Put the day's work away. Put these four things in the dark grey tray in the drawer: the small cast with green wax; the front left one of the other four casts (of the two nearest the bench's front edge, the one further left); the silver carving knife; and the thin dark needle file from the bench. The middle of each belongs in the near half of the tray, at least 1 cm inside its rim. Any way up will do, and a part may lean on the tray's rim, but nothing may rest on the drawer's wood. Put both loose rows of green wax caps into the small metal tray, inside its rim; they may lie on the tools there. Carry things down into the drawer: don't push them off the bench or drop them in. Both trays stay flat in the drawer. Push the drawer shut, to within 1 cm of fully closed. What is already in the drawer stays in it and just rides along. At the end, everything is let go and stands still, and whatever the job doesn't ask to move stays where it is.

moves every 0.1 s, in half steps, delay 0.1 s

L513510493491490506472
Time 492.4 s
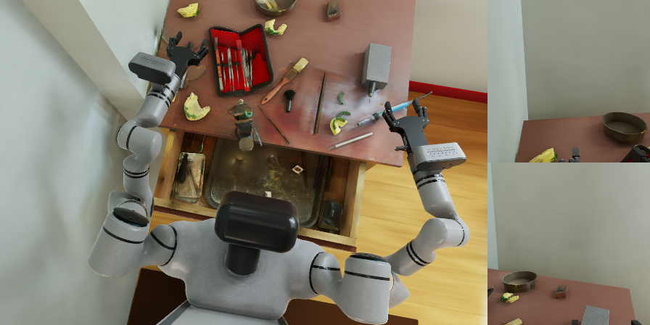C577 R596717338491524597600499510064e582738233 L466720385531527591595500468065e431738279

L527522483480482511472
L549528472469476516482e452414626
L548536466461470517500e427346678
L502540467456464531500e481342665
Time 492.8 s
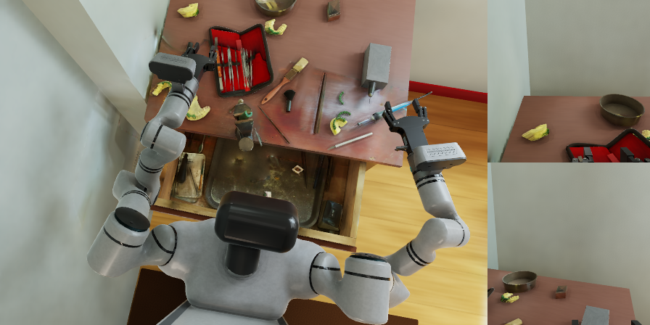C577 R596717338491524597600499510064e582738233 L476727380521545587597497478038e435732290

L480530466454464531500e557370618
L475524456450482516500
L462538445444492505500
L435542443443496503500
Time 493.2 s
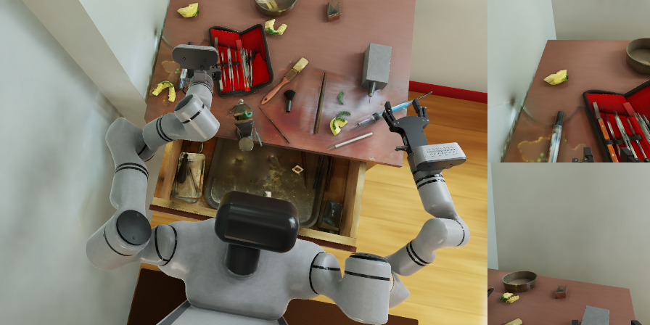C577 R596717338491524597600499510064e582738233 L472736371497575566600508495038e436710311

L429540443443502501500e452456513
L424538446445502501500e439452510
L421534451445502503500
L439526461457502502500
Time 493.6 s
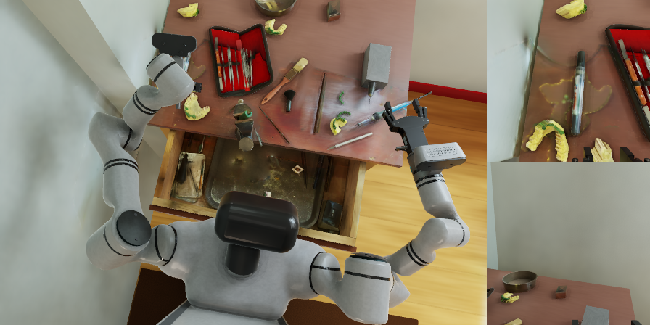C577 R596717338491524597600499510064e582738233 L458745360496595531599507490038e429702314

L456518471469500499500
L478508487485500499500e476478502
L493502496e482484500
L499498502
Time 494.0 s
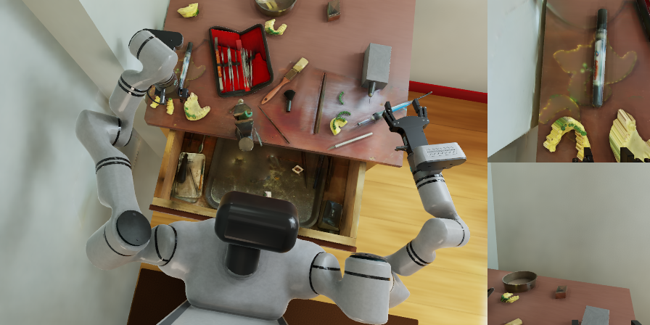C577 R596717338491524597600499510064e582738233 L450748354496599513599505489038e425698314

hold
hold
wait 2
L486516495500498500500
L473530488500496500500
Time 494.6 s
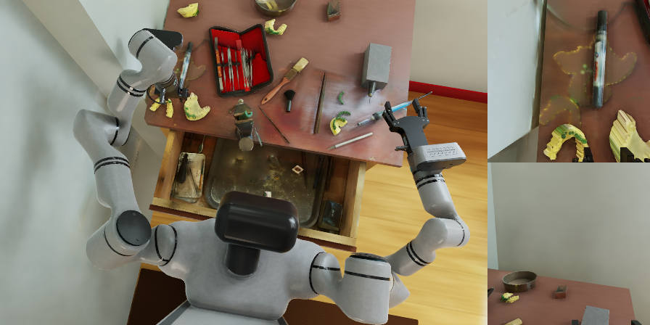C577 R596717338491524597600499510064e582738233 L450748355496599513599505489038e424697314

L470548487498494500500
L477560489e459520475
L488550493e465508482
L493530497
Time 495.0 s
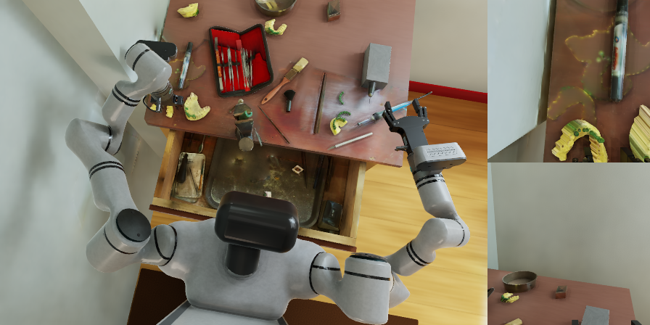C577 R596717338491524597600499510064e582738233 L445758352496599512599506491038e418702310

L500518502
L500518500
L500516500e486496495
L502512500e487492497
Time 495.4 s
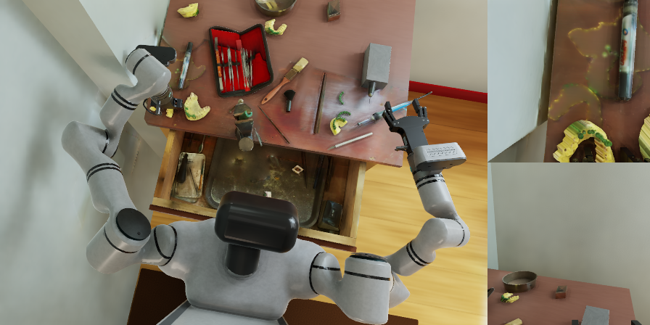C577 R596717338491524597600499510064e582738233 L445762352496599512599505492038e416703309

L500508500
L500508500
L500506500
L500506500
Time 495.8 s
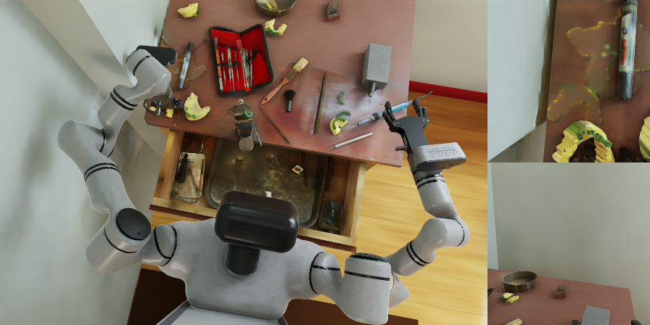C577 R596717338491524597600499510064e582738233 L445763352496599512599505491037e414702309

L500508500
L500508500
L500506500
L500506500
L500508500500498500492
L500508500500498500492
L500510498500498500486
L495510497500498500490
L493508497499500502480
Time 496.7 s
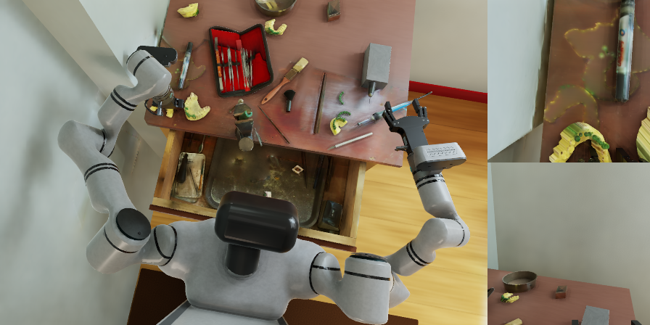C577 R596717338491524597600499510064e582738233 L446763353497599513600504492024e414702309

L493506497499500502484e494492499
L495504497499498502488e494492499
L495504497499498502489
L495504497498500500489
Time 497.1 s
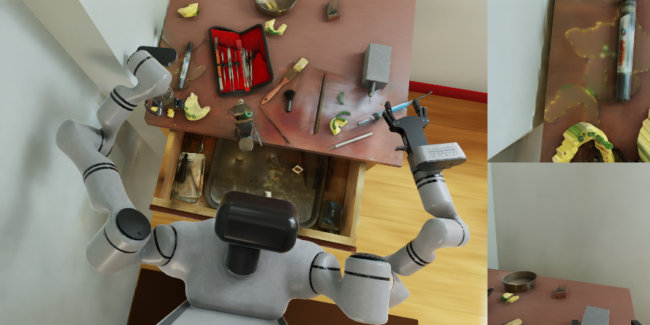C577 R596717338491524597600499510064e582738233 L446763353496599513600505492018e413701309

L495482495
L494458493
L497432488
L498422482
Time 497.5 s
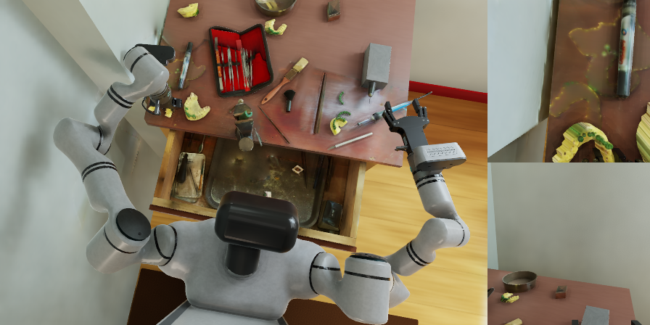C577 R596717338491524597600499510064e582738233 L445758351496599512600505492018e413698309

L497450488e486460503
L500482498e490476500
L498498500
hold
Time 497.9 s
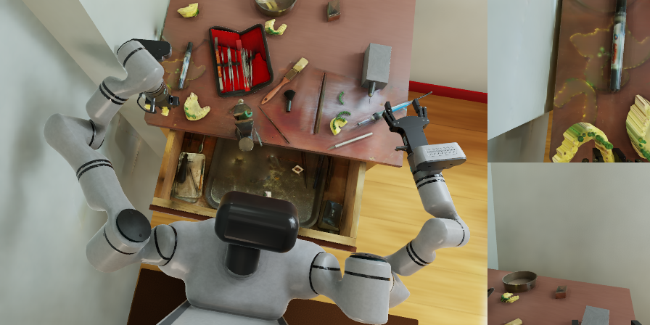C577 R596717338491524597600499510064e582738233 L444750349496599512600505492018e412692310

hold
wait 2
L509502486502510501490
L515504470502522501490
L524512443498540500490
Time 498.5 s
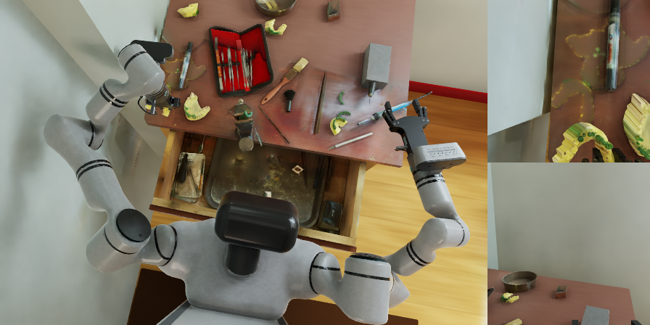C577 R596717338491524597600499510064e582738233 L445750348496599514599506487018e411693310

L530518427498552500490e469496483
L535522422498556500490e469490483
L532522425500556502490
L534526428500556500490
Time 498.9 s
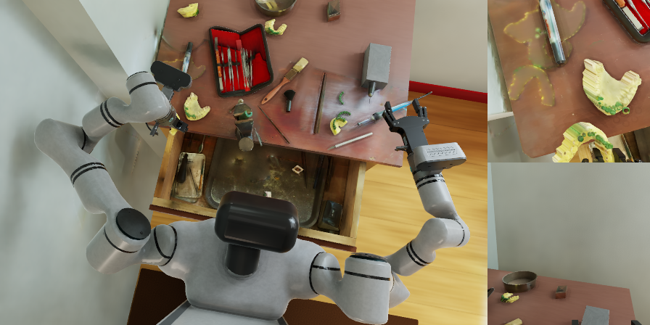C577 R596717338491524597600499510064e582738233 L451753336500599514590506456018e407693307

L539532429500558500490
L540538435500558500490e499514496
L541540439498558499490e503516497
L541546447498556499490
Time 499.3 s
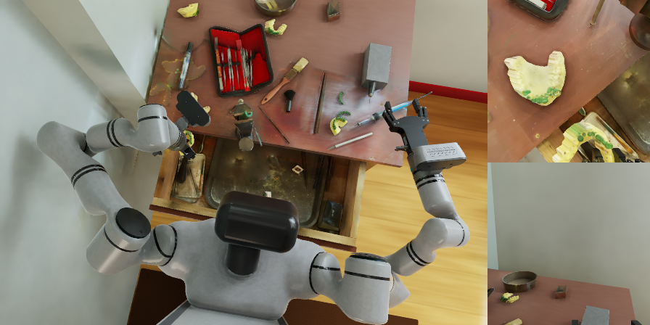C577 R596717338491524597600499510064e582738233 L460760320506599513560506420018e406697306

L542552451500556498490
L545560456498558499490
L545564463498558499490
L546568467498556499490
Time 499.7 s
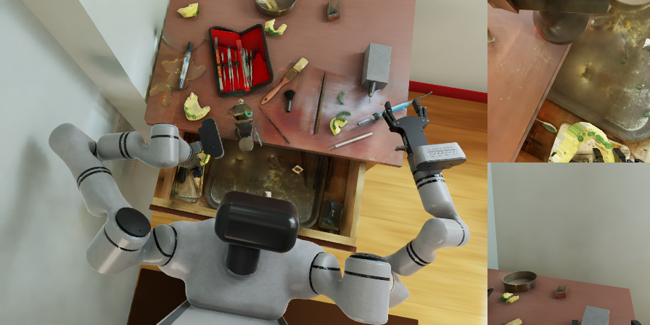C577 R596717338491524597600499510064e582738233 L468771311511599508520506402018e409704305

L546572467498554500490
L544574461500554500490
L543574455500556498490
L533574457500546498490
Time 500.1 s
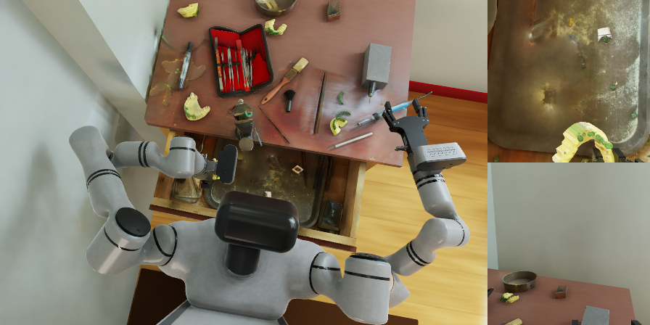C577 R596717338491524597600499510064e582738233 L476786303512599503479505402018e414711304

L524574463500534498490
L513560478500518500490
L506544492
L504522499500500500514
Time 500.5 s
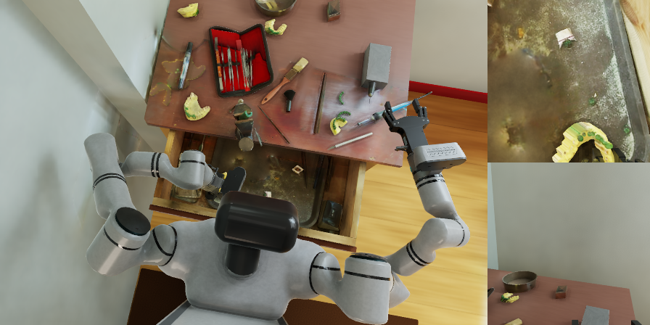C577 R596717338491524597600499510064e582738233 L480799298513599500460505409018e417717301

L501508498500500498514
L502500500500500498511
hold
hold
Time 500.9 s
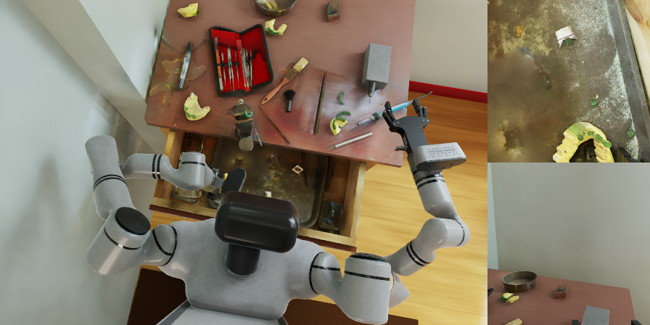C577 R596717338491524597600499510064e582738233 L480801298514599500460505409030e416718300

hold
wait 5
R481510498491494498460 L500480500
R462520497483490496460 L500460500
R431532494471480488472 L491440514500488500500
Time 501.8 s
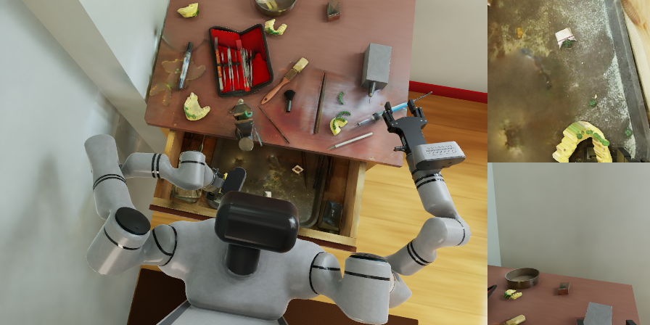C577 R594719337489528595599500512043e584736234 L480799297514599499460505408030e416717301

R411542490461474484491 L480428529500474502500
R396548487456470480500 L462420556500464502500
R392552488454470478500 L451416571498462500500
R388552487453468476500 L442414584499458502500
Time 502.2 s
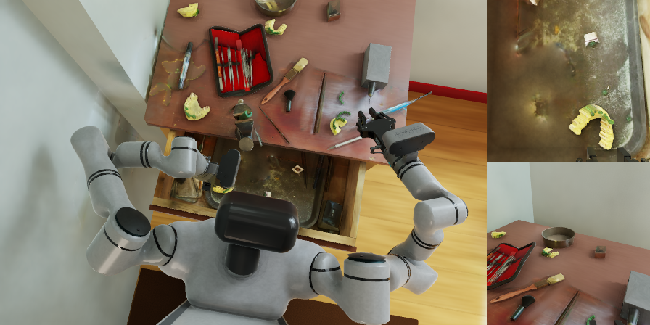C577 R574729335476555580595498530025e595728244 L476783305514599501479504402030e413709304

R391550489453468476500 L441412582499456502500
R391550489454468478500 L444414585500456500500
R389548489456468480500 L445416587498458500500
R395544490459470481500 L445420591498458500500
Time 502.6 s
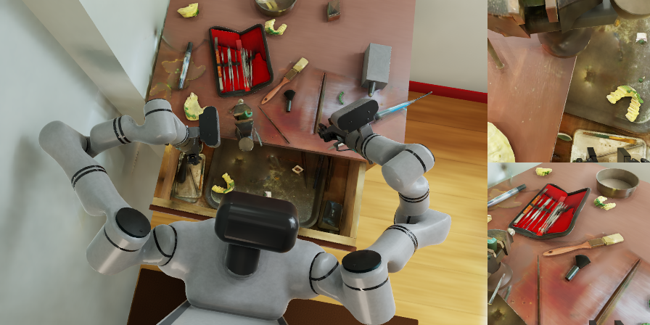C577 R551741332472582549586499551025e596715268 L465766322513599504509502400030e405696305

R399540491461472484500e442436592 L448420592500456500500e496454507
R424528493473478488500e457446563 L450424592500458498500e505458511
R448516498482484492500 L451430590498460499500
R477508499491492496500 L459440580498466499500
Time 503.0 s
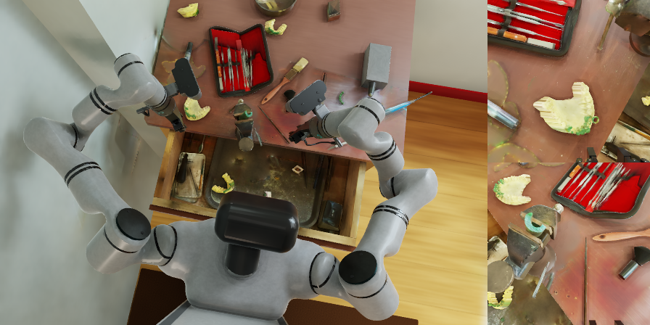C577 R534749330475594523576505565025e586705285 L454750341512599506539501408030e404687307

R487502499 L469448567500472498500
L480464546500480500500
Re510486500 L485476532500486500500
Re512486499 L493490514
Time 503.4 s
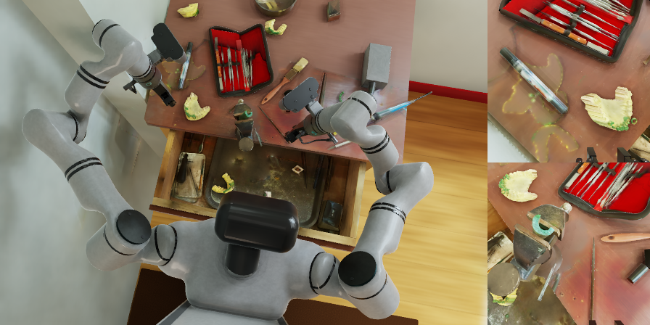C577 R532749330475595519574506567025e584703287 L448741353512599507555499417030e407680309

R503498503 L495498505
hold
hold
hold
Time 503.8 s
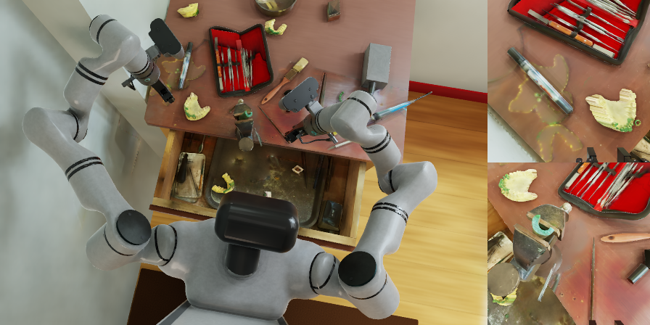C577 R532749330475595520574506567025e585702287 L448741354512599507557499418030e408679310

R483510508500502500500
R467520518500504500500
R458538520500504500500
R459552520500506500500
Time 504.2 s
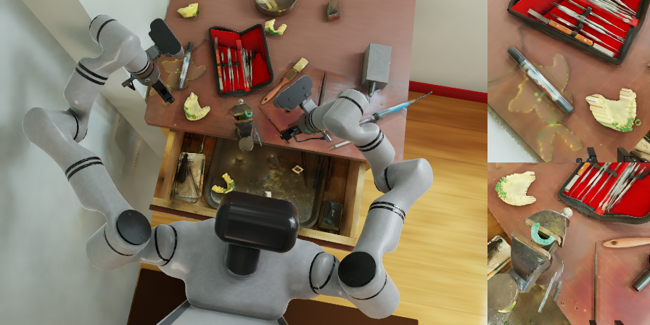C577 R528752332476595520576505565025e582702288 L447741354512599507557499418030e408679310

R476546510
R488532503
R498526499
R500522498
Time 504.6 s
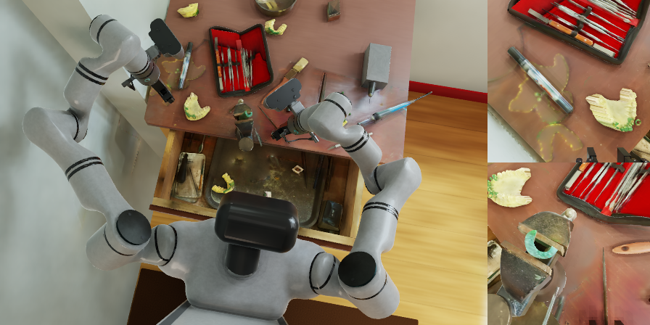C577 R524760334476595521577505563025e579706288 L447741354512599507557499418030e408679310

R500518498
R500516500
R500510498
R501510496
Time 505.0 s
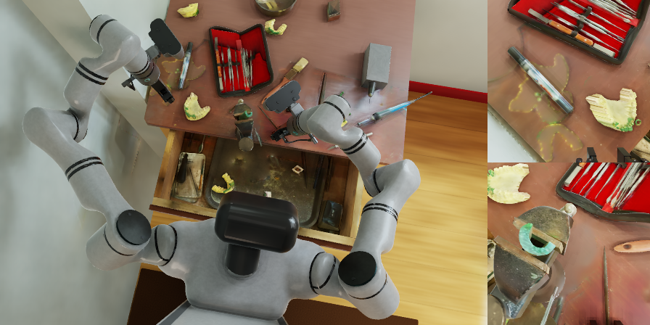C577 R524762335476595521577505564023e579708287 L447741354512599507557499418030e408679310

R501506496
R501506496
R501506496
R501506496
R501506496
R501506496
R501506496498500499493
R501508496498500499493
R501510494498498500488
R499510494498498500492
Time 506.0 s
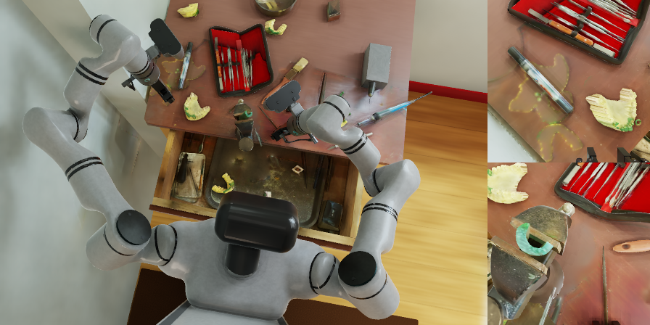C577 R524763335477595522577505564016e579708287 L447741354512599507557499418030e408679310

R498510492498500500487
R499506494498500500491
R499504496
R499504496
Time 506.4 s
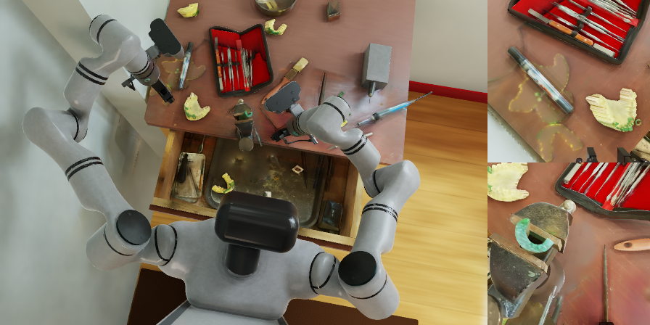C577 R524763335476595521577505564003e579708287 L447741354512599507557499418030e408679310

R499504496
R503480493
R504456493
R517432494
R526426490
R521454495
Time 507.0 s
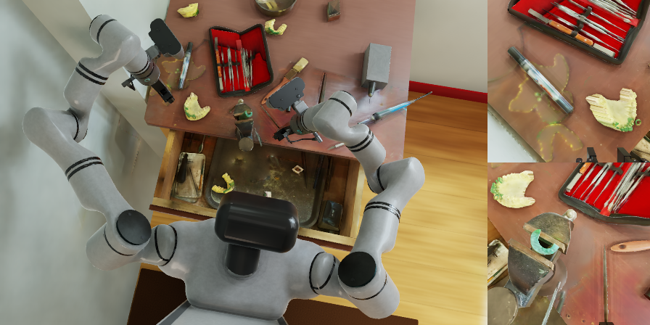C577 R526754333476595520577506564003e580704288 L447741354512599507557499418030e408679310

R508484500
hold
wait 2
R515498486502496501498
R528496473505490503498
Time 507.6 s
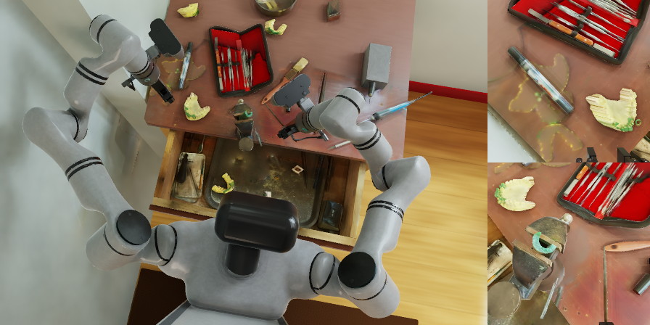C577 R528750332476595520577506564003e581701289 L447741354512599507557499418030e408679310

R548502450507482504498
R561506434508476508498
R556538415505468505498
R545566403503460503498
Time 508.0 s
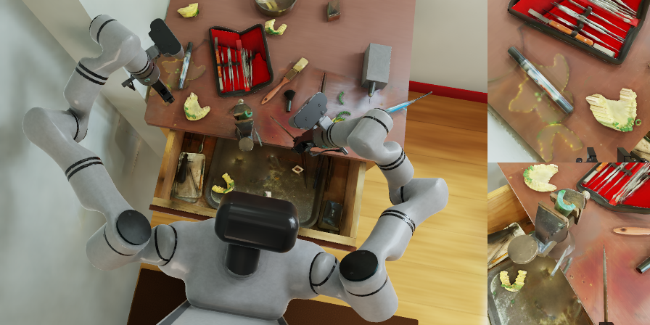C577 R535750323469593522567505574003e592706280 L447741354512599507557499418030e408679310

R516590404500458500498
R502606413497462495498
R484606415498464492498
R480602414498468492498
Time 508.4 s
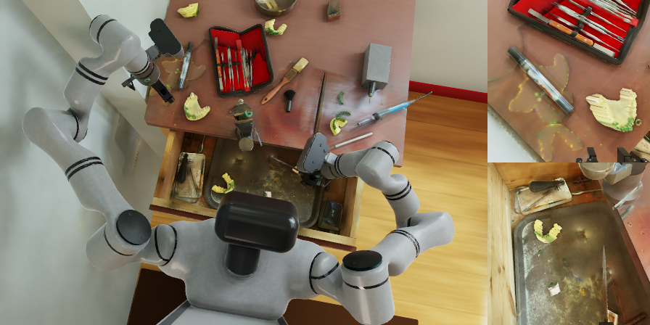C577 R540769303466593512538502593003e599719260 L447741354512599507557499418030e408679310

R476600417501474494498
R479598421501478496498
R483588444501486498498
R491580469
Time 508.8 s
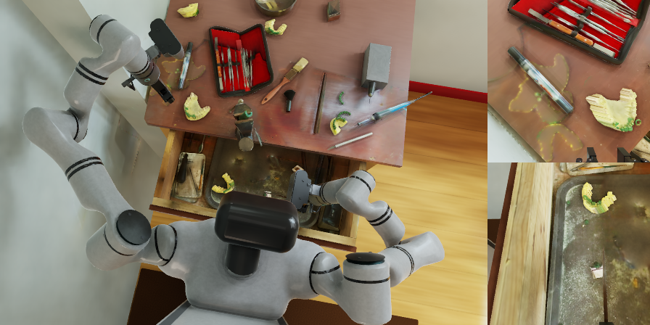C577 R537787288469595506520500598003e597727247 L447741354512599507557499418030e408679310

R495562489
R497544495
R496520499500500500514
R496506499500498500514
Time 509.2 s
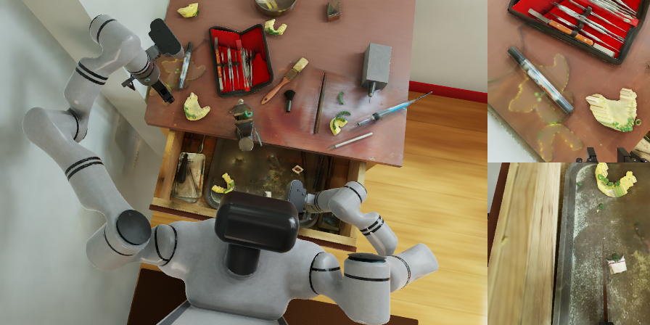C577 R536801284470595506518500598004e594730239 L447741354512599507557499418030e408679310

R496500501500498502511
hold
hold
hold
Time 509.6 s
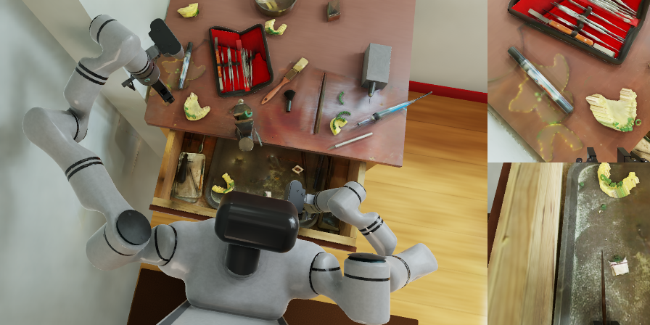C577 R536801284469595506517500598016e594730240 L447741354512599507557499418030e408679310

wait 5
R500480498
R500462498
R512440509500492498500
R527428520501484494500
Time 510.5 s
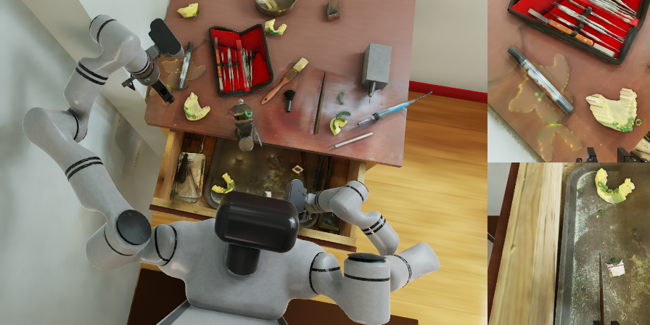C577 R536796284469595505517500598016e596728242 L447741354512599507557499418030e408679310

R552418539502480491509
R569414549502476491509
R582414559502478491506
R580414559500478492500
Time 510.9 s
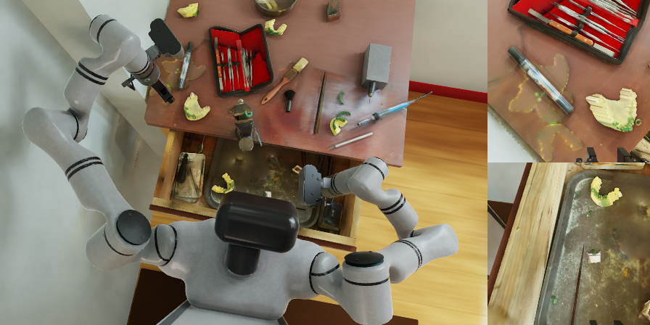C577 R547779292472596502503499600024e602718254 L447741354512599507557499418030e408679310

R581416563500478492500
R581416565500478492500
R583424571500480492500
R582430577502480491500
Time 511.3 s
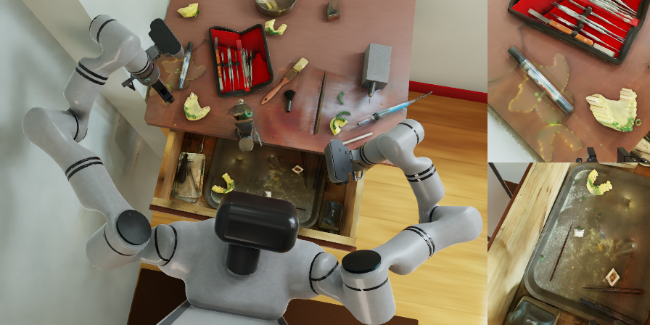C577 R563763305477597498486499599024e606702265 L447741354512599507557499418030e408679310

R579438582502480491500
R577444583500480492500
R566458573501484494500
R554466561501488494500
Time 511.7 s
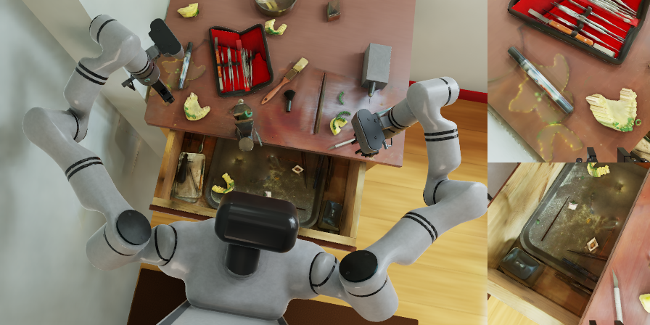C577 R579752321482598495471499596024e602688276 L447741354512599507557499418030e408679310

R537476543501492496500
R522482532501494498500
R512492516
R501498506
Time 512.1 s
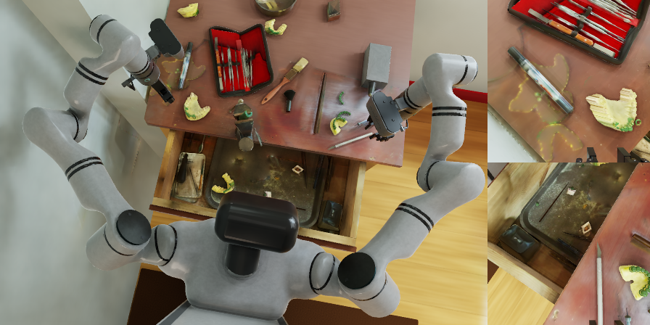C577 R587748329484599495465499594024e596681283 L447741354512599507557499418030e408679310

hold
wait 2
R484516493498502499500
R471532488500506498500
R468550487500506500500
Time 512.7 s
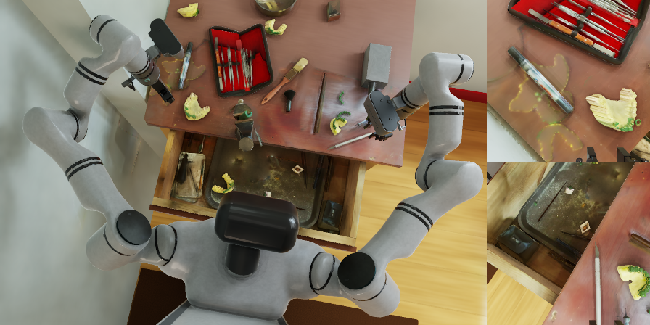C577 R585749329486599495467500594024e596682283 L447741354512599507557499418030e408679310

R472562486499506502500
R484550492
R493534496
R500524498
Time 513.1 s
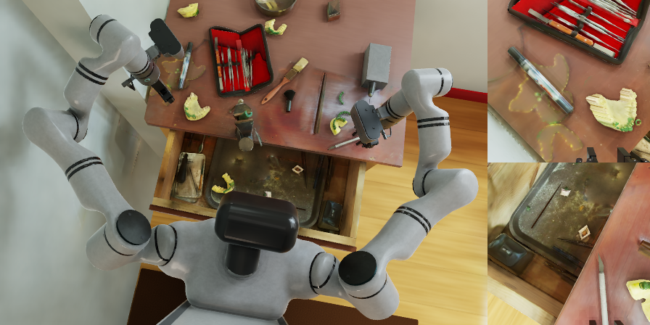C577 R580759327485599495470500595024e598689281 L447741354512599507557499418030e408679310

R500522498
R502520500500498500486
R500520500500498500486
R501514498500500500480
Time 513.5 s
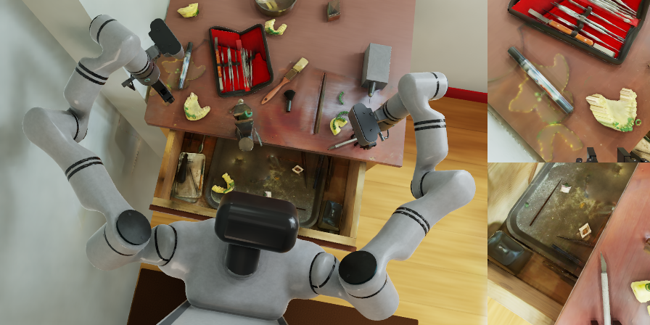C577 R580762327485599495469500595020e598691280 L447741354512599507557499418030e408679310

R500506498500500500488
R501502498500500498495
R501502498500502498495
R501502498500500500495
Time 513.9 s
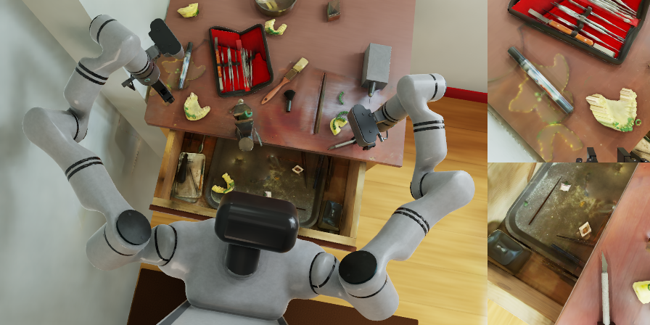C577 R580764327485599496470500595007e598692280 L447741354512599507557499418030e408679310

R501480496
R501456494
R497430488
R496420482
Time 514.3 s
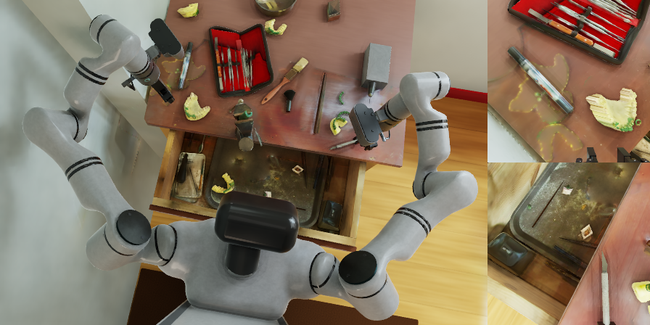C577 R580758326485599495470500595007e599690280 L447741354512599507557499418030e408679310

R499450488
R501482498
hold
hold
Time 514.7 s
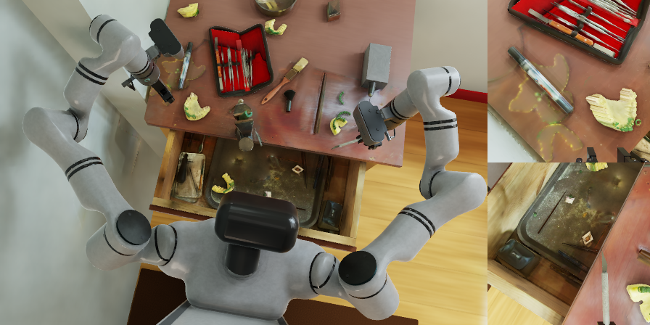C577 R580751324485599495469500595007e600687279 L447741354512599507557499418030e408679310

R491504488500506498494
R480510476500510498494
R461522458501512498494
R446532445501518498494
R431548432502522500495
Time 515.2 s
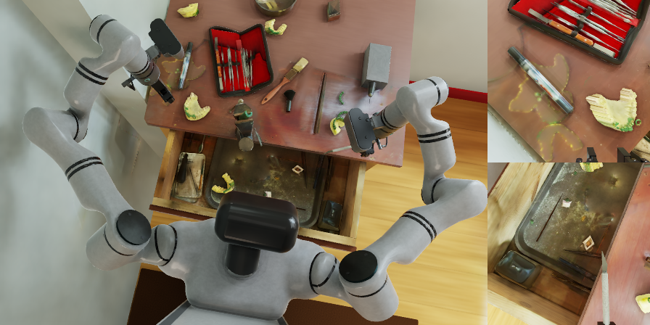C577 R574753318487599498479500598007e603691275 L447741354512599507557499418030e408679310

R423560426502524500495e514546464
R420574431500524500495e503552470
R421582436500524502495
R420592449501524504495
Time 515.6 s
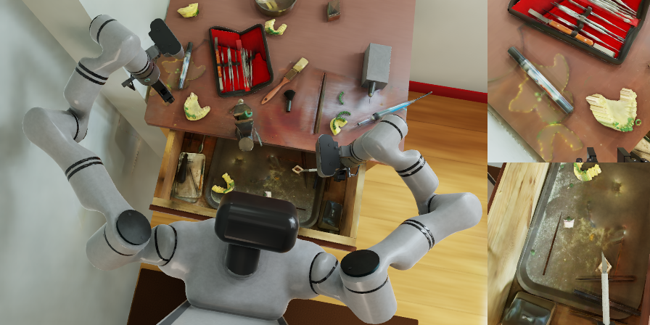C577 R559766305488599501499499600007e604701269 L447741354512599507557499418030e408679310

R422596455499522504495
R424598465499522506495
R425598468499520506495
R445586478499514504495
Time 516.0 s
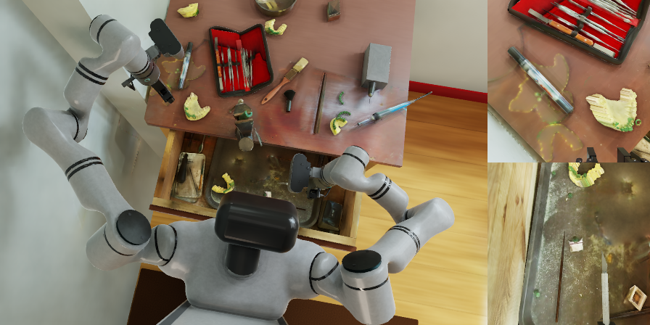C577 R545786296486599503516499599007e598716264 L447741354512599507557499418030e408679310

R462574486499508504495
R485556495
R491540496
R498520500500502500514
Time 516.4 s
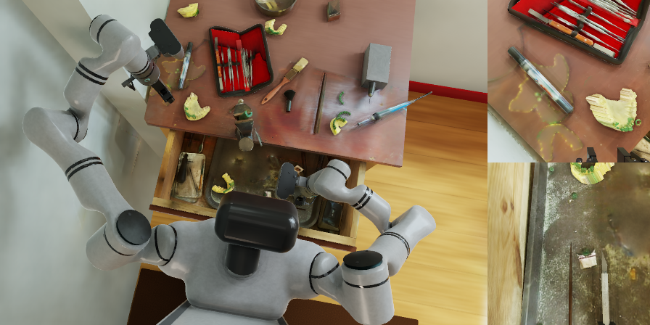C577 R539799294485599503521500598007e593724260 L447741354512599507557499418030e408679310

R498506499500500500512
R498500500500500500510
hold
hold
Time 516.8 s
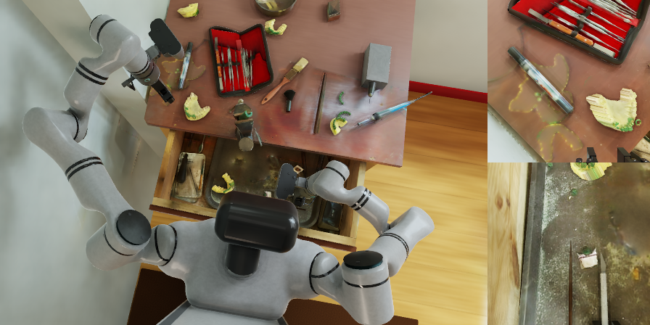C577 R539801294485599503521500598018e593725259 L447741354512599507557499418030e408679310

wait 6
R500480500
R500460500
R508432508502510500540
R517416512501520498540
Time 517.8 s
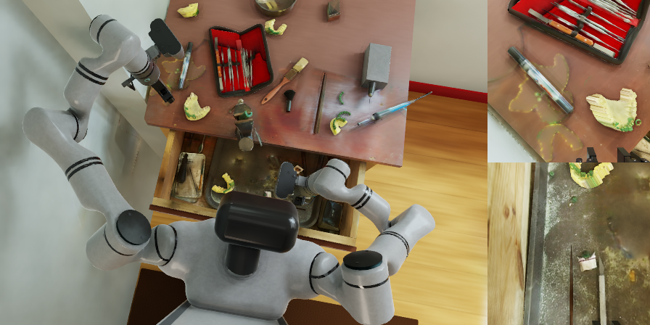C577 R539795294485599503524500597024e593723262 L447741354512599507557499418030e408679310

R536402529501524496533
R553394541499526496514
R564392553501528496505
R566394554501530494500
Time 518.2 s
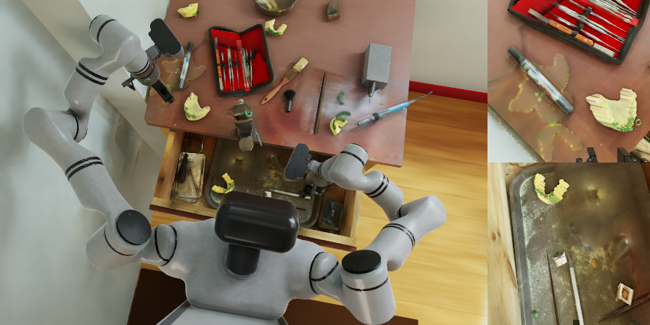C577 R544778299486599505539500592062e595717268 L447741354512599507557499418030e408679310

R569404566499532494500
R572412578499532496500e522406532
R572426588499532496500e517408529
R574436598499530496500
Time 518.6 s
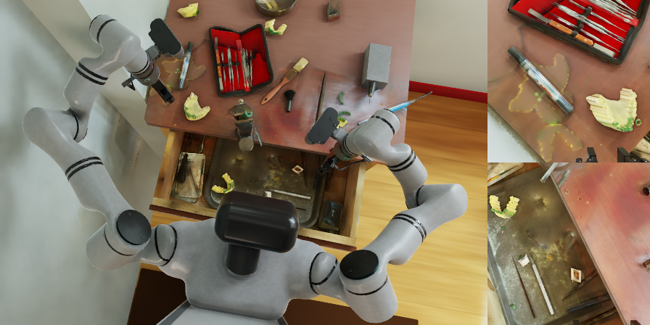C577 R560757314491599506561501579063e599700276 L447741354512599507557499418030e408679310

R562452588500526498500
R551462576501524498500
R535474553500516498500
R526482539500510498500
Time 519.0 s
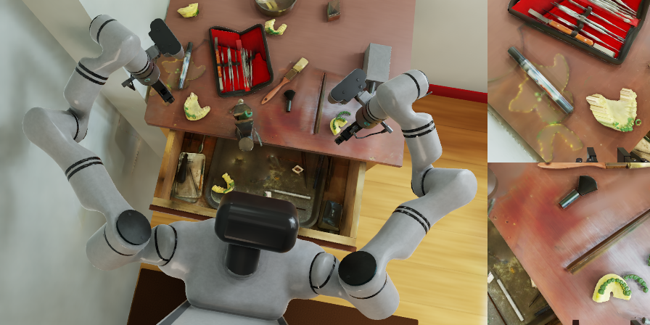C577 R571749330493600506574501567063e597689282 L447741354512599507557499418030e408679310

R513490520
R506496509e504486499
Re505490497
R502496501
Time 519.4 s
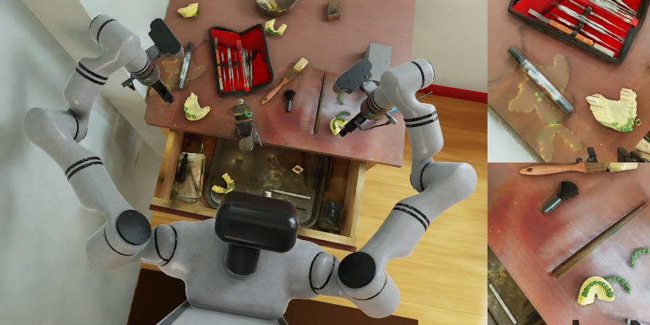C577 R573747333494600506576500565063e595685284 L447741354512599507557499418030e408679310

hold
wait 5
R489512513500502500500
R477522526
R472538529500502500500
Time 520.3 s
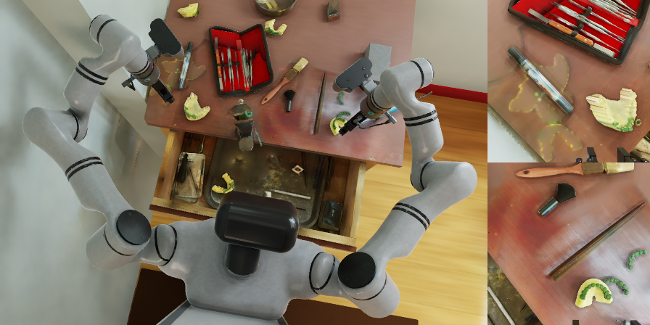C577 R573748335495600507577500564063e595685284 L447741354512599507557499418030e408679310

R475550524500502500500
R486544511
R493532504
R500524500
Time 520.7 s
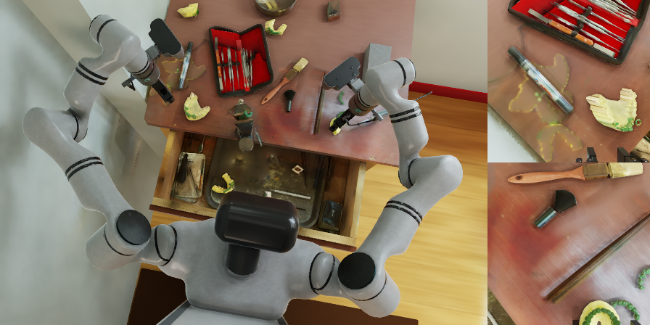C577 R569756339495600507578500563063e591688287 L447741354512599507557499418030e408679310

R500522498
R500514498500500500468
R500506498500500500468
R500502500500500500479
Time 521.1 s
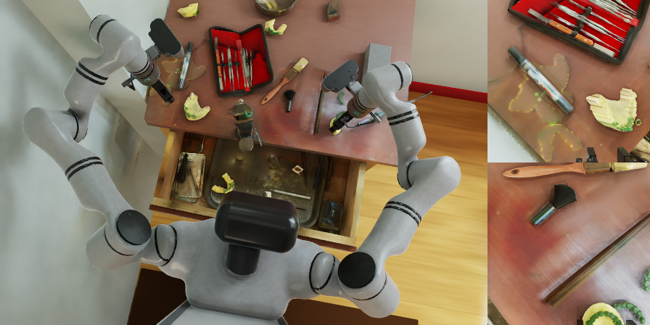C577 R569759339495600507578500563049e591690286 L447741354512599507557499418030e408679310

R500502500500500500488
R500502500500500500488
R500502500500500500488
R500480498
R499456496
R497430488
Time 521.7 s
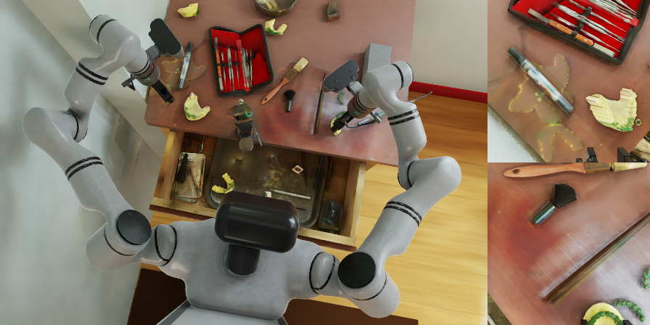C577 R569757339495600506578500563044e591689286 L447741354512599507557499418030e408679310

R496420482
R497450488
R500482498
hold
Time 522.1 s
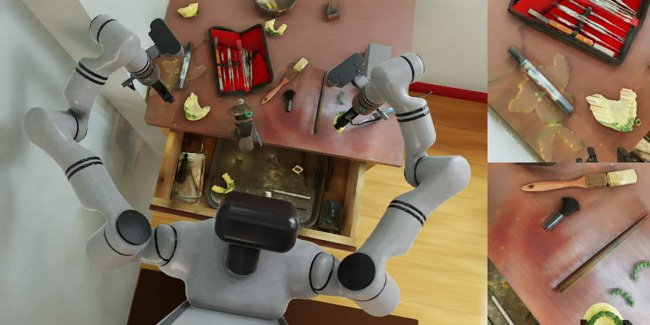C577 R568746336495600507578500563044e592684286 L447741354512599507557499418030e408679310

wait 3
R489500486500496500490
R474504475500490500490
R453512456500480500490
R435520441500474500490
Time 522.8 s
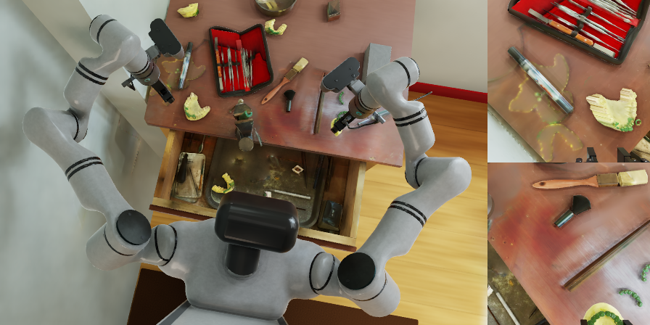C577 R565746333495600507575499567044e593685286 L447741354512599507557499418030e408679310

R414532424500464500490
R404540414502460500490e494528499
R399552413500456500490e483530506
R399560421500456500490
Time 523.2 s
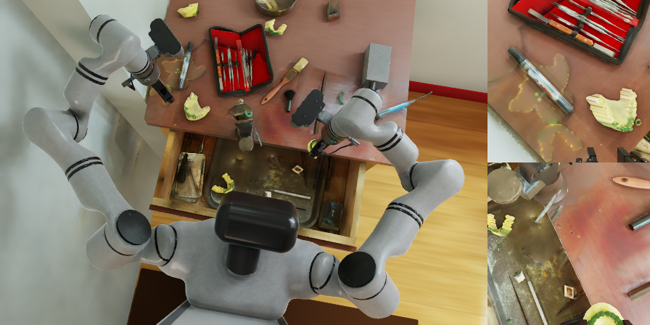C577 R550751320494600507559498580044e593690285 L447741354512599507557499418030e408679310

R399572429500458500490
R400580433500458502490
R400586441500460502490
R401592445500460502490
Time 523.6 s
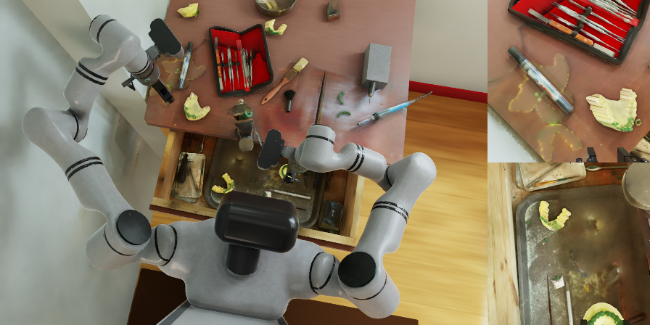C577 R529768304493600505530497595044e583701288 L447741354512599507557499418030e408679310

R399594456499460502490
R398594467497460503490
R418584482496470501490
R438576492494480501490
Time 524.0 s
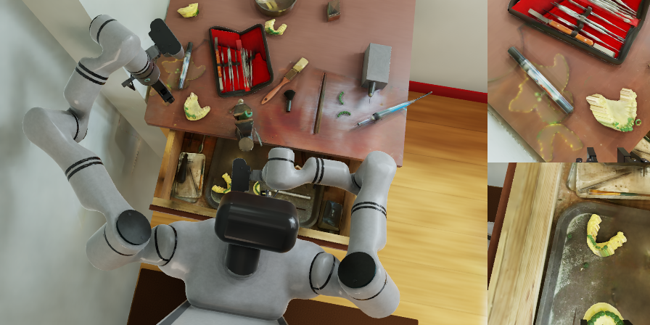C577 R511787296492600502503498600044e570711289 L447741354512599507557499418030e408679310

R469560499496490501490
R487544497
R495524497500500502515
R496508499500500502515
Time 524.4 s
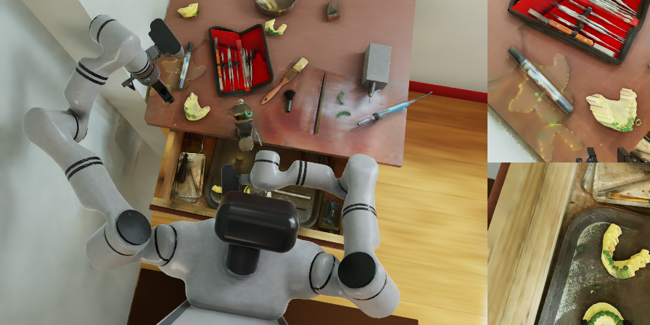C577 R505798296492600499496500600045e564715287 L447741354512599507557499418030e408679310

R498500499500500500512
hold
hold
hold
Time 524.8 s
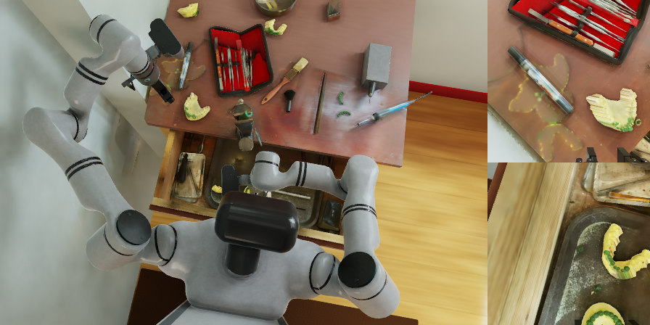C577 R505798296491600500496500600058e564715287 L447741354512599507557499418030e408679310

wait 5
R500478500
R500458500
R523436501504498501468
R551424498508498498468
R581416512507496496478
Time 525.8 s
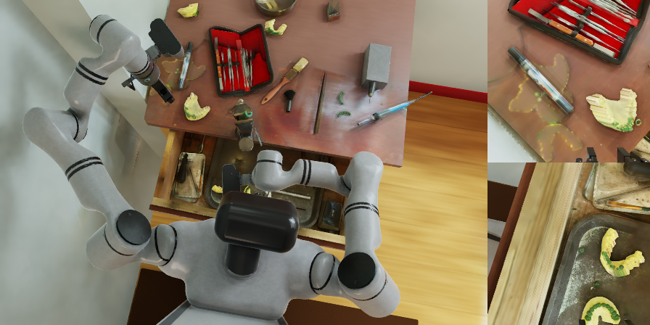C577 R507788295491600501495499600040e567712289 L447741354512599507557499418030e408679310

R598410524505496495495
R605408545503498495500
R601410554503498493500
R600418569504500493500
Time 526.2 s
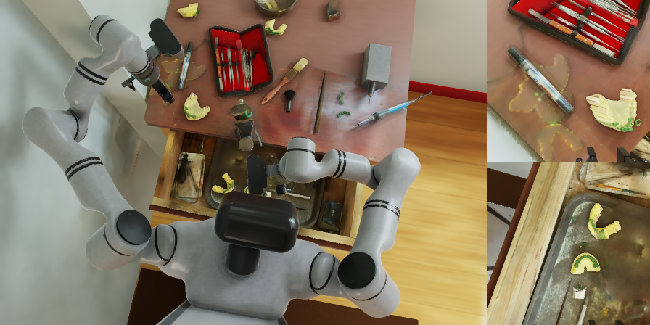C577 R525770300493600503491496600027e580701289 L447741354512599507557499418030e408679310

R600424575503498493500
R602434583503498493500
R601442587503498493500
R600454593503500493500
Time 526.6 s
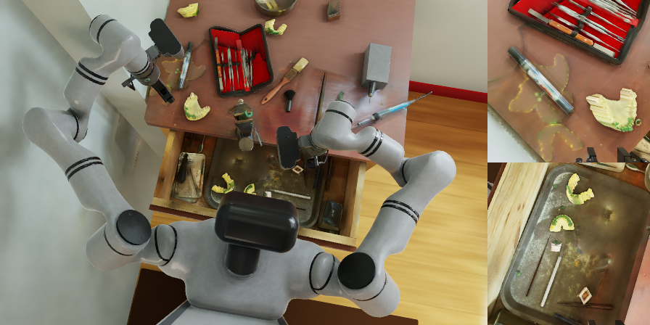C577 R544756316498600504486496599027e589689288 L447741354512599507557499418030e408679310

R601462597501500494500
R597470598501500494500
R593474597501500494500
R577480583
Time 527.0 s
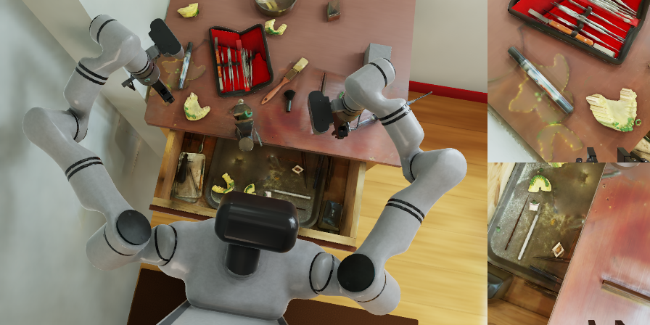C577 R565749335502600504484497599027e589681289 L447741354512599507557499418030e408679310

R562486570501502496500
R540492546
R522494532
R510498516
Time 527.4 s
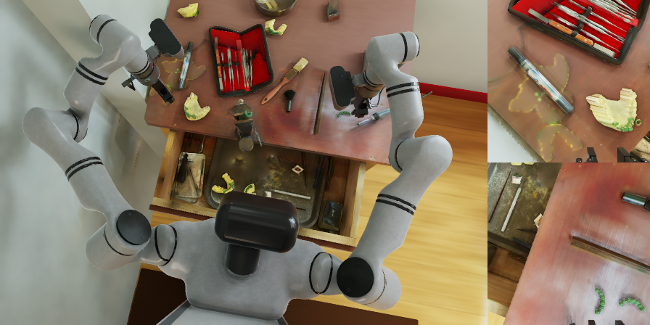C577 R576746347504600504484497599027e580675293 L447741354512599507557499418030e408679310

R503500505
R499500502
hold
hold
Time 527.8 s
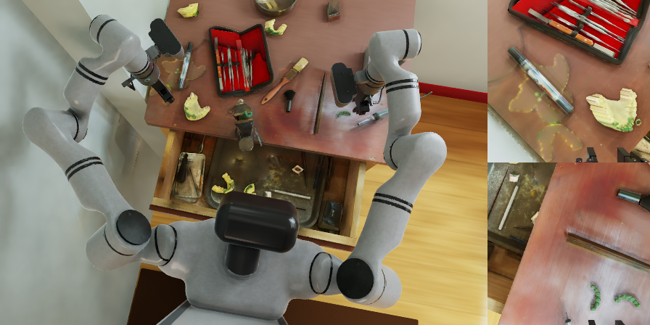C577 R577746348504600504484497599027e578674294 L447741354512599507557499418030e408679310

hold
hold
R494520499
R484538500
R483558498
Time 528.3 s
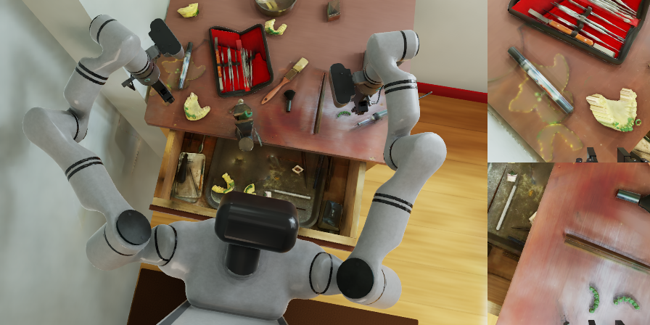C577 R576748349504600505484496599027e578676294 L447741354512599507557499418030e408679310

R485566499
R493552497
R496534499
R500522500
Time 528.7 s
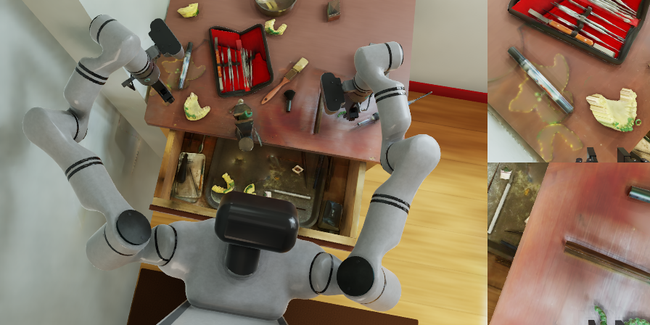C577 R573759349504600504484496599027e579682294 L447741354512599507557499418030e408679310

R500522498
R501520498500500498487
R502520500500498500487
R500512500500500500478
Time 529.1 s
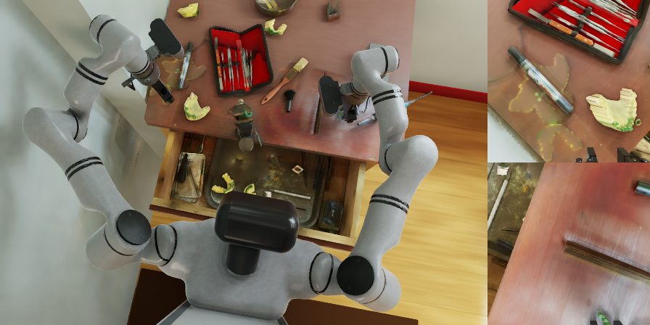C577 R573763349504600504483496599019e579684294 L447741354512599507557499418030e408679310

R501506498500500500485
R500504500500500500491
R502504500500500500491
R500504500500502500491
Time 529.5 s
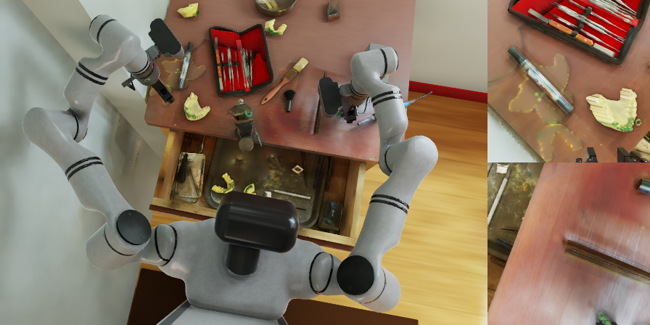C577 R573764349505600505483496598010e579684294 L447741354512599507557499418030e408679310

R500480498
R501458496
R499432488
R495420481
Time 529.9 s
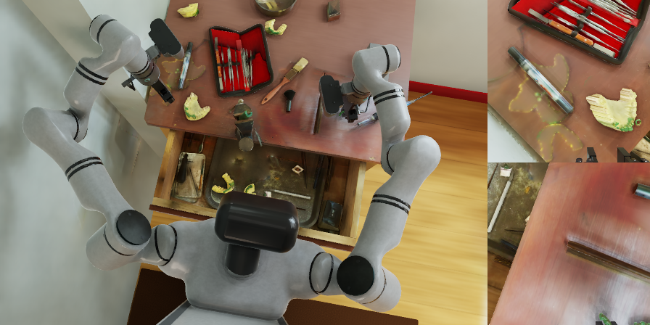C577 R573759348505600504483497599010e580682293 L447741354512599507557499418030e408679310

R499448488
R501482498
hold
hold
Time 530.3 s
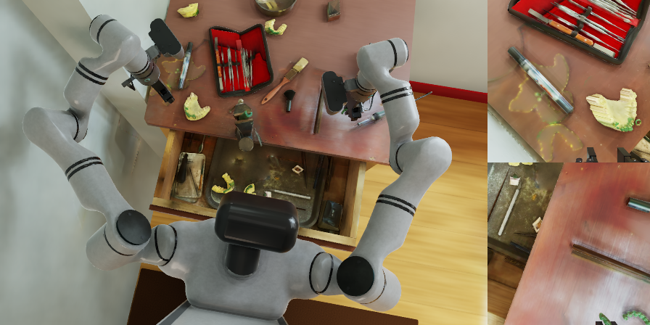C577 R573751346505600505483496599010e582678292 L447741354512599507557499418030e408679310

R490496492
R476492487499502502491
R452486479497502507491
R435482470500504508491
R410478458500506510491
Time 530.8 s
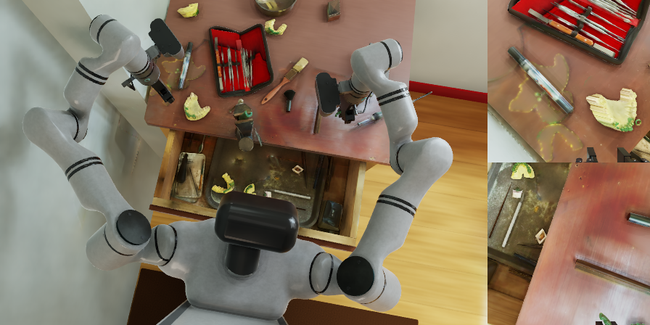C577 R566749342502600504486496599010e582678292 L447741354512599507557499418030e408679310

R397476448499508513491
R384472445497506515491
R382474444497504515491
R378474443499504515491
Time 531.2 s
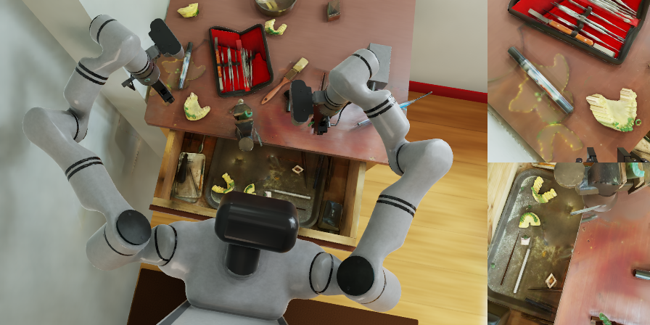C577 R544744332493600503494496600010e581679293 L447741354512599507557499418030e408679310

R376476443499504513491
R374478445499504513491
R372482446499506515491
R370488446500506516491
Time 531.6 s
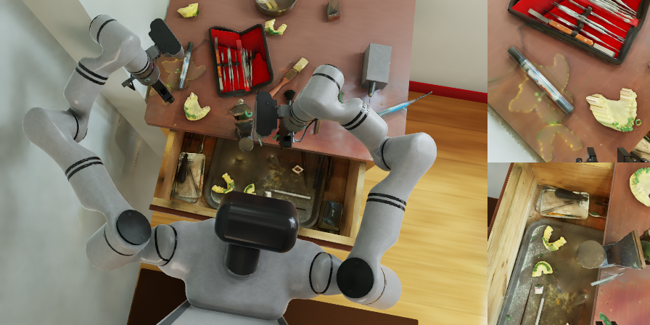C577 R520739321484599504501497600010e574680296 L447741354512599507557499418030e408679310

R369494449500504516491
R368512455500506516491
R370528461500506516491
R379556473500506516491
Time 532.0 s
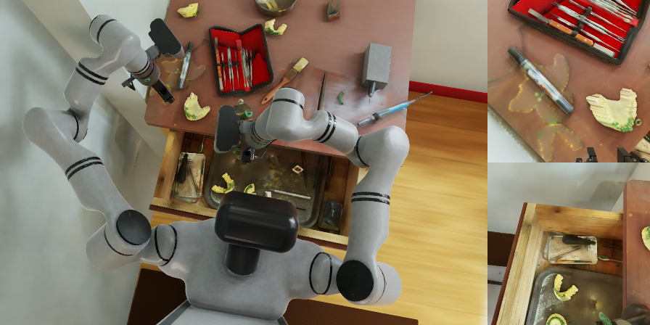C577 R497738313474597505507497600010e563682298 L447741354512599507557499418030e408679310

R385574484500506516491
R400592495499506513491
R410602501498506511491
R423614504498506511491
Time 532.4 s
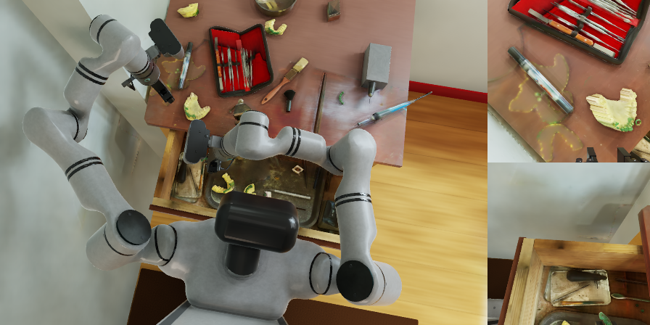C577 R472755311464593507513498599010e551694297 L447741354512599507557499418030e408679310

R431618502498504509491
R451624501497504507491
R463626499497502505491
R479612497e478536478
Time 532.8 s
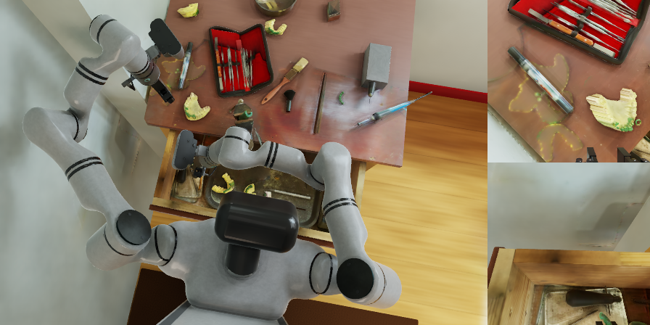C577 R460779313459591508516499599010e544706292 L447741354512599507557499418030e408679310

R486594493e482522484
R493564496
R497546497
R497522497499502502514
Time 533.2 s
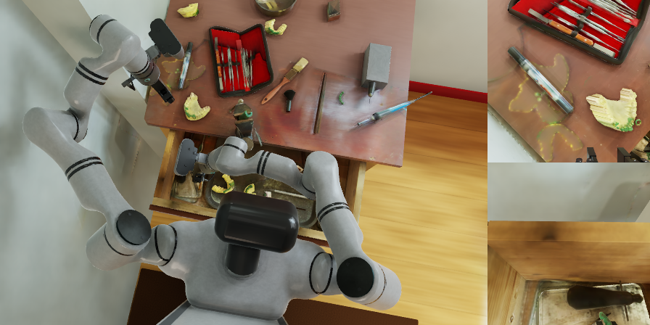C577 R458796312459591507516500599010e541712288 L447741354512599507557499418030e408679310

R500508498500502500511e501494504
R498500499500500500508e499490506
R499496502
R501498504
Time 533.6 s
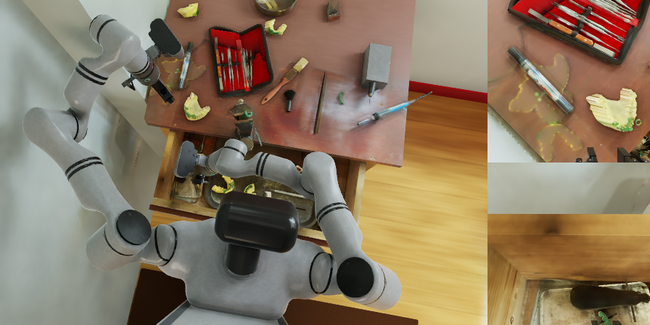C577 R458798312459591507517500599020e540712288 L447741354512599507557499418030e408679310

hold
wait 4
R500480500
R500458500
R500428502500510500506
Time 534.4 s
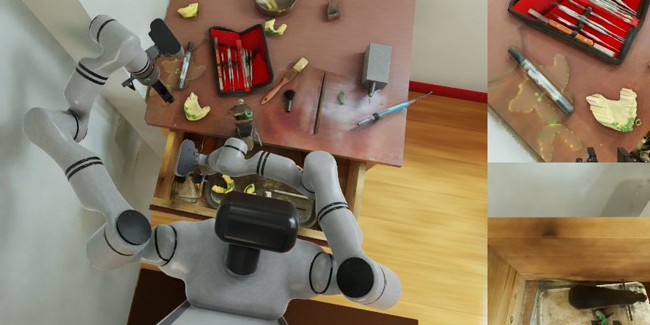C577 R458796312459591507517500599020e541710289 L447741354512599507557499418030e408679310

R505408503499520496506
R514386507499526494500e508416535
R525374509499532494500e508404533
R544370514501532494500
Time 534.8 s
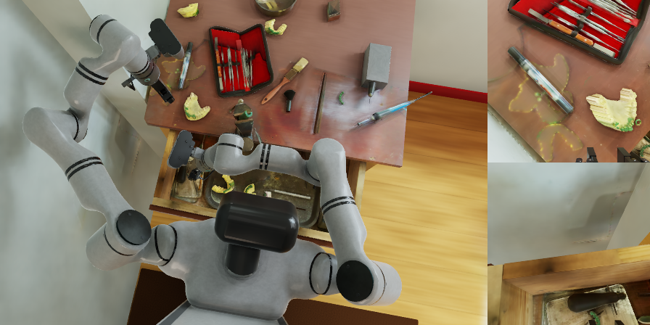C577 R460776312462592511534503594026e543699294 L447741354512599507557499418030e408679310

R557374515501532494500
R576386517499534494500
R588396516499534494500
R605410518498534492500
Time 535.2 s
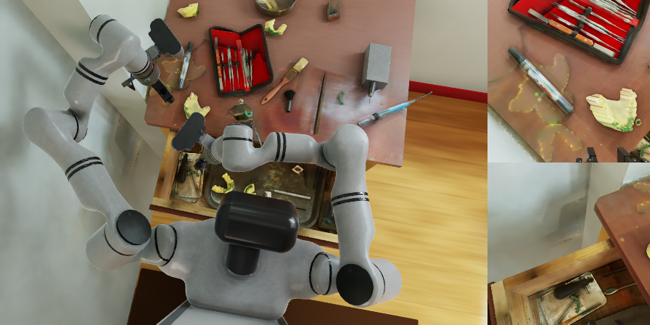C577 R472752314469594517557503582026e549683298 L447741354512599507557499418030e408679310

R610420521499536494500
R621442527497538495500e573478495
R631460531497538495500e580492491
R636484536497540495500
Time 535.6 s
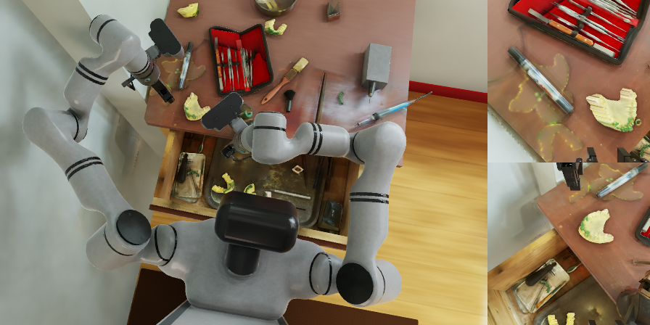C577 R494738318478595522576502565026e562675298 L447741354512599507557499418030e408679310

R633496541497538497500
R632508547495538497500
R631514551495538497500
R628520556495538497500
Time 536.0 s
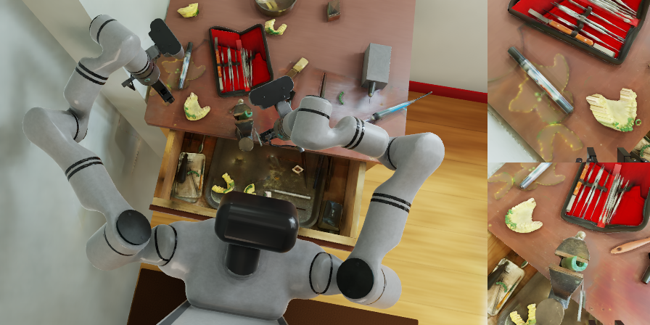C577 R521737326487596524590502543026e578676294 L447741354512599507557499418030e408679310

R625522559495536497500
R621526562496536499500
R622528564496536499500
R617528561495536497500e516518490
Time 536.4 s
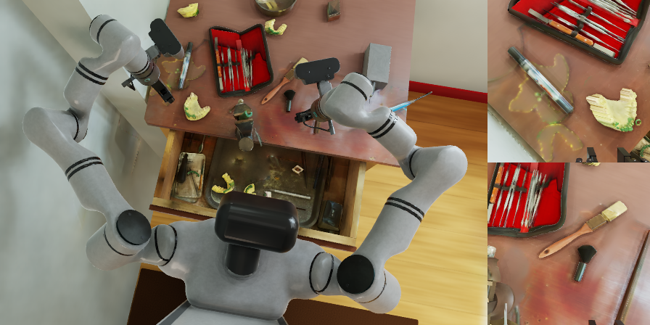C577 R545742339494597523598501520026e588678289 L447741354512599507557499418030e408679310

R611526560495534497500e503516497
R587524547496526499500
R569520539498522500500
R545514524498514500500
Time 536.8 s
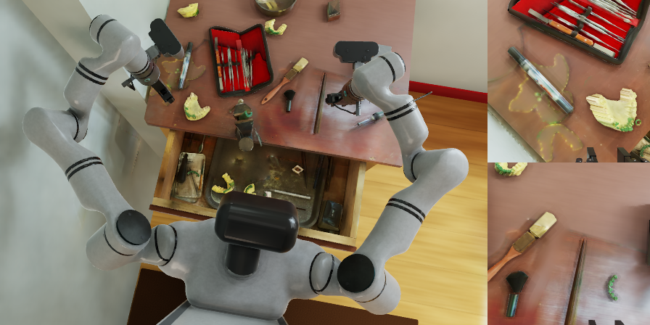C577 R566746350500598521600500498026e590680288 L447741354512599507557499418030e408679310

R529510518500510500500
R509504510
R503502503
R498502500
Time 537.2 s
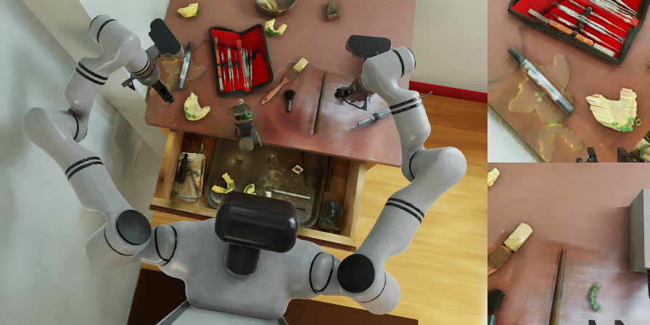C577 R572747353501598521600500492026e589680289 L447741354512599507557499418030e408679310

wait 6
R500514516
R502528533
R499544537500502500500
R496556534
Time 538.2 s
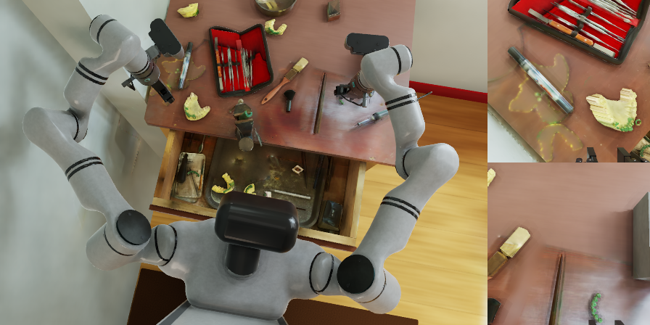C577 R572752357502598521600500492026e586681291 L447741354512599507557499418030e408679310

R494548518
R495532505
R498522500
R502522500
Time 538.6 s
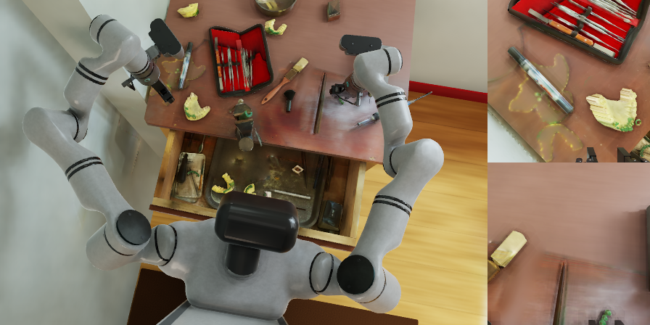C577 R571759361502598521600500491026e581685293 L447741354512599507557499418030e408679310

R500520500498502500487
R500520500498502500487
R500510500500500500479
R496506499500498500486
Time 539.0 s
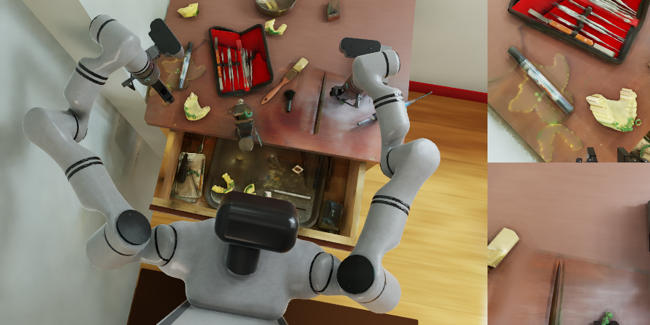C577 R572763361502598521600500490012e581686293 L447741354512599507557499418030e408679310

R495504497500500500491
R495504497500500500491
R497504497499500502491
R497482495
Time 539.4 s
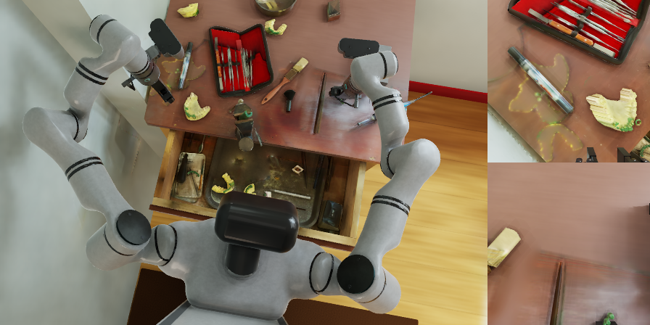C577 R572763361503598521600499491010e581686293 L447741354512599507557499418030e408679310

R496458493
R497430488
R496418482
R499448488
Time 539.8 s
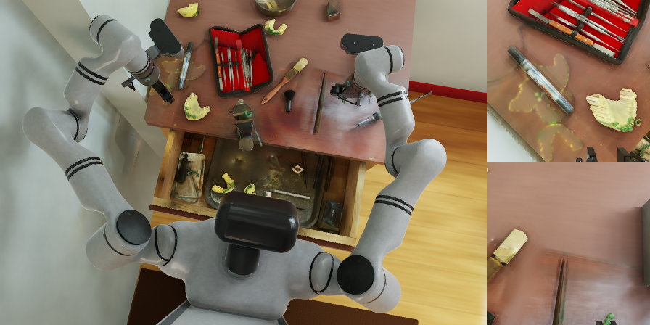C577 R571755359502598520600500491010e582683292 L447741354512599507557499418030e408679310

R501480498
hold
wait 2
R490494492500496500491
R478492485502492500491
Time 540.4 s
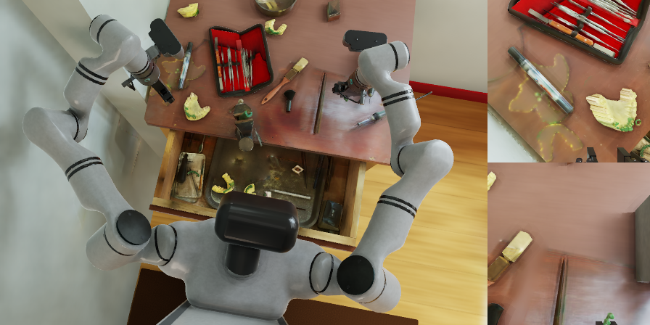C577 R571750358502598521600500491010e583680292 L447741354512599507557499418030e408679310

R456488469502484501491
R442484456503478503491
R418476441503470505491
R403474430503464505491
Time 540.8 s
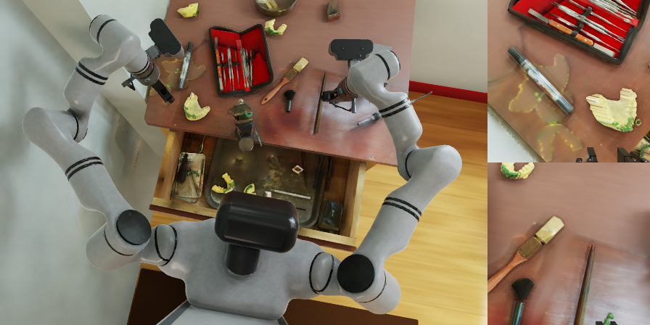C577 R560747351497597523600502504010e588681289 L447741354512599507557499418030e408679310

R394472424505458505491
R391472423505458505491
R389474423503458505491
R384476425503458505491
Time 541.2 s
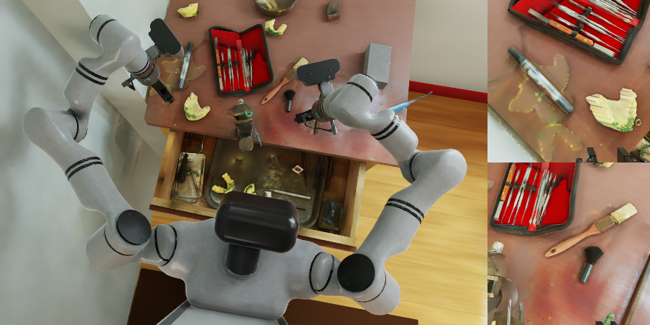C577 R538741336487596524595505532010e588682289 L447741354512599507557499418030e408679310

R379480424504458507491e455512525
R377484424504456507491e445514527
R376494427502454508491
R372498429502452508491
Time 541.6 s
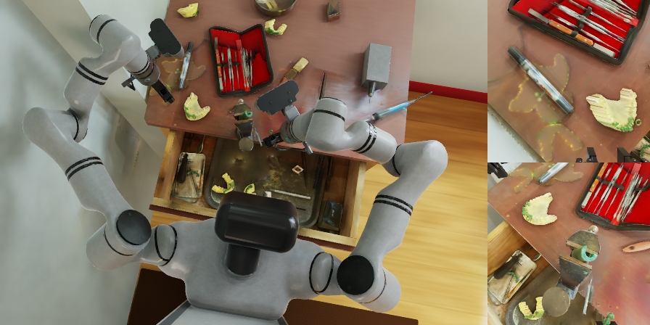C577 R515738321476595521581508559010e580683293 L447741354512599507557499418030e408679310

R370516436502452508491
R371532440504452507491
R376556455503454505491
R381574466503456505491
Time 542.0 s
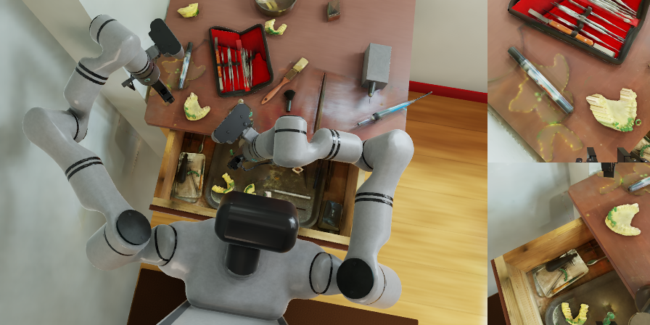C577 R489742309466593513556509582010e566687297 L447741354512599507557499418030e408679310

R394592476503462505491
R403602480505464505491
R414612483507470503491
R418618482509474502491
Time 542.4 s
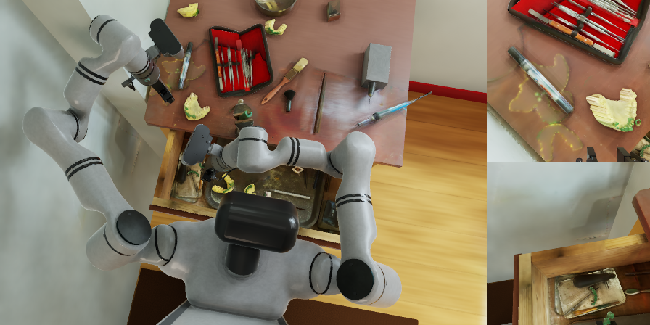C577 R469761306461592507531506595010e552697296 L447741354512599507557499418030e408679310

R432622483509480502491
R446626482507484503491
R468614487503490503491
R481598488e481528480
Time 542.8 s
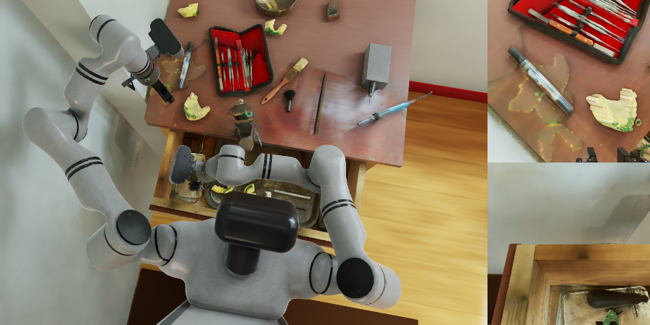C577 R457786304459591507518500598010e543708291 L447741354512599507557499418030e408679310

R490568494e486506493
R493544497
R496520499502500500514
R499508496500500500511
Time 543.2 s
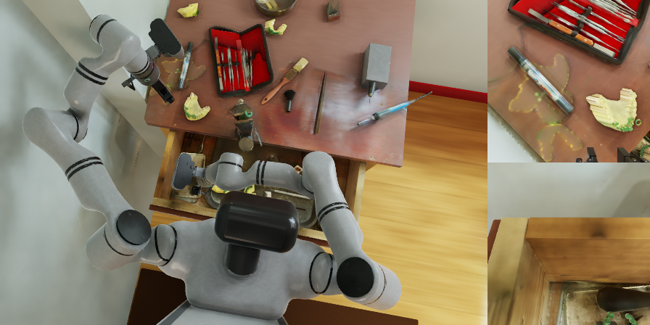C577 R456799303458591507517500598011e541712288 L447741354512599507557499418030e408679310

R497500497500498500508
hold
hold
hold
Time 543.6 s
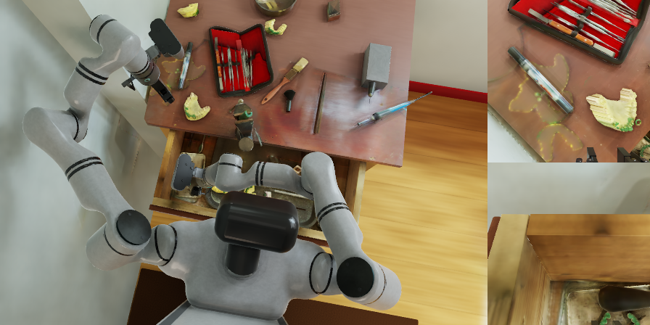C577 R456799303459591507517500599020e541712288 L447741354512599507557499418030e408679310

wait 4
R500478500
R500458500
R522438499486518503487
R546432495473536506487e562464528
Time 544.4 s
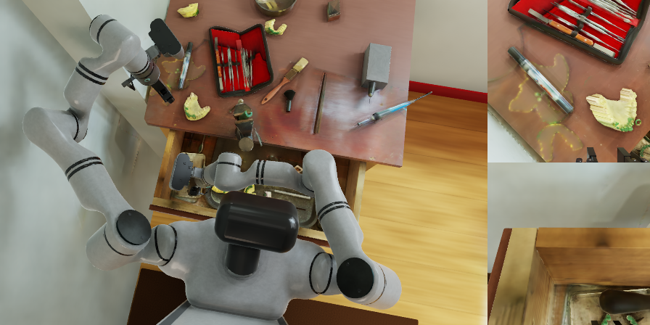C577 R456793302458591506519503598018e543710290 L447741354512599507557499418030e408679310

R588438491469540507492e606472524
R618446487473538506500
R638458484477536506500
R638462482479532507500
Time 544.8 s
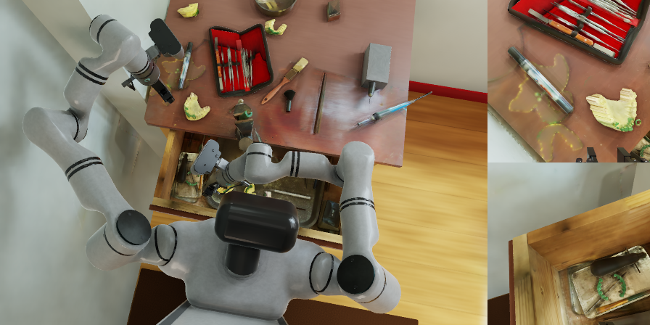C577 R473781297454589498543524587004e563706292 L447741354512599507557499418030e408679310

R640468477479532507500
R640468475481532507500e646502414
R639470469481532508500e639498391
R637472462481532508500
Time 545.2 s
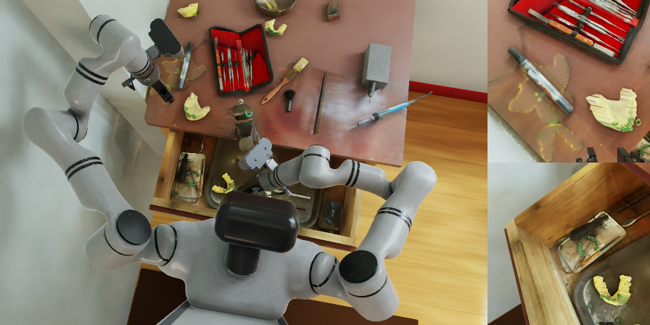C577 R496774292448585496556537574004e589706282 L447741354512599507557499418030e408679310

R635472454481534508500
R634470450483536508500
R629472437483536508500
R625474427483538508500e539438308
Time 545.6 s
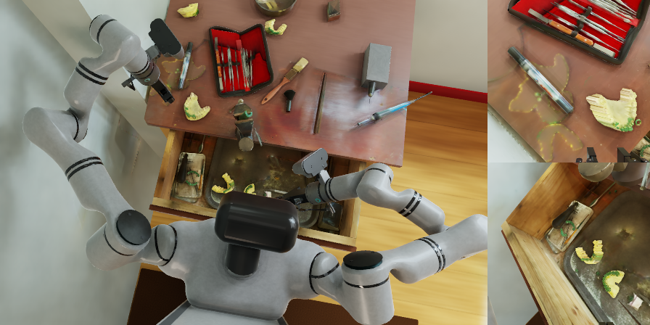C577 R524766282440580499567551554004e613698249 L447741354512599507557499418030e408679310

R615480411481540508500e504430298
R605486397481542508500
R589496382483546506500
R581508374483548506500
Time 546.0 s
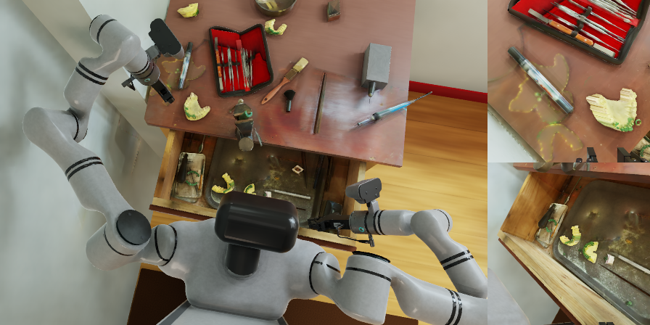C577 R546761266436576509574559532004e613684211 L447741354512599507557499418030e408679310

R567544385485554506500
R559576402484558504500
R538586442488548501500
R525586474492538500500
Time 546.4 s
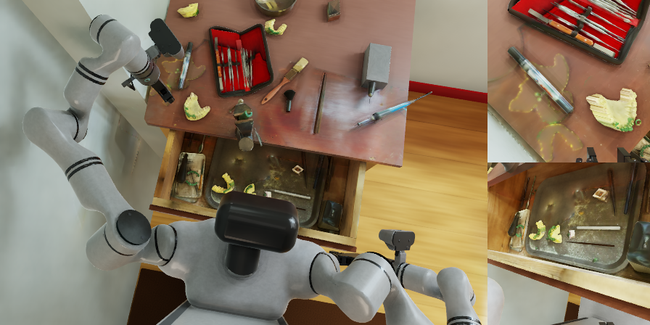C577 R560771246440576524579562500004e596678186 L447741354512599507557499418030e408679310

R514564497498524500500e471554480
R508544500498514500500e479542489
R500520502498506500500
R498506500
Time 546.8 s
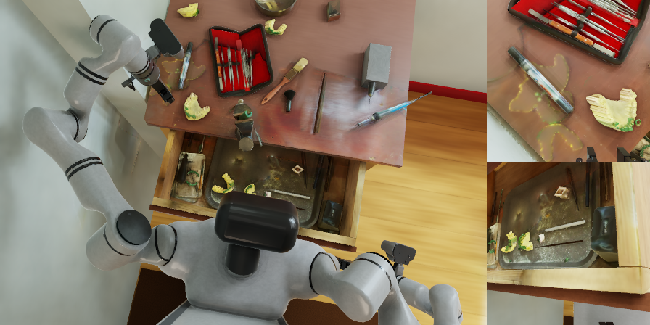C577 R563783244444577531578562486004e590686182 L447741354512599507557499418030e408679310

hold
hold
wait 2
R502500516
R505500532
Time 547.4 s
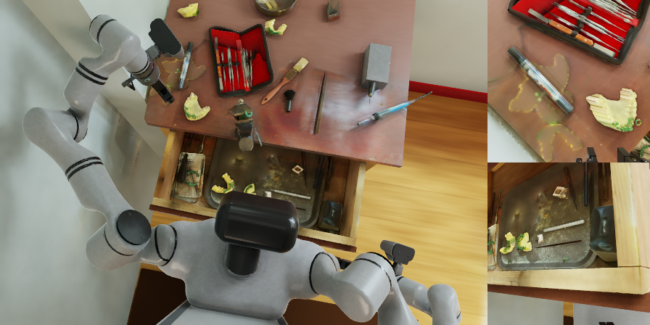C577 R563783245444577531577562485004e591687183 L447741354512599507557499418030e408679310

R509498539
R509498537
R511498545
R514496560
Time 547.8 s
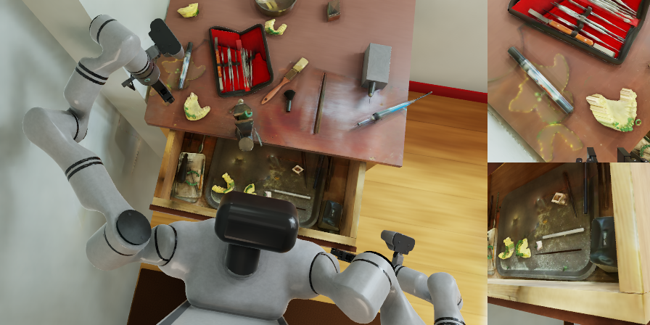C577 R563783250444577529577562485003e595689187 L447741354512599507557499418030e408679310

R521494588508502498500
R522494604506502499500
R525492613506502499500
R527492615507500496500
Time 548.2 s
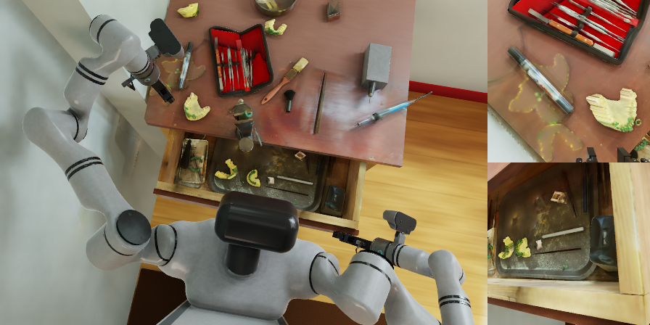C577 R566783264443577529577562484003e603693196 L447741354512599507557499418030e408679310

R527492615507500496500
R525492613506500499500e529538579
R524492611e523538581
R524490611506502499500
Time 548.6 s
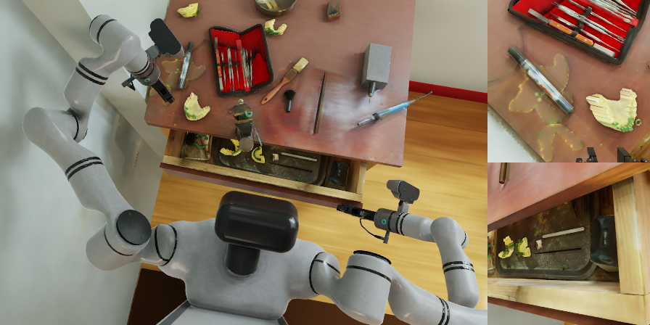C577 R570782283443577529577562485003e610699211 L447741354512599507557499418030e408679310

R521490600505502497500
R518492586506502499500
R513494563
R510494549
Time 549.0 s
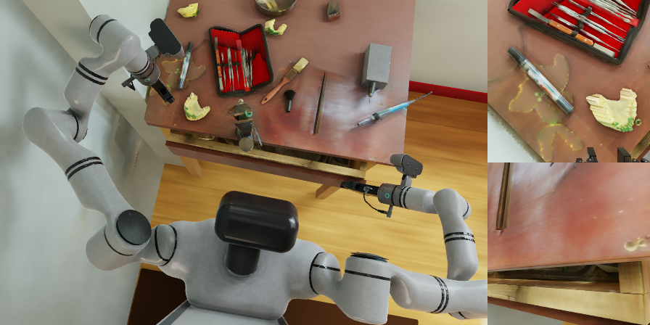C577 R574782299444577530577562485003e613703224 L447741354512599507557499418030e408679310

R507494539
R507494537
R506496527
R505496519
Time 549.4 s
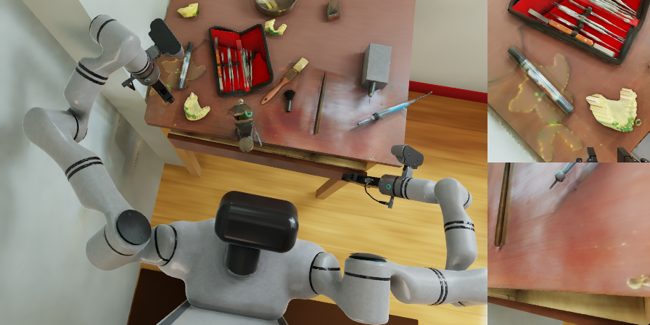C577 R574781304444577529577562485003e614704230 L447741354512599507557499418030e408679310

R505494519
R505494519
R505494519
R505494519
R505494519
R505494519
R502492501
R500492482
R502486458502502500527
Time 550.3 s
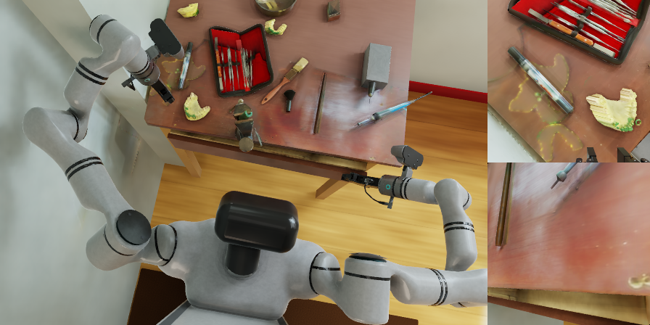C577 R574781304444577531577562486003e614704228 L447741354512599507557499418030e408679310

R504484439500500498527
R507482451500500498519
R508486463
R506492482
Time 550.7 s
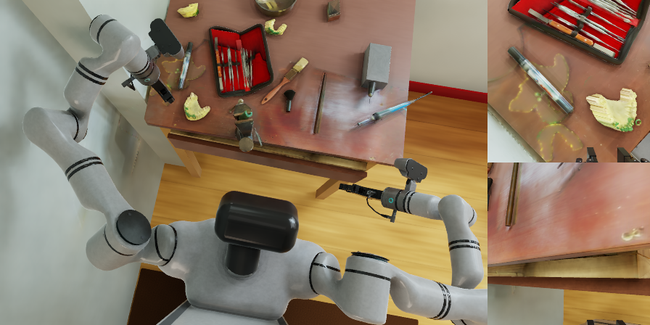C577 R575778295445577531578561486030e613700219 L447741354512599507557499418030e408679310

R502498491
hold
hold
hold
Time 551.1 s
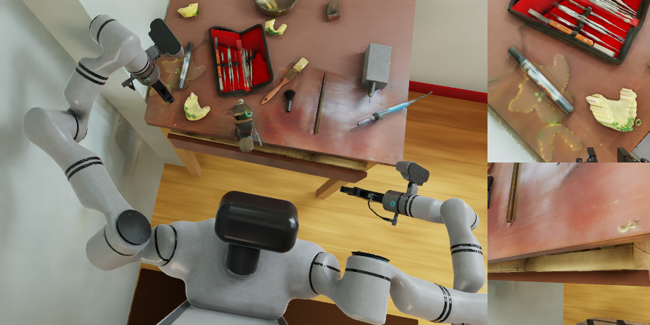C577 R575777293445577531578561486030e613699218 L447741354512599507557499418030e408679310

hold
hold
hold
hold
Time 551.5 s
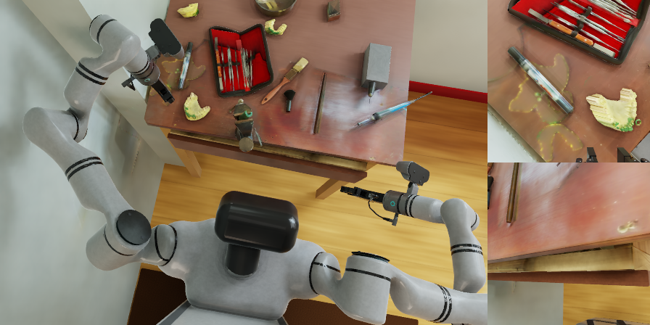C577 R575777293445577531578561486030e613699217 L447741354512599507557499418030e408679310

hold
hold
hold
hold
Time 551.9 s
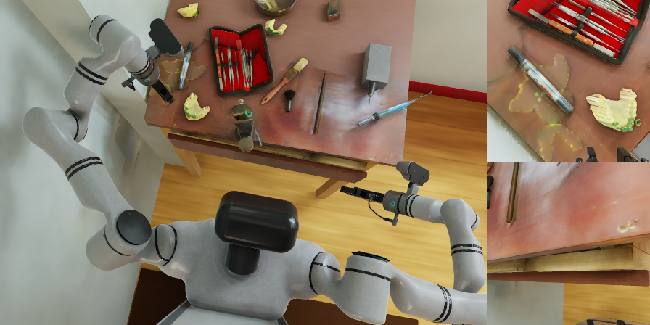C577 R575777293445577531578561486030e613699217 L447741354512599507557499418030e408679310

hold
hold
hold
hold
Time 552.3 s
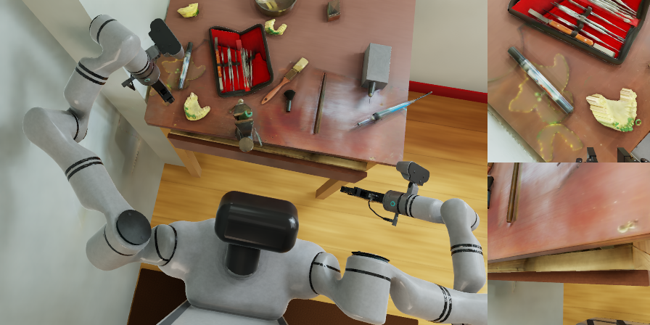C577 R575777293445577531578561486030e613699217 L447741354512599507557499418030e408679310

done
